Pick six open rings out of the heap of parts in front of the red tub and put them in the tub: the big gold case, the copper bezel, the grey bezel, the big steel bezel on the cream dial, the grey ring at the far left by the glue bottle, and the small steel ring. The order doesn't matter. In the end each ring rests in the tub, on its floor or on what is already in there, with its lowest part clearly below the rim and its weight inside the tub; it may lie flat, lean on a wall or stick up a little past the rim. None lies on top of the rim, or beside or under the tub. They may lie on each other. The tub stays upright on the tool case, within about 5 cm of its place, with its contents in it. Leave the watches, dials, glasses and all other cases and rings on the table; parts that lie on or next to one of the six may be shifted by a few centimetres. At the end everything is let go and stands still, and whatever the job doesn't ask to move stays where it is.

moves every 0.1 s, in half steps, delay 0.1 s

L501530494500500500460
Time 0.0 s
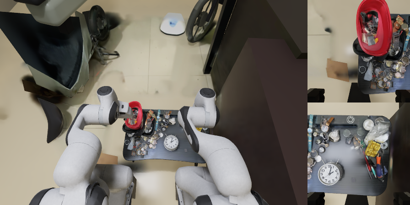C558 R558728357501600498600499496078e553642243 L440728362501600498600499497079e437641248

L499558488502500502460
L501580484504500501460
L501576485502500502476
L499568488
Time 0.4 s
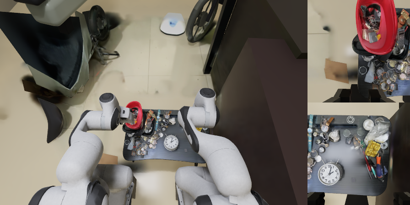C558 R558728357501600498600499496078e553642243 L440741359500600499600500497014e437640251

L500568490
L499572488
L499572486
L499572488
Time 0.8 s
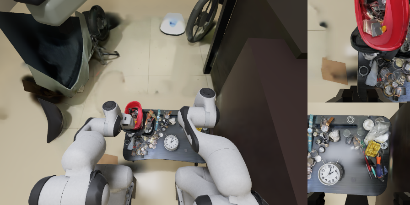C558 R558728357501600498600499496078e553642243 L440756356500600499600500497014e438637260

L499572488498500500500
L499572488494500501500
L499570488492500500500
L500570490
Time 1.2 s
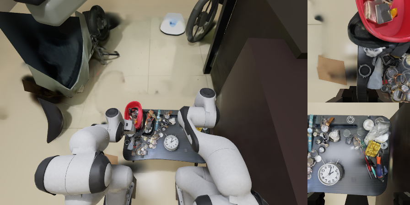C558 R558728357501600498600499496078e553642243 L440768353500600496600500497014e438635273

L500570490
L502566489500500500500
L501544494
L500532502
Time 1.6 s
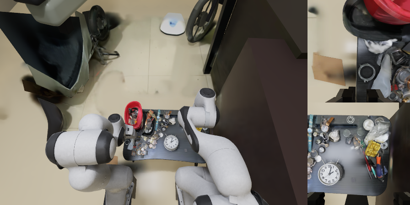C558 R558728357501600498600499496078e553642243 L440782350500600494600500497014e439635292

L501530504504500499500
L500536500506500501500
L500532498
L500522498504500499500
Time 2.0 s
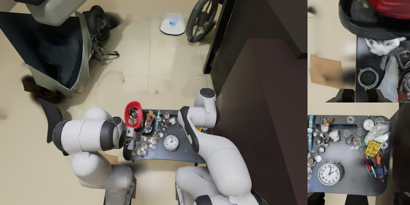C558 R558728357501600498600499496078e553642243 L440789350500600497600500497014e439638304

L500516502
L500516500504500499500
L500516500
L500516500
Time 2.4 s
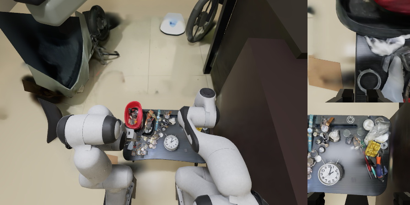C558 R558728357501600498600499496078e553642243 L440791350500600499600500497014e439640309

L500516500502498500500
L500510502
L500504502
hold
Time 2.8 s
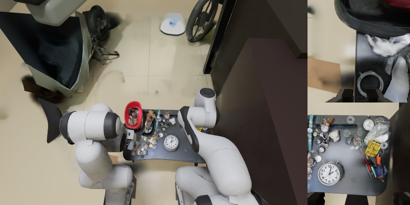C558 R558728357501600498600499496078e553642243 L440794350500600500600500498014e439642314

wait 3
L500504500
L500510502
L500516502
L498518502
L498516502
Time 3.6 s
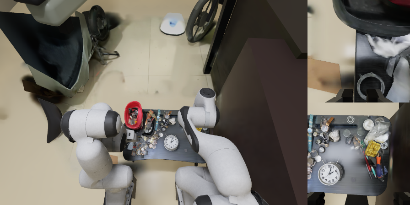C558 R558728357501600498600499496078e553642243 L440796350500600500600500498014e439643317

L498514502
L500512500
L500510500
L500506500
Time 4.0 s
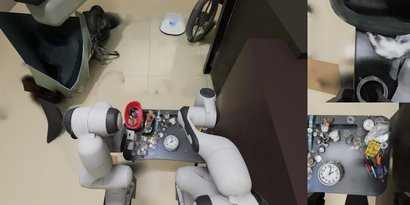C558 R558728357501600498600499496078e553642243 L440798350501600500600499498014e439645321

L498506502
L498506500
L498506500
L500504500
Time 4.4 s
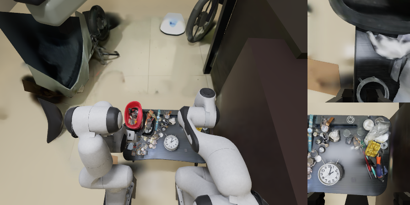C558 R558728357501600498600499496078e553642243 L440799350501600500600499498014e439646322

L500504500
L500506500
L498506500
L498506502
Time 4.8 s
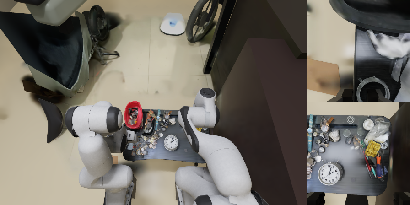C558 R558728357501600498600499496078e553642243 L440799350501600500600499498014e439646322

L498506502
L500506500
L500500500
hold
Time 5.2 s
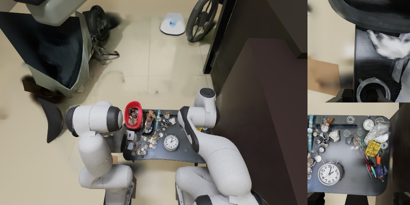C558 R558728357501600498600499496078e553642243 L440800350501600500600499498014e439646323

hold
hold
hold
L500500498500500500485
L498500498498500500485
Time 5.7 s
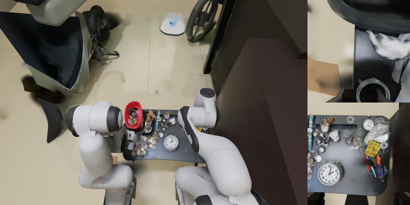C558 R558728357501600498600499496078e553642243 L440800350501600500600499498005e439646323

L493498504498500500495
L488498509500500500495
L488486509500500500495
L492476502
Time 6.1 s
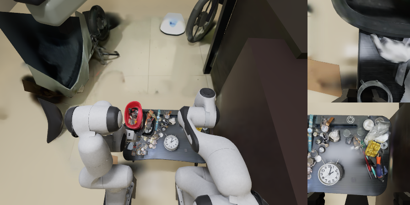C558 R558728357501600498600499496078e553642243 L439799352500600499600500498005e439644319

L498446500
L500428498
L499450496
L499484496
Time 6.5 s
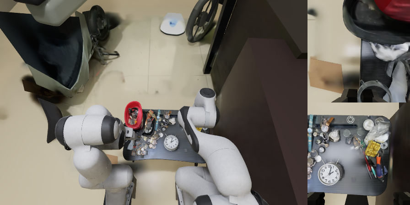C558 R558728357501600498600499496078e553642243 L438789352500600499600500498005e438639308

L502512498
L500508502
hold
hold
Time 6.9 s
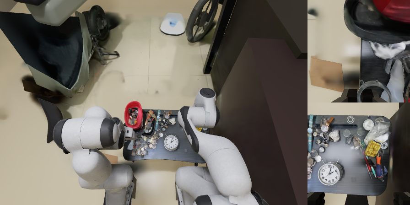C558 R558728357501600498600499496078e553642243 L438788352500600499600500498005e438638305

hold
hold
L503458514502498500495
L506416529502494500495
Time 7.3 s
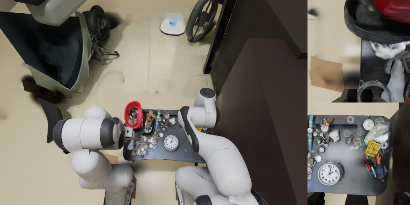C558 R558728357501600498600499496078e553642243 L438788352500600499600500498005e439638302

L513398552500494500495
L518418566496494501495
L520466575496494501495
L519492576498494500495
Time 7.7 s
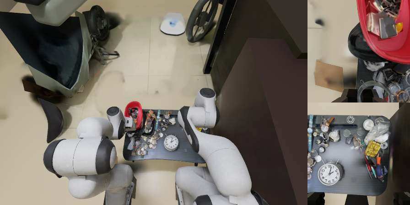C558 R558728357501600498600499496078e553642243 L441770363500600500600500502005e440635285

L515502568
L515502570500496500495
L516498572500494502495
L516502572498494502495
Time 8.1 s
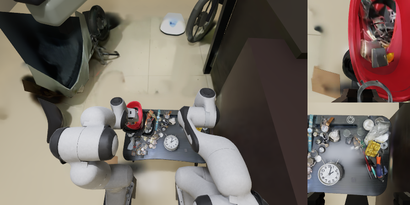C558 R558728357501600498600499496078e553642243 L445769379501600500600499506005e440636297

L516504572498494500495
L516504572
L515502570498496500495
L517514568498494502495
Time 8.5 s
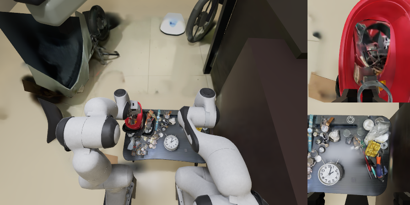C558 R558728357501600498600499496078e553642243 L448769392501600500600499509005e440639307

L515524568498494502495
L512532565
L504520538500498500495
L502522518
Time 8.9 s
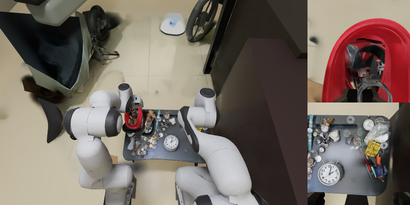C558 R558728357501600498600499496078e553642243 L451774405501600499599499513005e440644319

L501530504500496502495
L502540510
L501536512
L499522513
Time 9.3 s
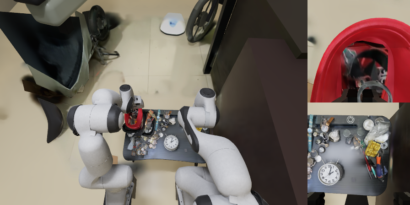C558 R558728357501600498600499496078e553642243 L451779406500600499599500514005e440647324

L498516509
L499516506
L501518504
L499516504
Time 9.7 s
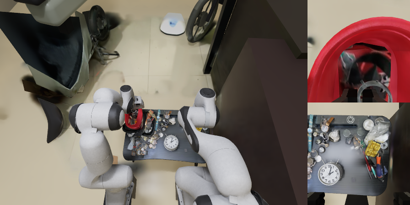C558 R558728357501600498600499496078e553642243 L451783407500600499599500514005e440649327

L499516504
L499516504
L498510502500498500514
L498506502500498500511
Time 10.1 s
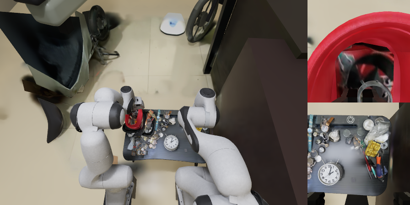C558 R558728357501600498600499496078e553642243 L451785407500600499599500515005e440650328

L498502502500500500510
hold
hold
hold
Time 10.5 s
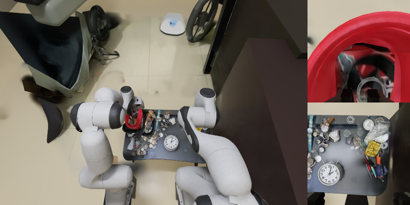C558 R558728357501600498600499496078e553642243 L451785407501600499599500515016e440650329

hold
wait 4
L506456489500496500500
L511412477500494500500
L524412452500494500500
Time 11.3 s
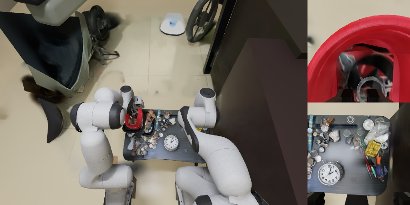C558 R558728357501600498600499496078e553642243 L452781407500600500599500516016e441649326

L531452434500494500500
L534494429
L520496461
L519488463500496500500
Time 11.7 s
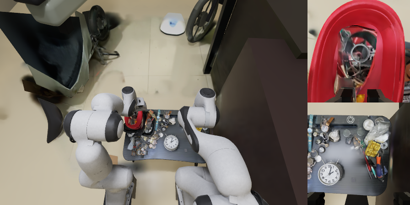C558 R558728357501600498600499496078e553642243 L458771395500600500598500519016e442641312

L524496450498494500500
L537504426
L526496451502496500500
L519496457
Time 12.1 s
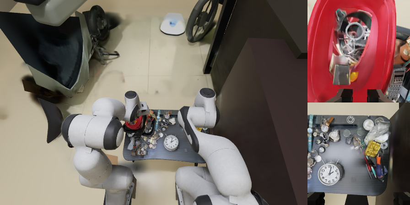C558 R558728357501600498600499496078e553642243 L463771385500600499598500522016e444639306

L522500450500496500500
L536502429500494500500
L524498452
L520508459
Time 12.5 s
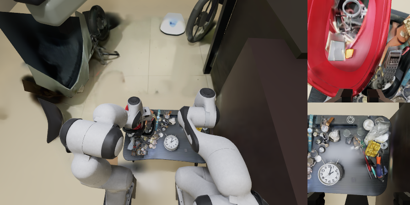C558 R558728357501600498600499496078e553642243 L468771375500600499597500525016e445637299

L523520454500496500500
L535528433502494500500
L523514456
L513520466502496498500
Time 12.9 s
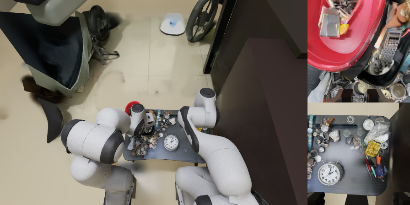C558 R558728357501600498600499496078e553642243 L474775364500600500596500528016e446637298

L515536464
L524550450500496500500
L519536465
L510524481
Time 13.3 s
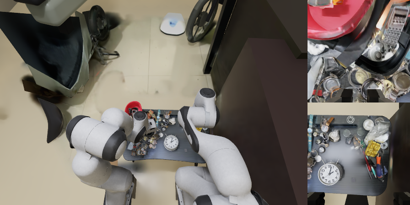C558 R558728357501600498600499496078e553642243 L477783357500600500595500530016e448638302

L507526486
L510532479500498500500
L507526486
L504516491
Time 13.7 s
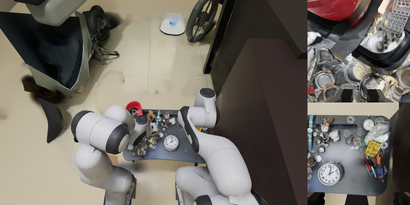C558 R558728357501600498600499496078e553642243 L479787354500600499595500531016e450640307

L502514491
L504514491
L504512491
L505512493
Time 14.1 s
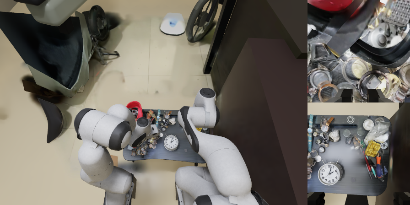C558 R558728357501600498600499496078e553642243 L480790352500600500595500531016e451641311

L504512491
L503508495
hold
hold
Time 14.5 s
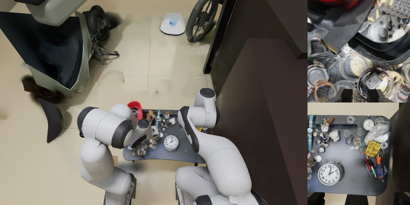C558 R558728357501600498600499496078e553642243 L480792351500600500595500531016e453642312

hold
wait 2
L498506498
L500512498
L500512500
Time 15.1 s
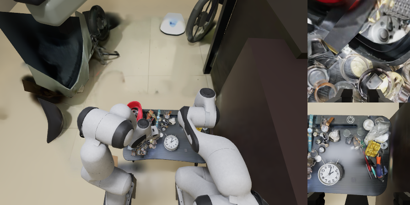C558 R558728357501600498600499496078e553642243 L480793351500600500595500531016e453643313

L502512502
L500512502
L502512500
L504514499
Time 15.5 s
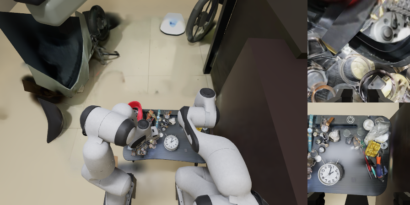C558 R558728357501600498600499496078e553642243 L480795351500600500595500531016e454644315

L503512503
L501510504
L500508502
L500506502
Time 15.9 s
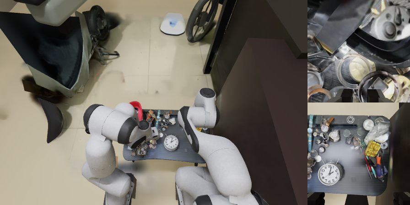C558 R558728357501600498600499496078e553642243 L480797351500600500595500531016e457646318

L502508500
L502510500
L502508502
L500506502
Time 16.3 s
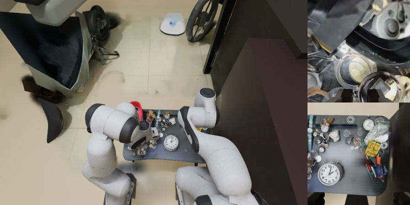C558 R558728357501600498600499496078e553642243 L480798351500600500595500531016e457646318

L500508502
L500510502
L500500500
hold
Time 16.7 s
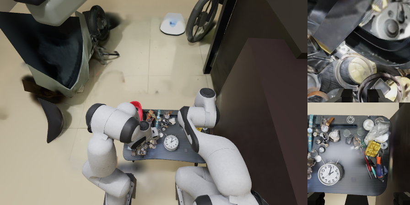C558 R558728357501600498600499496078e553642243 L480798351500600500595500531016e458647319

hold
hold
L500500500
L500498500
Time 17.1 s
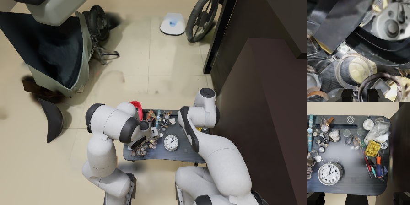C558 R558728357501600498600499496078e553642243 L480798351500600500595500531016e458646319

L500498500500500500484
L500498500502500500484
L500500500502500500495
L500500500500500500495
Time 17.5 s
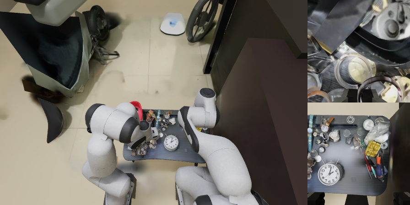C558 R558728357501600498600499496078e553642243 L480798351500600500595500531005e457646318

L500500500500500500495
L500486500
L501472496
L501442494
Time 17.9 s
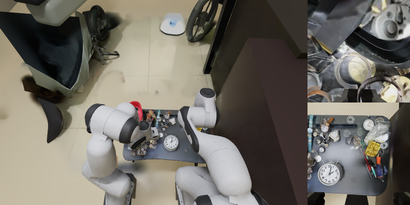C558 R558728357501600498600499496078e553642243 L480797351500600500595500531005e456645316

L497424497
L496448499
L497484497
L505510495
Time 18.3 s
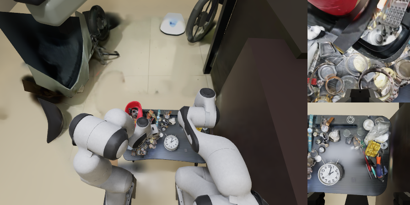C558 R558728357501600498600499496078e553642243 L480786350500600500595500531000e449638303

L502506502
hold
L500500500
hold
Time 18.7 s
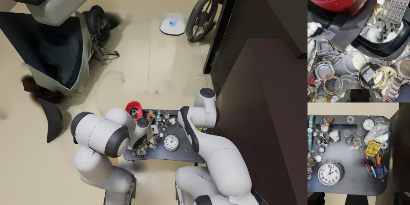C558 R558728357501600498600499496078e553642243 L480786350500600500595500531000e450639304

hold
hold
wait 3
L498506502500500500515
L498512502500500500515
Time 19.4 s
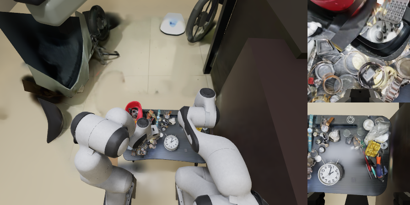C558 R558728357501600498600499496078e553642243 L480786350500600500595500531000e450639305

L498514502500500500514
L501514504
L501514504
L501512504
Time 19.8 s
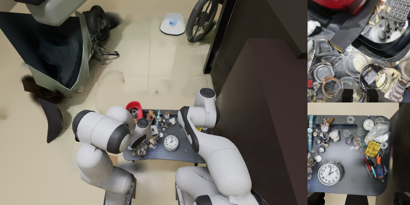C558 R558728357501600498600499496078e553642243 L479789350500600500595500531015e450640308

L502514502
L501514504
L501512504
L501514504
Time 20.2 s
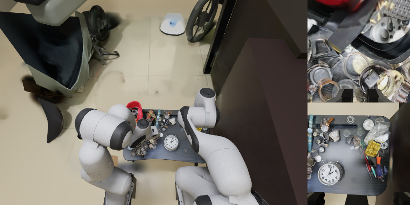C558 R558728357501600498600499496078e553642243 L479791351500600500595500531015e452642311

L501514504
L500514502
L501514504
L499514504
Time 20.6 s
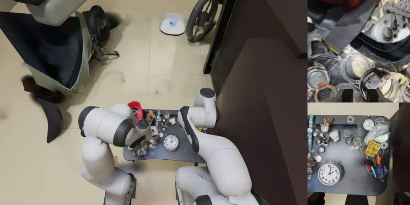C558 R558728357501600498600499496078e553642243 L479794351500600500595500531015e454643314

L500512502
L502514502500498498500
L502514502
L500514502
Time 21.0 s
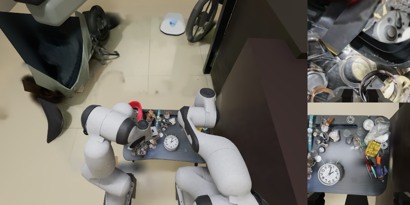C558 R558728357501600498600499496078e553642243 L479796351500600500595500531015e455645316

L500512502
L503506503
L503506503
L502508502
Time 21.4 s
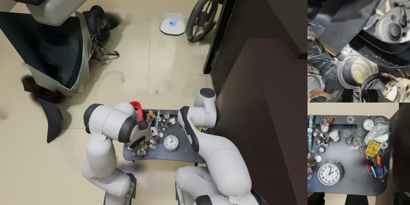C558 R558728357501600498600499496078e553642243 L479798351500600500595500532015e456646319

L500510500
L500510500
L500500500
hold
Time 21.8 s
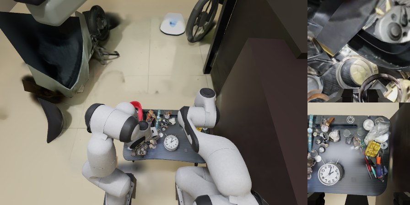C558 R558728357501600498600499496078e553642243 L479798351500600500595499532015e457647319

hold
hold
L500502500500500500485
L500502500500500500485
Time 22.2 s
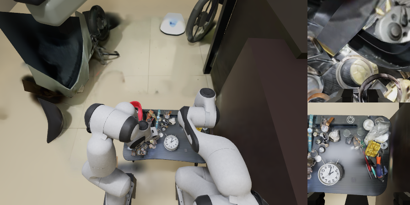C558 R558728357501600498600499496078e553642243 L479798351500600500595500532010e457646319

L498502500500500500495
L500502500500500500495
L500502500500500500495
L500488498
L499474494
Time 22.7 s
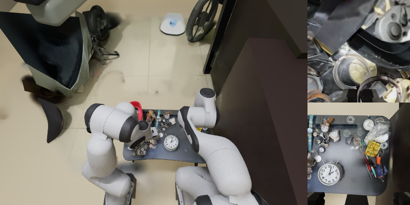C558 R558728357501600498600499496078e553642243 L479798351500600500595500532005e456646318

L499442494
L500420498
L498444500
L499482496
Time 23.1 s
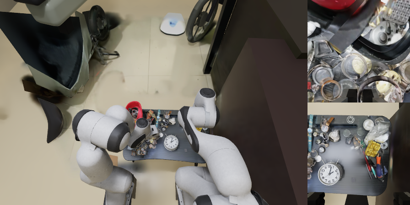C558 R558728357501600498600499496078e553642243 L479787351500600501595500532005e450640308

L505508495
L502504502
L501496504
hold
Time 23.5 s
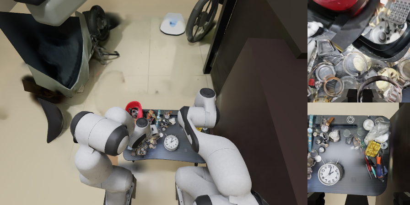C558 R558728357501600498600499496078e553642243 L479787351501600500595499532005e449639306

hold
hold
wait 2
L491456516500504500495
L480412531500508500495
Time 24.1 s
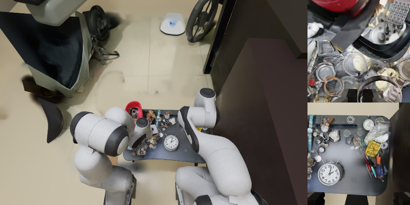C558 R558728357501600498600499496078e553642243 L479785351501600500595499531005e449638300

L463400557500508502495
L458422569498508500495
L455478575496506501495
L456498573498506498495
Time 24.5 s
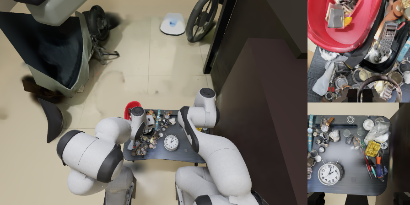C558 R558728357501600498600499496078e553642243 L470769365500600500597500526005e446635287

L467504563500506500495
L482500539
L476502542498504500495
L472502549500506500495
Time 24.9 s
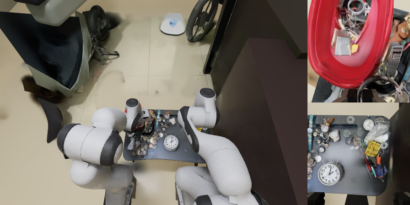C558 R558728357501600498600499496078e553642243 L465769374500600500597500522005e444636296

L460502568500506500495
L473504547
L480508541498504500495
L476510548500506500495
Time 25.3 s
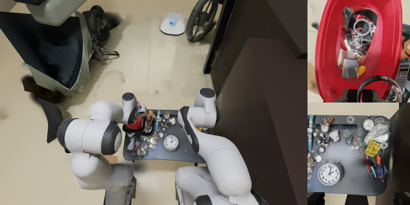C558 R558728357501600498600499496078e553642243 L459769384500600500598500520005e442638303

L461514566500506498495
L473512545
L491524523
L496534511500504500495
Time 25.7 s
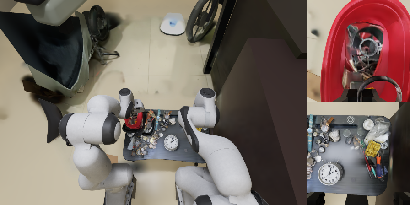C558 R558728357501600498600499496078e553642243 L453772393500600500599500517005e440640311

L492544518
L490538521
L495522515
L496516509
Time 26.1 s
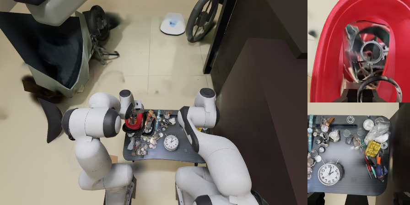C558 R558728357501600498600499496078e553642243 L452778395500600500599500515005e439643318

L497516507500502500495
L499518506
L499516506
L501518504
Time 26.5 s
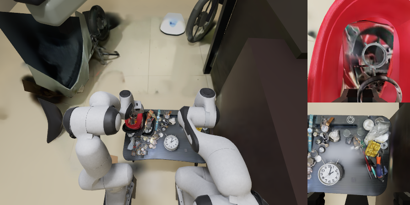C558 R558728357501600498600499496078e553642243 L451781396500600500599500515005e438645320

L501516504
L501512504500500500514
L501504504500500500509
L500502502500500500508
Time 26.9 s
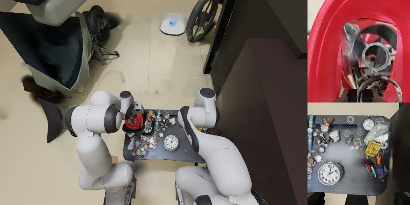C558 R558728357501600498600499496078e553642243 L451783397500600500599500515016e438646322

hold
hold
hold
hold
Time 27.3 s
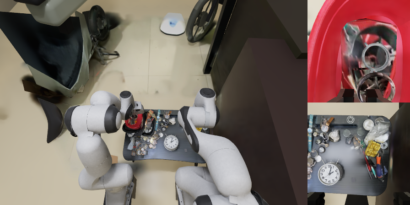C558 R558728357501600498600499496078e553642243 L451784397500600500599500515013e439644319

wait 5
L505456485502504500500
L509414467502508500500
L515418439500508500500
L516458425
L521498426498504498500
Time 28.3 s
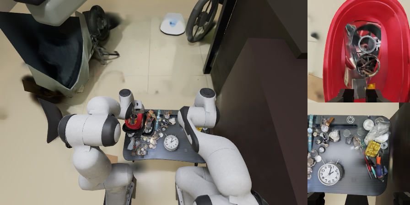C558 R558728357501600498600499496078e553642243 L454771387499600500600501510013e441639306

L513498454
L513490454502504500500
L514500442500506500500
L520506422
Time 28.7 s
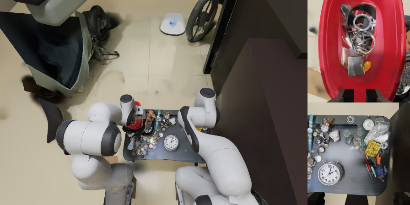C558 R558728357501600498600499496078e553642243 L457771377500600500600500506013e443637298

L515500446
L513508454502504500500
L515522448500506498500
L518532431500506498500
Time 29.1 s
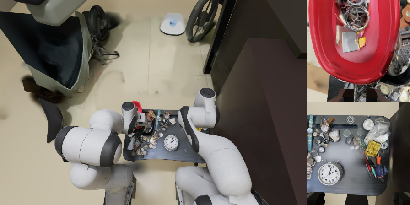C558 R558728357501600498600499496078e553642243 L460773365500600500600500504013e444635292

L512518452
L510522461502504500500
L511534457500504500500
L514548442500504500500
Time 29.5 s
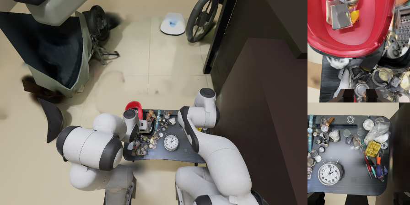C558 R558728357501600498600499496078e553642243 L463779355500600500600500500013e446636292

L510534461
L507526476500502500500
L506528480
L506532478
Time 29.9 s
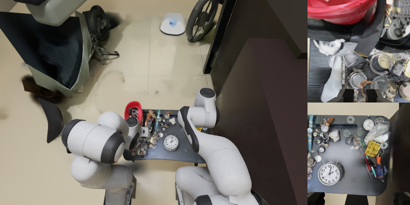C558 R558728357501600498600499496078e553642243 L465785349500600500600500499013e446637298

L502526483500502500500
L500516490
L502512491
L504512491
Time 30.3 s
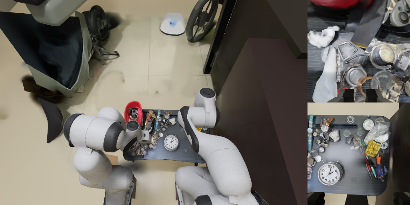C558 R558728357501600498600499496078e553642243 L465789346500600499600500498013e445639306

L502514491
L502512491
L502512491
L501508496
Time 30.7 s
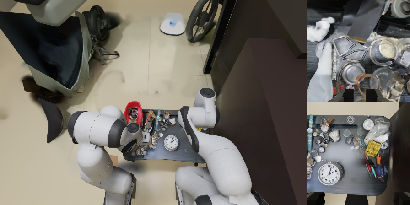C558 R558728357501600498600499496078e553642243 L466792344500600499600500498013e447640310

L500504498
hold
Le491500504
Le491500504
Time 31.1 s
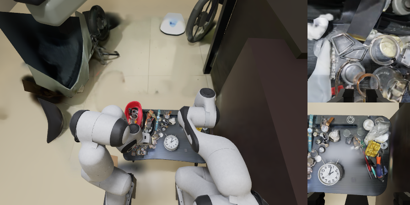C558 R558728357501600498600499496078e553642243 L466793344500600499600500498013e448641311

hold
hold
hold
hold
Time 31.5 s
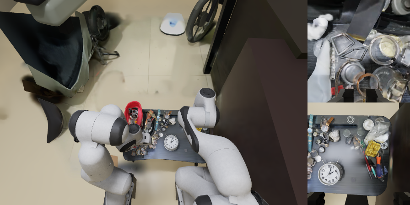C558 R558728357501600498600499496078e553642243 L466793344500600499600500497013e447641311

hold
hold
hold
hold
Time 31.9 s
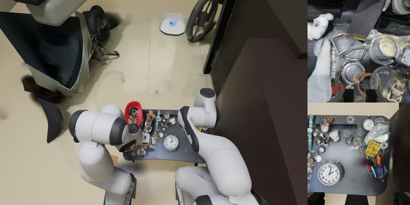C558 R558728357501600498600499496078e553642243 L466793344500600499600500498013e447641312

hold
L498506500
L498512500
L500512500
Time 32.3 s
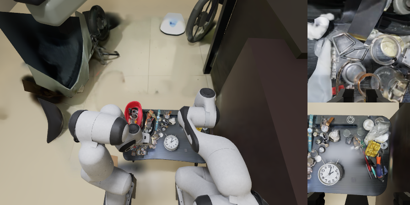C558 R558728357501600498600499496078e553642243 L466793344500600499600500498013e448641312

L502512500
L498510500502502500500
L498510498
L502512498
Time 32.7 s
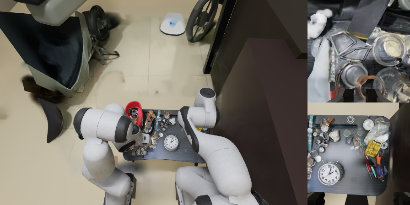C558 R558728357501600498600499496078e553642243 L465796343500600500600500497013e451643315

L500512500
L500510502
L502508502
L502506502
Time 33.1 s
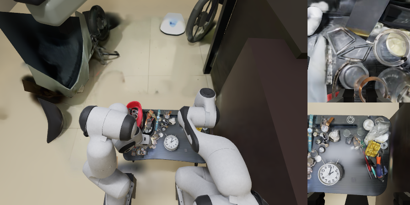C558 R558728357501600498600499496078e553642243 L466798343500600500600500497013e454645318

L500506500
L500508500
L500506502
L500506502
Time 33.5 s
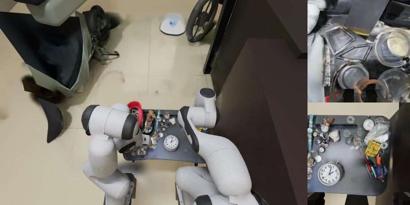C558 R558728357501600498600499496078e553642243 L466799343500600500600500497013e456646319

L500500500
hold
L500498500
hold
L500498500500500500487
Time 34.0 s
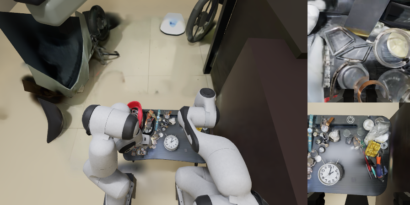C558 R558728357501600498600499496078e553642243 L466799343500600500600500497013e456646319

L500498500500500500487
L500498498500500500495
L500500498500500500495
L500500500500500500495
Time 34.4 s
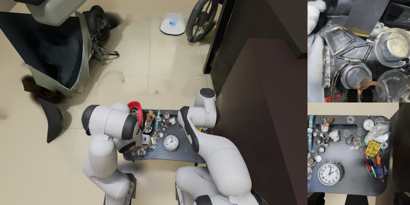C558 R558728357501600498600499496078e553642243 L466799343500600500600500497005e455646319

L500486500
L500472500
L498444502496500501495
L497430505491500504495
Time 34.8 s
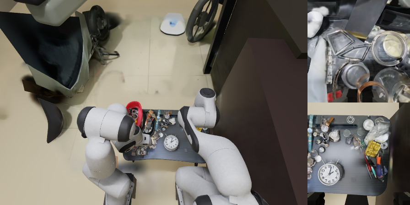C558 R558728357501600498600499496078e553642243 L466795344500600500600500497005e452643315

L497448505493500504495e474462401
L496462499493500504495e496474423
L496478493e503484448
L497494497
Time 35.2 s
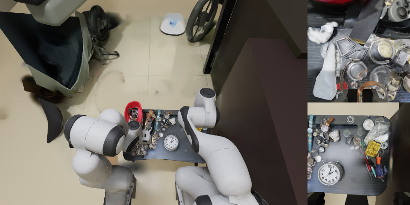C558 R558728357501600498600499496078e553642243 L465787344498600496600502497005e446638302

L502504502
hold
hold
hold
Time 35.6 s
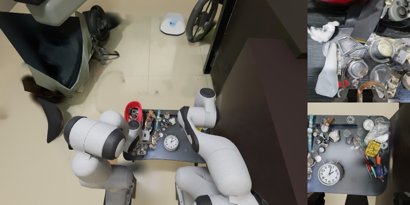C558 R558728357501600498600499496078e553642243 L466788344498600496600501497005e446637296

hold
L494460522504490499495
L489420545508482498495
L482402569506480499495
L480418578502478500495
L479466580498480498495
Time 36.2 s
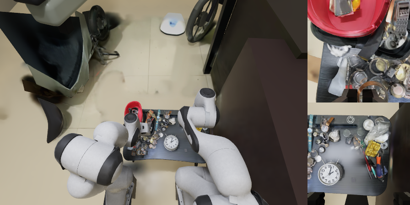C558 R558728357501600498600499496078e553642243 L463771357500600501599500512005e446635284

L480490576498486500495
L484502567498486500495
L489500545500492500495
L487498546500492500495
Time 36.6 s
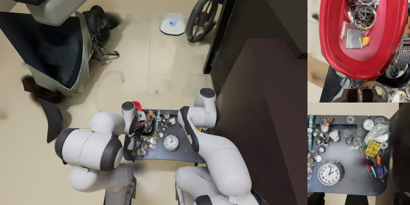C558 R558728357501600498600499496078e553642243 L460770371501600500598499522005e445636292

L485500554500488502495
L480500576500486502495
L485504552498492500495
L489508543498490500495
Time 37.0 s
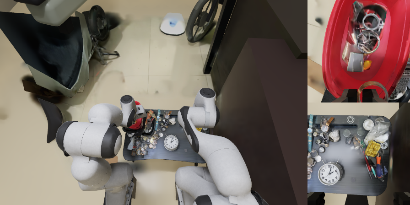C558 R558728357501600498600499496078e553642243 L457770382501600500595499530005e442637301

L486510550498486500495
L480516570498486502495
L486514550498492500495
L495522524500496502495
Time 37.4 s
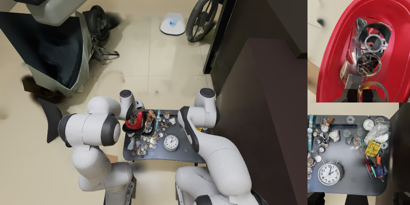C558 R558728357501600498600499496078e553642243 L454772391500600500593500537005e440640310

L498528509500494500495
L495536513500494500495
L493532516
L495520513500496502495
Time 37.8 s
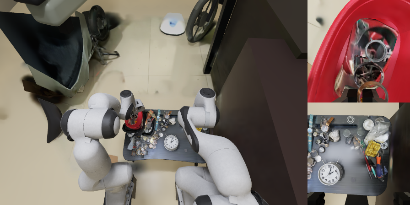C558 R558728357501600498600499496078e553642243 L454778394501600500591499541005e438643317

L498514509
L497512507
L497512505
L497512503
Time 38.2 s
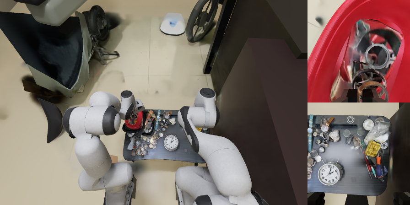C558 R558728357501600498600499496078e553642243 L454781396500600500591500542005e438645320

L498514502
L498514502
L497508503500500500514
L498502502500500500511
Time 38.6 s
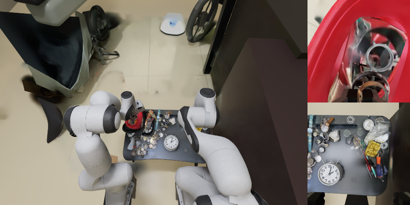C558 R558728357501600498600499496078e553642243 L453784396500600500591500542005e438646322

L498500502500500500510
hold
hold
hold
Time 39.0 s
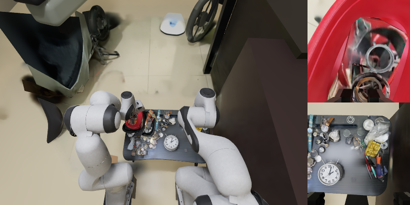C558 R558728357501600498600499496078e553642243 L453784396500600500591500542016e438645321

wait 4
L505458485500490500500
L512418471500480500500
L523420444500480502500
L530458430500484502500
L530496430500484500500
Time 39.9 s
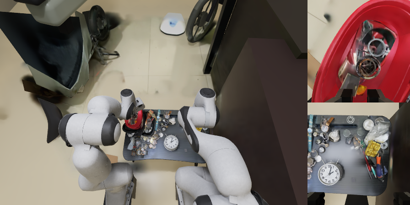C558 R558728357501600498600499496078e553642243 L456771389499600500585501553016e441639308

L529496436502484498500
L527488435502484500500
L531496428502486500500
L519502457502492500500
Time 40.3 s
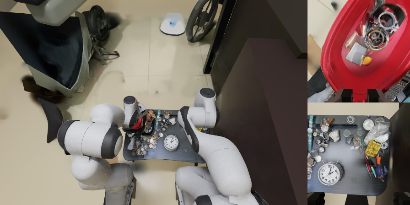C558 R558728357501600498600499496078e553642243 L462771376500600500578500562016e444637298

L518508459500490500500
L520514453500486500500
L530522432500484500500
L526534441502484500500
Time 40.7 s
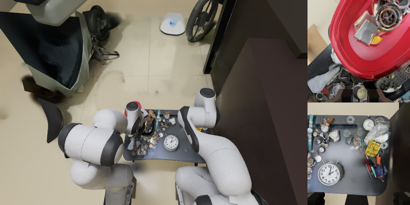C558 R558728357501600498600499496078e553642243 L468774364500600499572500569016e446636295

L517550455502484500500
L514558468502486500500
L510540479502492500500
L505526487502494502500
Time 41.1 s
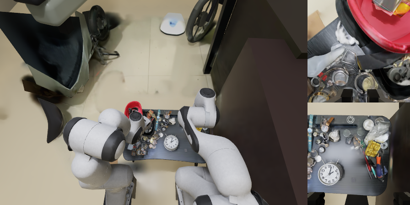C558 R558728357501600498600499496078e553642243 L471784356501600500565500576016e446638301

L504524489
L505534485500496500500
L506530489
L503518495500496500500
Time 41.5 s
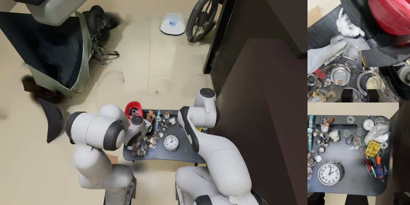C558 R558728357501600498600499496078e553642243 L471789354500600499563500577016e445640309

L505512495
L505512495
L503514495
L503514493502498500500
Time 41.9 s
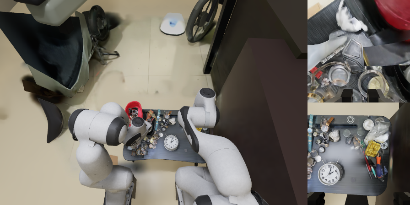C558 R558728357501600498600499496078e553642243 L472791353500600500562501578016e446641313

L503514493
L503508495
hold
hold
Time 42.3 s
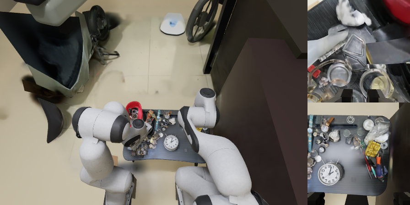C558 R558728357501600498600499496078e553642243 L472793352500600500562500579016e448643315

hold
hold
L502504500500490500500
L506510499500484500500
L508512498500486500500
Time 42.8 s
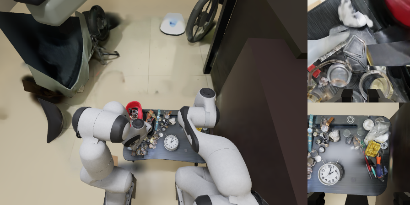C558 R558728357501600498600499496078e553642243 L472794352499600500557500582016e449643316

L510514500500486500500
L507514503500482500500
L506514501500484500500
L506516499500484500500
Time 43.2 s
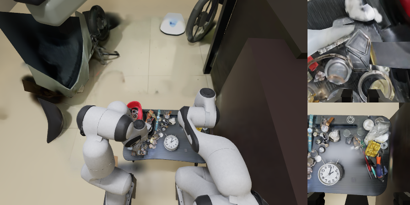C558 R558728357501600498600499496078e553642243 L474796352500600500548500588016e452645318

L502514502500482500500
L502512502500486500500
L502510502
L500508502
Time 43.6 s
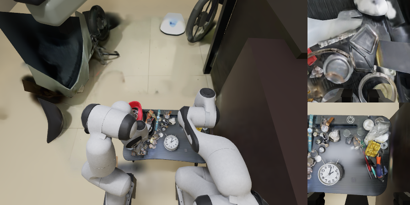C558 R558728357501600498600499496078e553642243 L474798352500600500539500592016e454646320

L500508502
L500508502
L502508502
L502510500
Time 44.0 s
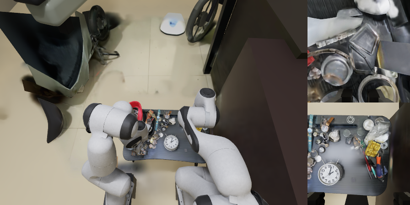C558 R558728357501600498600499496078e553642243 L474799352500600500539500592016e455647321

L500500500
hold
L500498500
hold
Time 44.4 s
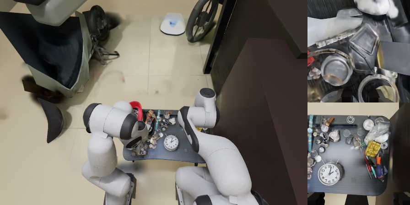C558 R558728357501600498600499496078e553642243 L474799352500600501539500592016e455647321

L500500500500500500484
L500500500500500500484
L500500500500500500494
L500500500500500500494
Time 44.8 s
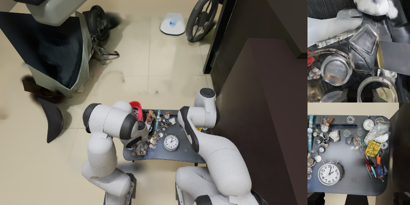C558 R558728357501600498600499496078e553642243 L474799352500600501539500592006e455647321

L500500500500500500494
L497496497
L492492493
L492480493
L493472497
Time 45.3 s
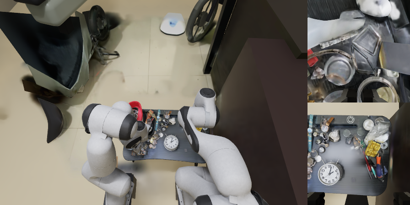C558 R558728357501600498600499496078e553642243 L473798351500600501539500592006e453645317

L496450501
L498434498
L496452499
L499482496
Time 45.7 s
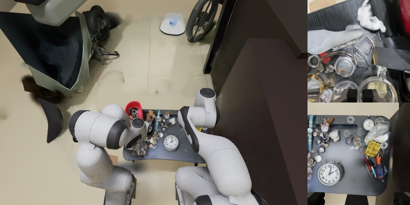C558 R558728357501600498600499496078e553642243 L472788351500600501538499592006e447640309

L505506497
L505504503
hold
hold
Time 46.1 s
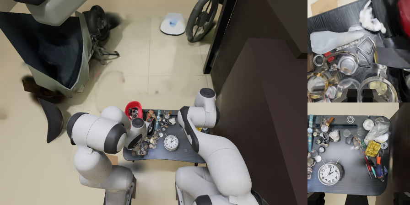C558 R558728357501600498600499496078e553642243 L473787351500600500539500592006e447638302

hold
L497474505500516500494
L496448509500532500494
L488430513500538500494
L490432512498538500494
L485450526498536500494
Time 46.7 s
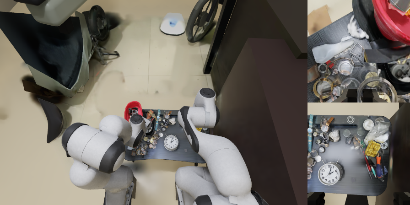C558 R558728357501600498600499496078e553642243 L471776353500600501561499579006e447636290

L476460540498536498494
L470476550498536498494
L468486552498536500494
L469496556500536502494
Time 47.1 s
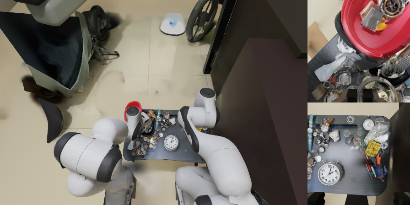C558 R558728357501600498600499496078e553642243 L466769362500600500580500561006e445635286

L470502558500536500494
L468502558498538500494
L468502558498538500494
L468506558498536500494
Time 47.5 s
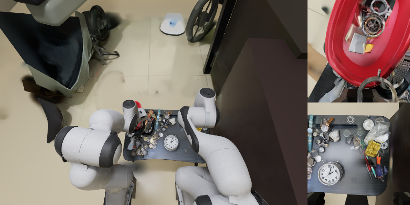C558 R558728357501600498600499496078e553642243 L460769372500600500592500540006e444636293

L468510558500536500494
L472524551500536500494
L477532544500534500494
L487528525500522500494
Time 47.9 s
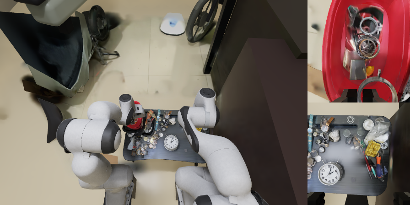C558 R558728357501600498600499496078e553642243 L454772383500600500599500514006e442638303

L491528514500514500494
L495526507500514500494
L495530507500512500494
L494526510500510500494
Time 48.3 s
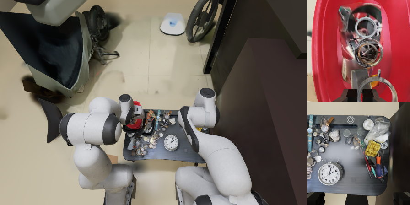C558 R558728357501600498600499496078e553642243 L453778386501600500600499502006e441640310

L496518509500508500494
L499512504
L499514504
L498516502
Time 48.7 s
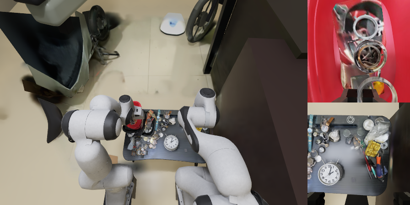C558 R558728357501600498600499496078e553642243 L452781387501600500600499498006e440642315

L498518502
L498516502
L500508502500502502514
L500504502500502502514
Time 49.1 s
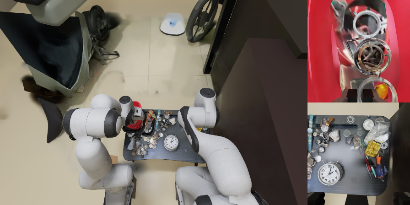C558 R558728357501600498600499496078e553642243 L452784387501600500600499497006e440643317

L500502502500500500514
hold
hold
hold
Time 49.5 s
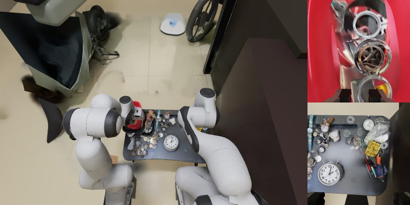C558 R558728357501600498600499496078e553642243 L452784387500600500600500497019e440643317

hold
hold
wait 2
L502468491500518500500
L504434483500534500500
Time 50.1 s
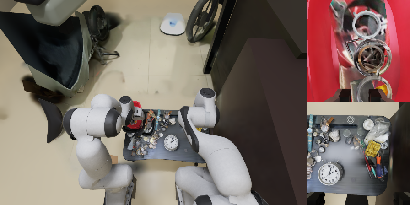C558 R558728357501600498600499496078e553642243 L453783387501600500600499492019e440642314

L509422457500538500500
L513438436500538500500
L518478424500536500500
L517494427500534500500
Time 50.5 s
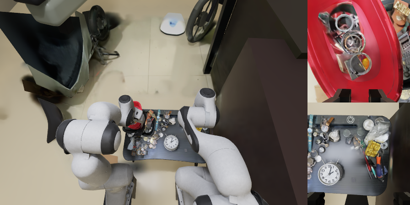C558 R558728357501600498600499496078e553642243 L455771377500600500593500464019e442637299

L511498448500522500500
L513498448500522500500
L516496441500530500500
L515498446500524500500
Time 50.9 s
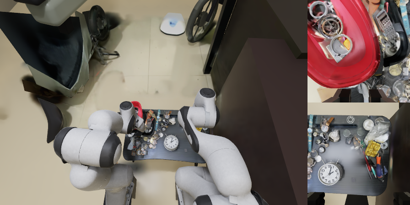C558 R558728357501600498600499496078e553642243 L458771367500600499586500448019e444635290

L512498444500522500500
L514498442496530501500
L515500446496524501500
L512496444492522502500
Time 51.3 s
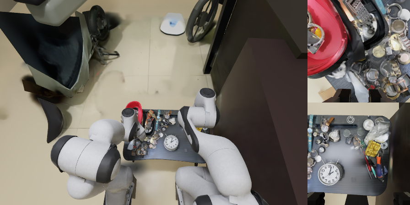C558 R558728357501600498600499496078e553642243 L461771355499600498574499433019e444635281

L512502440484528503500
L516516431479532505500
L515524437480532504500
L509548457484534503500
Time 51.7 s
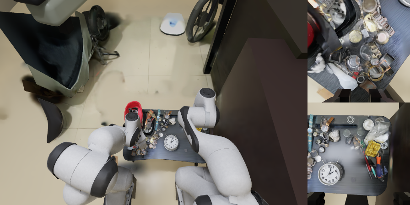C558 R558728357501600498600499496078e553642243 L464773343495599487558492419019e444635276

L507558476490530500500
L504552489496522499500
L501540494500514498500
L500528498504508499500
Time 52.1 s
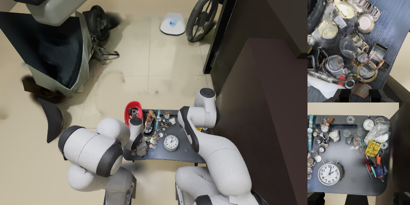C558 R558728357501600498600499496078e553642243 L465784338492598482540487409019e447636291

L499530496503506497500
L499526496502506498500
L499520496
L500514498502504500500
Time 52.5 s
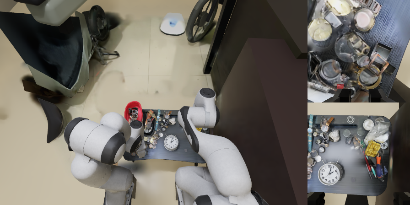C558 R558728357501600498600499496078e553642243 L466789337493598484537487408019e448637298

L500514498
L500516498502502500500
L497516497502502500500
L500512498
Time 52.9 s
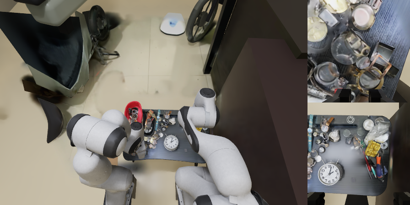C558 R558728357501600498600499496078e553642243 L466791337493599485534488407019e448638303

L500506498
hold
hold
hold
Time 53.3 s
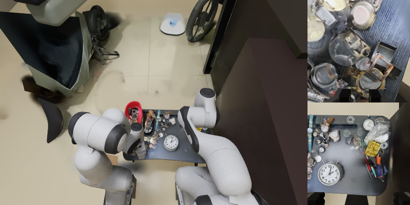C558 R558728357501600498600499496078e553642243 L466793336494599485534489407019e448639306

hold
L498504500504502501500
L498510502507502503500
L498512500505500503500
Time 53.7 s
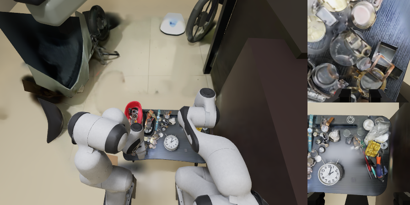C558 R558728357501600498600499496078e553642243 L466793337493599488533491406019e448640307

L498514502505500503500
L497512507507500505500
L498510502507500505500
L500512500507500505500
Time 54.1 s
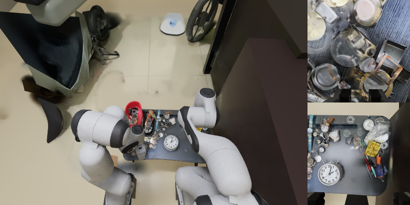C558 R558728357501600498600499496078e553642243 L465795337490599491534495406019e450641311

L498512502507500503500
L498512500
L500508502
L500504502
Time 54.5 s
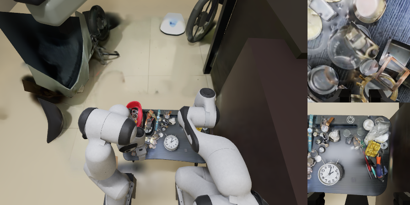C558 R558728357501600498600499496078e553642243 L465798337488599495534499406019e455643314

L500504500
L500508500
L500508500
L500500500
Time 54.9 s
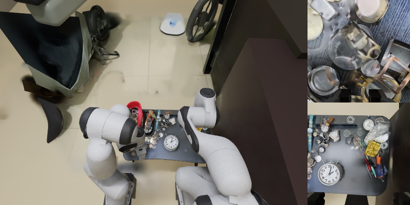C558 R558728357501600498600499496078e553642243 L465798337489599495534499406019e455644314

L500500500
L500498500
hold
L500498500500500500480
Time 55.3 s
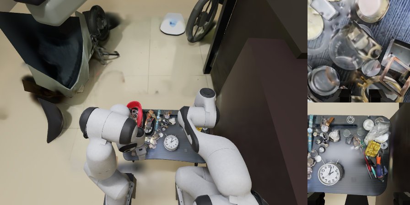C558 R558728357501600498600499496078e553642243 L465798337489599495534499406019e455644314

L500498500500500500480
L498500500500500500494
hold
hold
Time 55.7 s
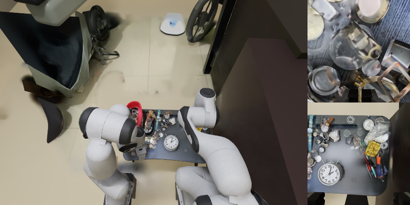C558 R558728357501600498600499496078e553642243 L465798338489599495534499406003e455644314

hold
L500492498498500500497
L500484498494500499497
L496476501488498492497
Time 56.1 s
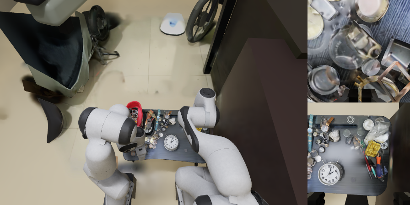C558 R558728357501600498600499496078e553642243 L465797337488599493534497406003e452643313

L492476502484498485497
L489478498487500488497
L491476498489500496497e487484458
L496472501494500501497
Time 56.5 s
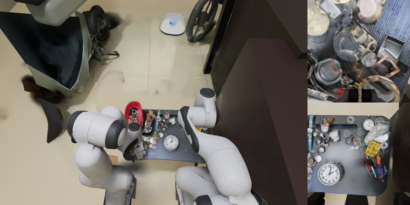C558 R558728357501600498600499496078e553642243 L463793337495599484534487407003e446639307

L502474502497500503497
L504486499
L502494500
hold
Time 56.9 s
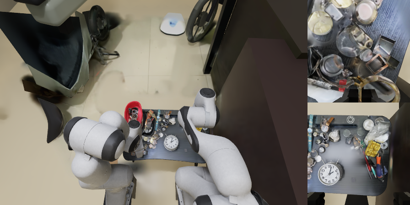C558 R558728357501600498600499496078e553642243 L463789337494598483534486407003e447637300

hold
hold
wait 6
L497456515502488502497
L494412530505476503497
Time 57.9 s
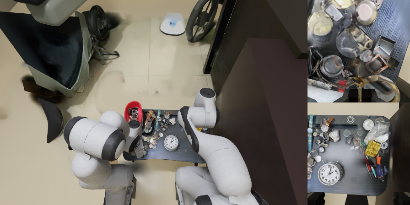C558 R558728357501600498600499496078e553642243 L463788338494598483538487409003e447637293

L491392551512474499497
L490414559520474496497
L488466566517476492497
L486488568513482495497
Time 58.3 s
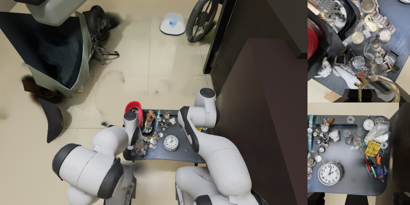C558 R558728357501600498600499496078e553642243 L461771349497600493553496415003e448635275

L489496570511482495497
L487498572506482499497
L487500570502482500497
L488500574500482500497
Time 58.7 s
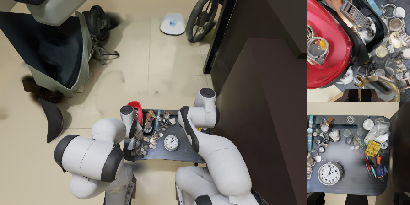C558 R558728357501600498600499496078e553642243 L458770365500600500566500424003e447635285

L494500546500488500497
L493500544498488500497
L491498553500484502497
L486498577500482500497
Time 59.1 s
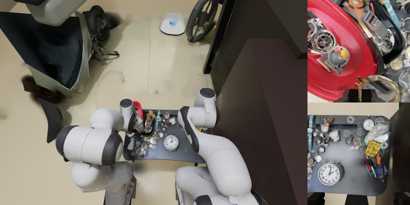C558 R558728357501600498600499496078e553642243 L457770374500600500572500431003e444636294

L490502549498490500497
L491500545498490500497
L491496553500484502497
L486498577500480500497
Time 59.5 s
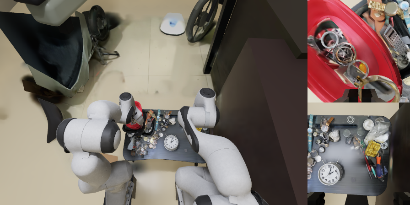C558 R558728357501600498600499496078e553642243 L455769388500600501580500440003e441638305

L488504550498488500497
L491506545498490500497
L491504551498484500497
L488508574498482500497
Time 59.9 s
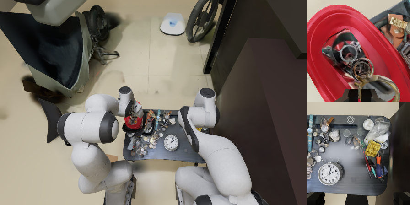C558 R558728357501600498600499496078e553642243 L453770399501600500586500450003e437641313

L491508551498490500497
L495520526500492502497
L497526513500492502497
L494536520500494500497
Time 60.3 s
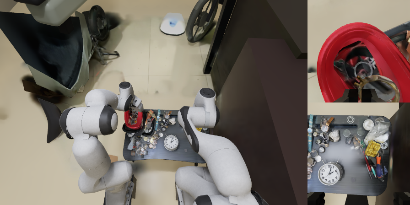C558 R558728357501600498600499496078e553642243 L452773406500600500590500456003e435645320

L496530521500496500497
L497518515500496500497
L498512511
L498512509500498500497
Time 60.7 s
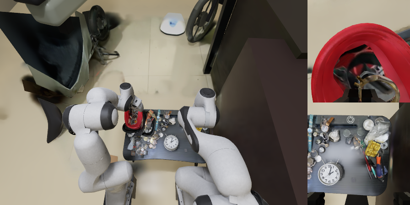C558 R558728357501600498600499496078e553642243 L451779410501600499591499459003e434649326

L495512507
L498512502
L498512502
L498512502
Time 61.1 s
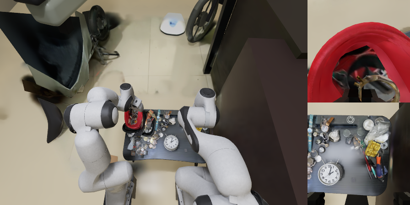C558 R558728357501600498600499496078e553642243 L451782410501600499591499459003e434650328

L498506502500500502514
L498500502500500502513
L498498502500500500512
hold
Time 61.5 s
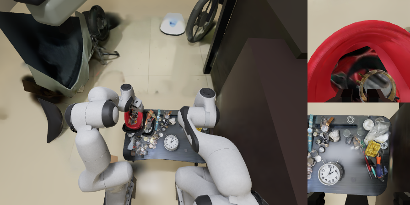C558 R558728357501600498600499496078e553642243 L451783411500600500591500459016e434651330

hold
hold
hold
hold
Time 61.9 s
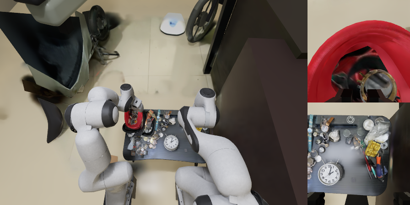C558 R558728357501600498600499496078e553642243 L451783411500600499591499459016e434651330

hold
hold
L501458477500494500500
L503416458500488500500
L504422432500488502500
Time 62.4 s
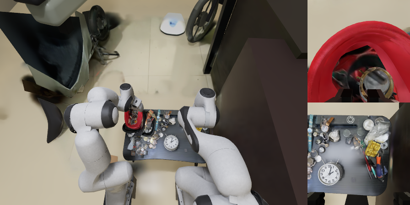C558 R558728357501600498600499496078e553642243 L451779409501600499593499462016e434649327

L506464423500490502500
L506506425500490498500
L504504454502494498500
L502490454502494500525
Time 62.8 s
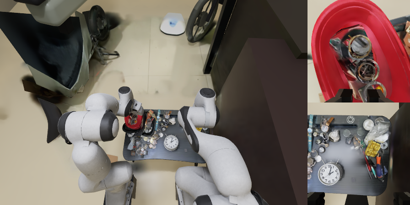C558 R558728357501600498600499496078e553642243 L452772395500600499595499469016e438641312

L506496441502492500525
L505504421500490500516
L505500446502494502500
L506498452502494502500
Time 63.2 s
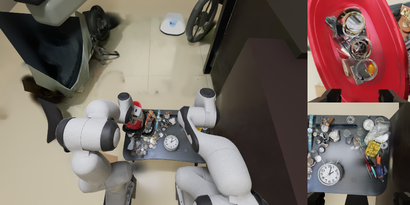C558 R558728357501600498600499496078e553642243 L453771381500600499597500474041e441637301

L507500445502492500500
L506502423500492500500
L505496446
L506498452500494500500
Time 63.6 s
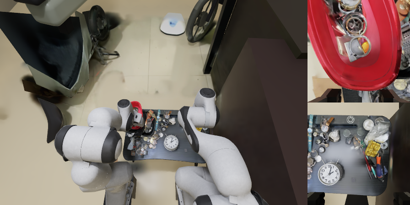C558 R558728357501600498600499496078e553642243 L454771370500600499598500479041e444636292

L504504444500492500500
L506508423500490500500
L505502448502494500500
L504512454494494501500
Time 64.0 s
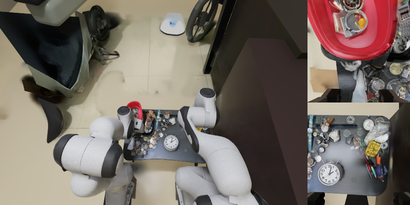C558 R558728357501600498600499496078e553642243 L454772359500600499599500484041e446635284

L503526450486492503500
L506536431483490506500
L505522458491494504500
L505526464489496505500
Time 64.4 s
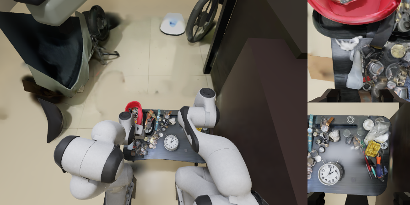C558 R558728357501600498600499496078e553642243 L455777347497599489599501489041e447635284

L503538458483492508500
L505550446479492509500
L503532469487496507500
L500526482495498503500
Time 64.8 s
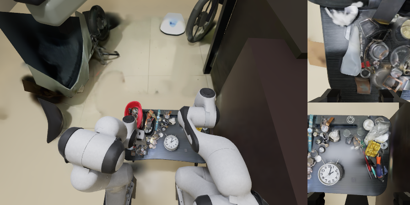C558 R558728357501600498600499496078e553642243 L456784338494597477600505494041e447636291

L501526484497498505500
L502534479
L503528485498498502500
L500518490
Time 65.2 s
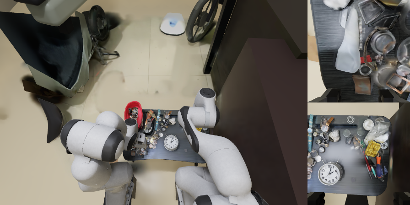C558 R558728357501600498600499496078e553642243 L456790334492596474600507495041e445637299

L500514492498498502500
L500514492
L500514492
L500514492498500500500
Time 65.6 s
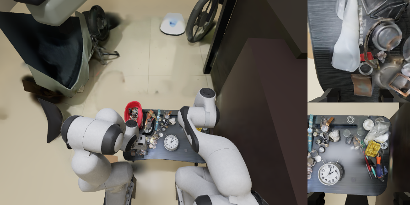C558 R558728357501600498600499496078e553642243 L456792333491596473600508496041e444638304

L500514492
L501510496
L502504500
hold
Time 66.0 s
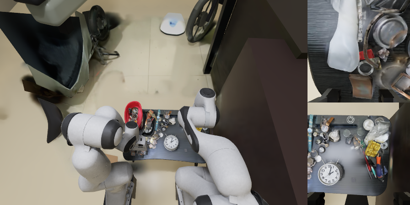C558 R558728357501600498600499496078e553642243 L456794331491596472600508495041e442639308

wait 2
L500506502502498498500
L500512502503498493500
L500516502502500491500
L500516500502500491500
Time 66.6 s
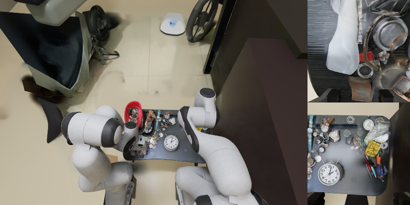C558 R558728357501600498600499496078e553642243 L456796332495596473600505496041e441640311

L500514502502498491500
L500514500502498491500
L500512498
L500508500
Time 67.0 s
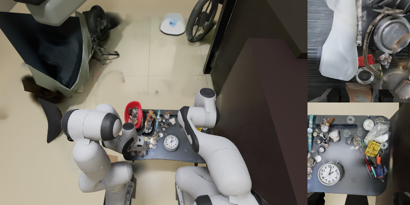C558 R558728357501600498600499496078e553642243 L456798332500597475600500497041e439642315

L502506500
L502506502
L502506502
L500504502
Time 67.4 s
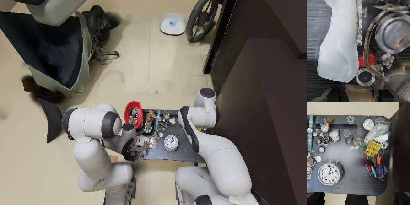C558 R558728357501600498600499496078e553642243 L456799332499597475600500497041e439643317

L502504500
L502506500
L502506500
L500506502
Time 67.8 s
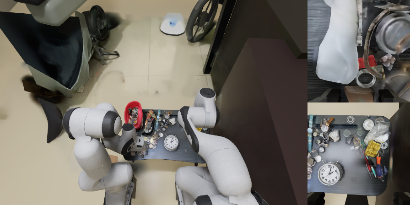C558 R558728357501600498600499496078e553642243 L456799332499597475600500497041e439643317

L500500500
hold
hold
hold
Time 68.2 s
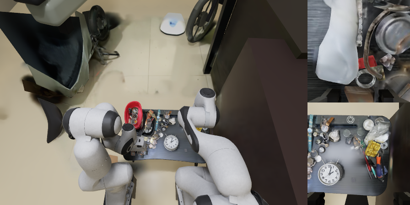C558 R558728357501600498600499496078e553642243 L456799332499597475600500497041e439643318

L500500510506500501500
L500500520510500500500
L501500522515500501500
L500502520513500501500
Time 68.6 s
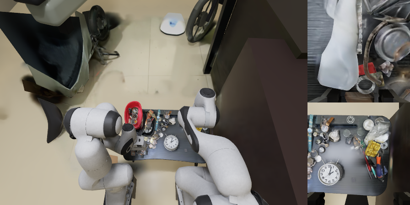C558 R558728357501600498600499496078e553642243 L456799334499598480600500497041e440644318

L505502511508500500490
L509502502502500500490
L504502501500500500478
L502502502500500500485
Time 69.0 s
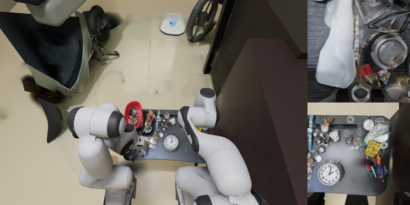C558 R558728357501600498600499496078e553642243 L457799336499599484600500497021e443644318

L502502500500500500489
L500502500500500500492
L500502500500500500492
L500502500500500500492
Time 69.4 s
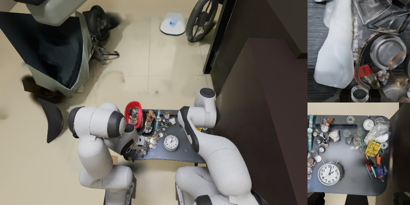C558 R558728357501600498600499496078e553642243 L457799336499599484600501497019e443644318

L502494498498500500490
L501484496495500503490
L499464506495500507490
L499446523502500510490
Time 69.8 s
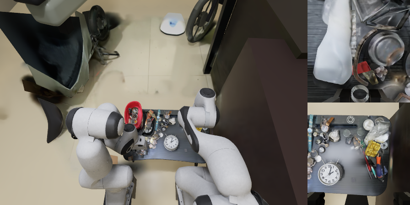C558 R558728357501600498600499496078e553642243 L458797336497598482600502497019e442642314

L499462516504500507490
L500488500
L499506494
hold
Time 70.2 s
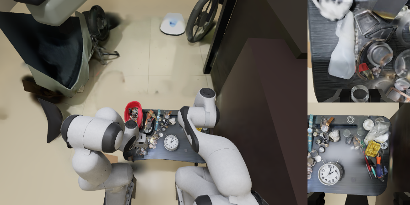C558 R558728357501600498600499496078e553642243 L458792338494598483600506497019e443638305

L498498502
hold
hold
hold
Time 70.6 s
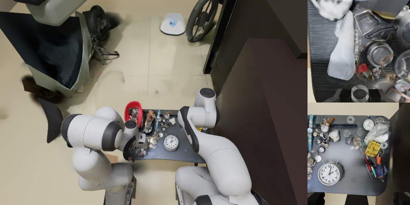C558 R558728357501600498600499496078e553642243 L458792338494598483600505497019e443639306

hold
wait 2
L499462523503500497490
L498424547509500496490
L498398566517502492490e533476341
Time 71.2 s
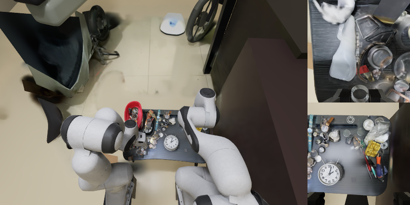C558 R558728357501600498600499496078e553642243 L457789341495599485600505498019e444638301

L503400563521502491490
L503446559513500493490
L498470564507500496490
L500480567505500497490
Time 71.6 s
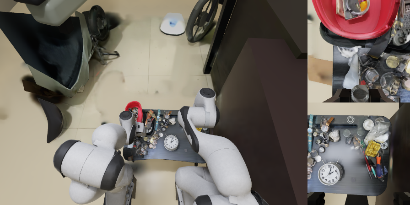C558 R558728357501600498600499496078e553642243 L457771356499600498600501497019e448635280

L501488569
L500498567
L499504572
L500510574
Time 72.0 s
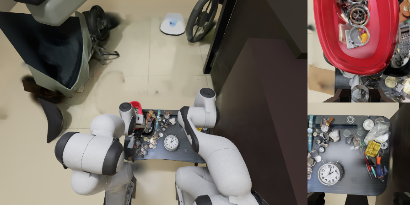C558 R558728357501600498600499496078e553642243 L456769370500600500600500497019e445636290

L501516571
L502522565
L503516540
L500522520
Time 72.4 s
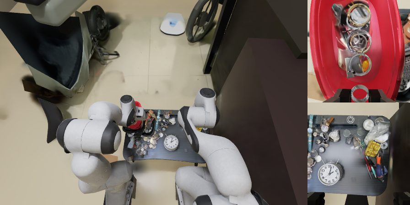C558 R558728357501600498600499496078e553642243 L456773383500600499600500497019e441638304

L502528510
L503538514
L501532516
L501520512
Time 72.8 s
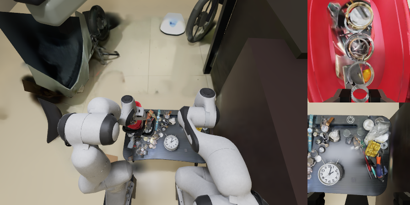C558 R558728357501600498600499496078e553642243 L456778384500600499600500497019e439640310

L504514509
L503514505
L503516505
L501516504
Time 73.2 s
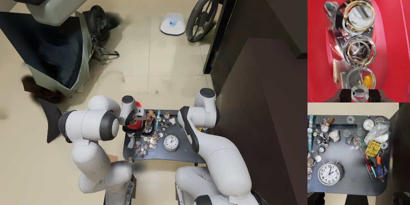C558 R558728357501600498600499496078e553642243 L456780385500600500600500497019e438642314

L503518503
L503516503
L503508503500500500514
L502502502500500500511
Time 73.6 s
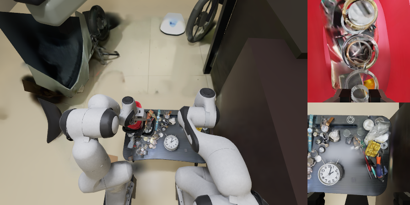C558 R558728357501600498600499496078e553642243 L456783386500600500600500497019e437643317

L502500502500500500510
hold
hold
hold
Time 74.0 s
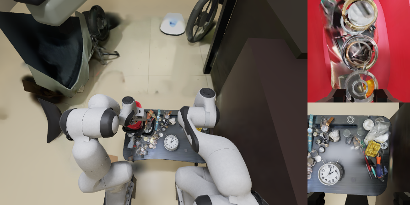C558 R558728357501600498600499496078e553642243 L456783386500600500600500497030e437643317

hold
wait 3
L500460482490496500500
L498418462480492500500
L495420440477494499500
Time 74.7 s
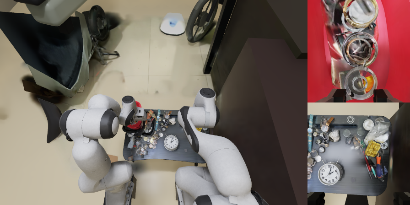C558 R558728357501600498600499496078e553642243 L456779384500600495600500500030e438642314

L493458428482494500500
L491500422483492498500
L495500456491496498500
L495492458492498500518
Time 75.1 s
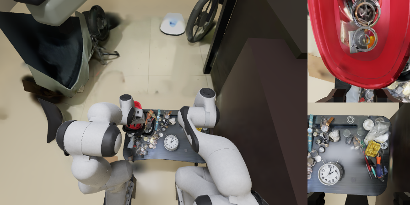C558 R558728357501600498600499496078e553642243 L455771369501598481600500505030e443637298

L497504441488496501518
L493510422484494499512
L496502452494496499500
L497508456491496498500
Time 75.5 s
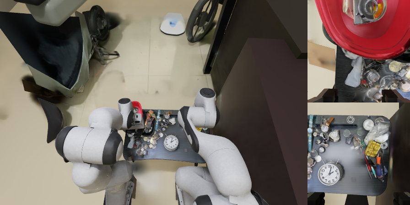C558 R558728357501600498600499496078e553642243 L454772359502596473600500508048e445636293

L496520446487494499500
L494530426483494498500
L497518458492496500500
L498518462489496498500
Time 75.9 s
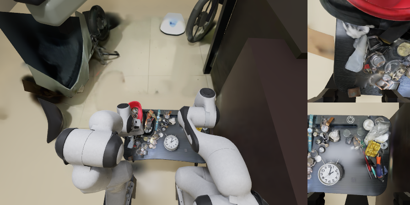C558 R558728357501600498600499496078e553642243 L454776346504593464599500512048e445636292

L498526453485494497500
L496532444485494497500
L497534447487494499500
L496532446485494497500
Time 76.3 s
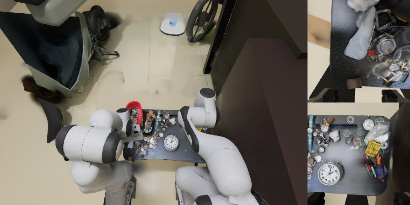C558 R558728357501600498600499496078e553642243 L453781337507589455599500516048e444636296

L497536441485492497500
L497524468493496497500
L497520478500498500500
L499520478
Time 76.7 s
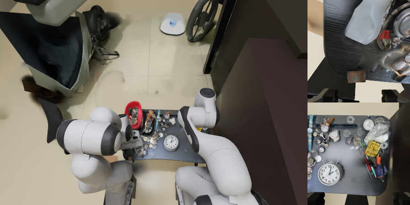C558 R558728357501600498600499496078e553642243 L453786329510585449598500519048e442637301

L499526469500496500500
L499522476
L499514486
L499512488
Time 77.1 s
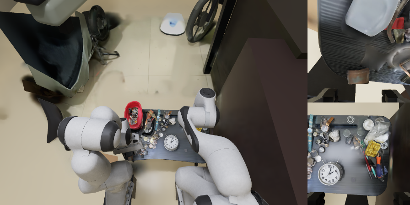C558 R558728357501600498600499496078e553642243 L453790324511585449598500521048e441638305

L499512488502498500500
L499512488
L499512488
L499512488
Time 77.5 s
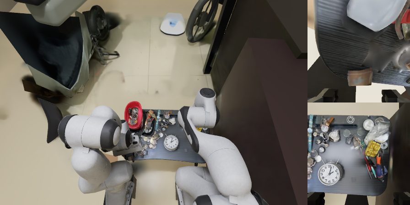C558 R558728357501600498600499496078e553642243 L453793321512585449597500522048e441639307

L500508492
L499502496
hold
hold
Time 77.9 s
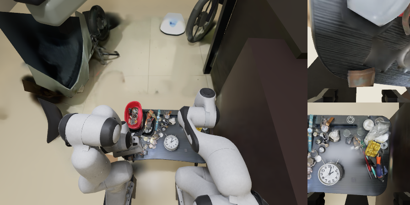C558 R558728357501600498600499496078e553642243 L453794320512585450597499522048e440640309

hold
L500506500
L500512500
L500514498
L500516500
L500514502
L500514502
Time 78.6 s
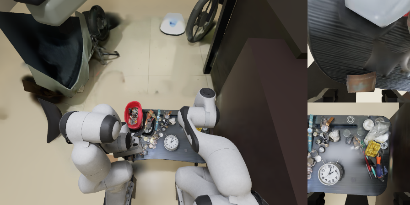C558 R558728357501600498600499496078e553642243 L453796320512586450598499522048e439641313

L500510500
L498508500
L498506500
L498506500
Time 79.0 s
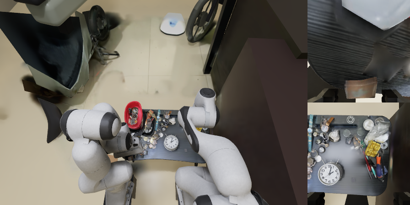C558 R558728357501600498600499496078e553642243 L453797320512586450598499522048e438642315

L500506502
L500506502
L500506500
L498504500
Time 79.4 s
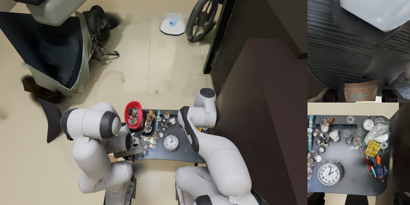C558 R558728357501600498600499496078e553642243 L453798320512586450598499522048e438643317

L498504500
L500506500
L500506500
L500500500
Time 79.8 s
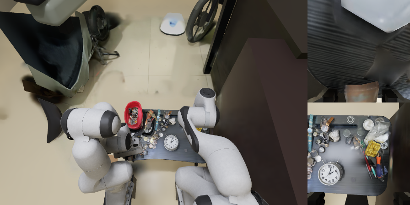C558 R558728357501600498600499496078e553642243 L453799320512586450597499522048e437643317

hold
L500498500
hold
L500498500500500500479
L500498500500500500479
L500498500500500500492
L500498500500500500494
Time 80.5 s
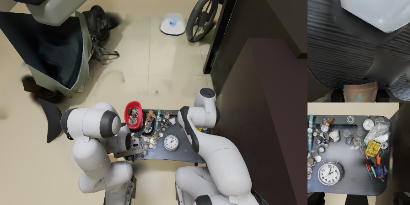C558 R558728357501600498600499496078e553642243 L453798320512586450598500522034e437643317

L500498498500500500494
L500500498500500500494
L501496504500500500504
L502492510
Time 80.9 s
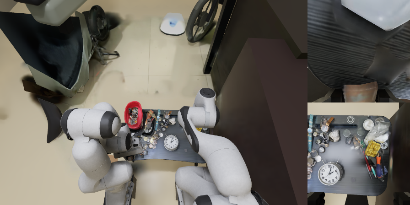C558 R558728357501600498600499496078e553642243 L453798320512586450598500522034e438643316

L509492521
L511496524
L511500524
L507502515
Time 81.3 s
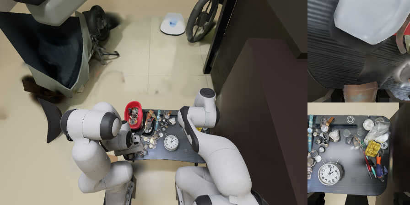C558 R558728357501600498600499496078e553642243 L455797325512586450597499522034e438642315

L505502511
L505504511
L505504515
L505506515
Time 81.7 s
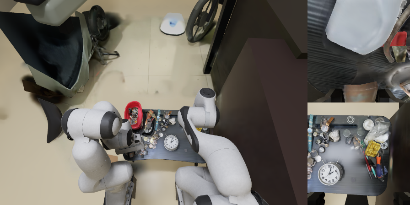C558 R558728357501600498600499496078e553642243 L456797327512586450598499522034e438643317

L505504515
L504504507
L503502503500500500514
L500502500500500500510
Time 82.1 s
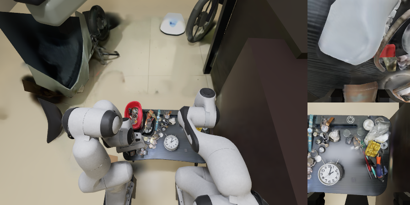C558 R558728357501600498600499496078e553642243 L456797329512586450598499522036e438644318

L500502500500500500508
hold
hold
hold
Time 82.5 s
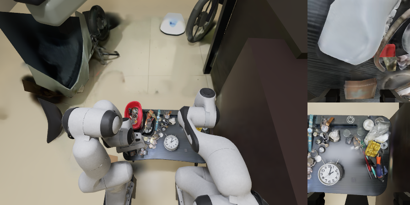C558 R558728357501600498600499496078e553642243 L456797329512586450597499522044e438644318

hold
hold
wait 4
L497470507502498502500
L497440513507498503500
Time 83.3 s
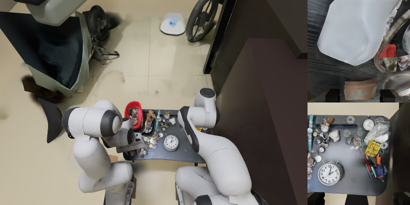C558 R558728357501600498600499496078e553642243 L456797329512586450597499523044e440642312

L493406524513502503500
L492398528517508504500
L496442517511506502500
L500484502
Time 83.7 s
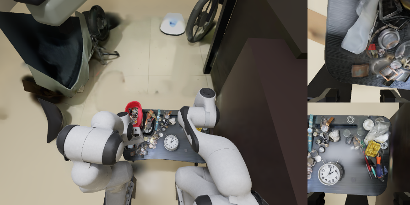C558 R558728357501600498600499496078e553642243 L455781335509591459598500520044e445636293

L501512494
L500504500
L498496502
L500498498
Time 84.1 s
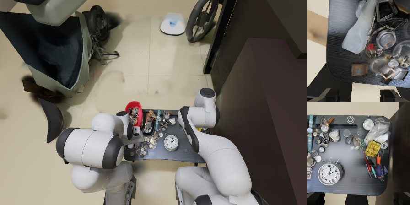C558 R558728357501600498600499496078e553642243 L455780335509591459598499519044e446635291

hold
hold
hold
hold
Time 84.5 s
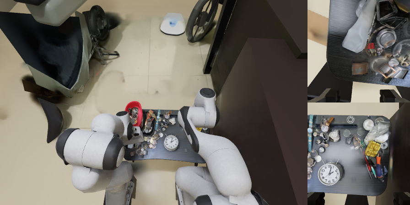C558 R558728357501600498600499496078e553642243 L455780335509591458598499519044e446635290

hold
hold
hold
hold
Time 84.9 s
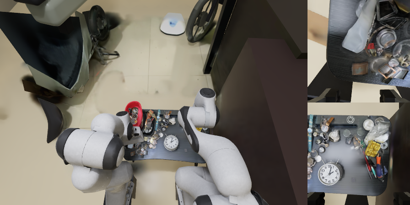C558 R558728357501600498600499496078e553642243 L455780335509591458598499519044e446635290

hold
hold
hold
hold
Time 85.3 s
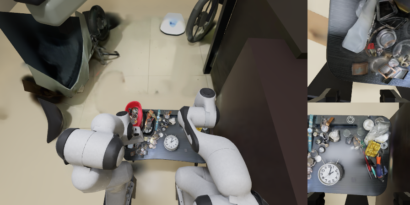C558 R558728357501600498600499496078e553642243 L455780335509591458598499519044e446635290

hold
hold
hold
hold
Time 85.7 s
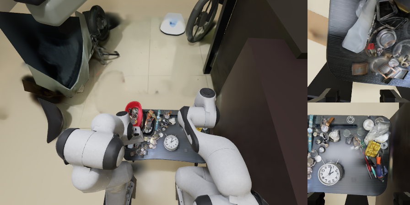C558 R558728357501600498600499496078e553642243 L455780335509591458598499519044e446635290

done
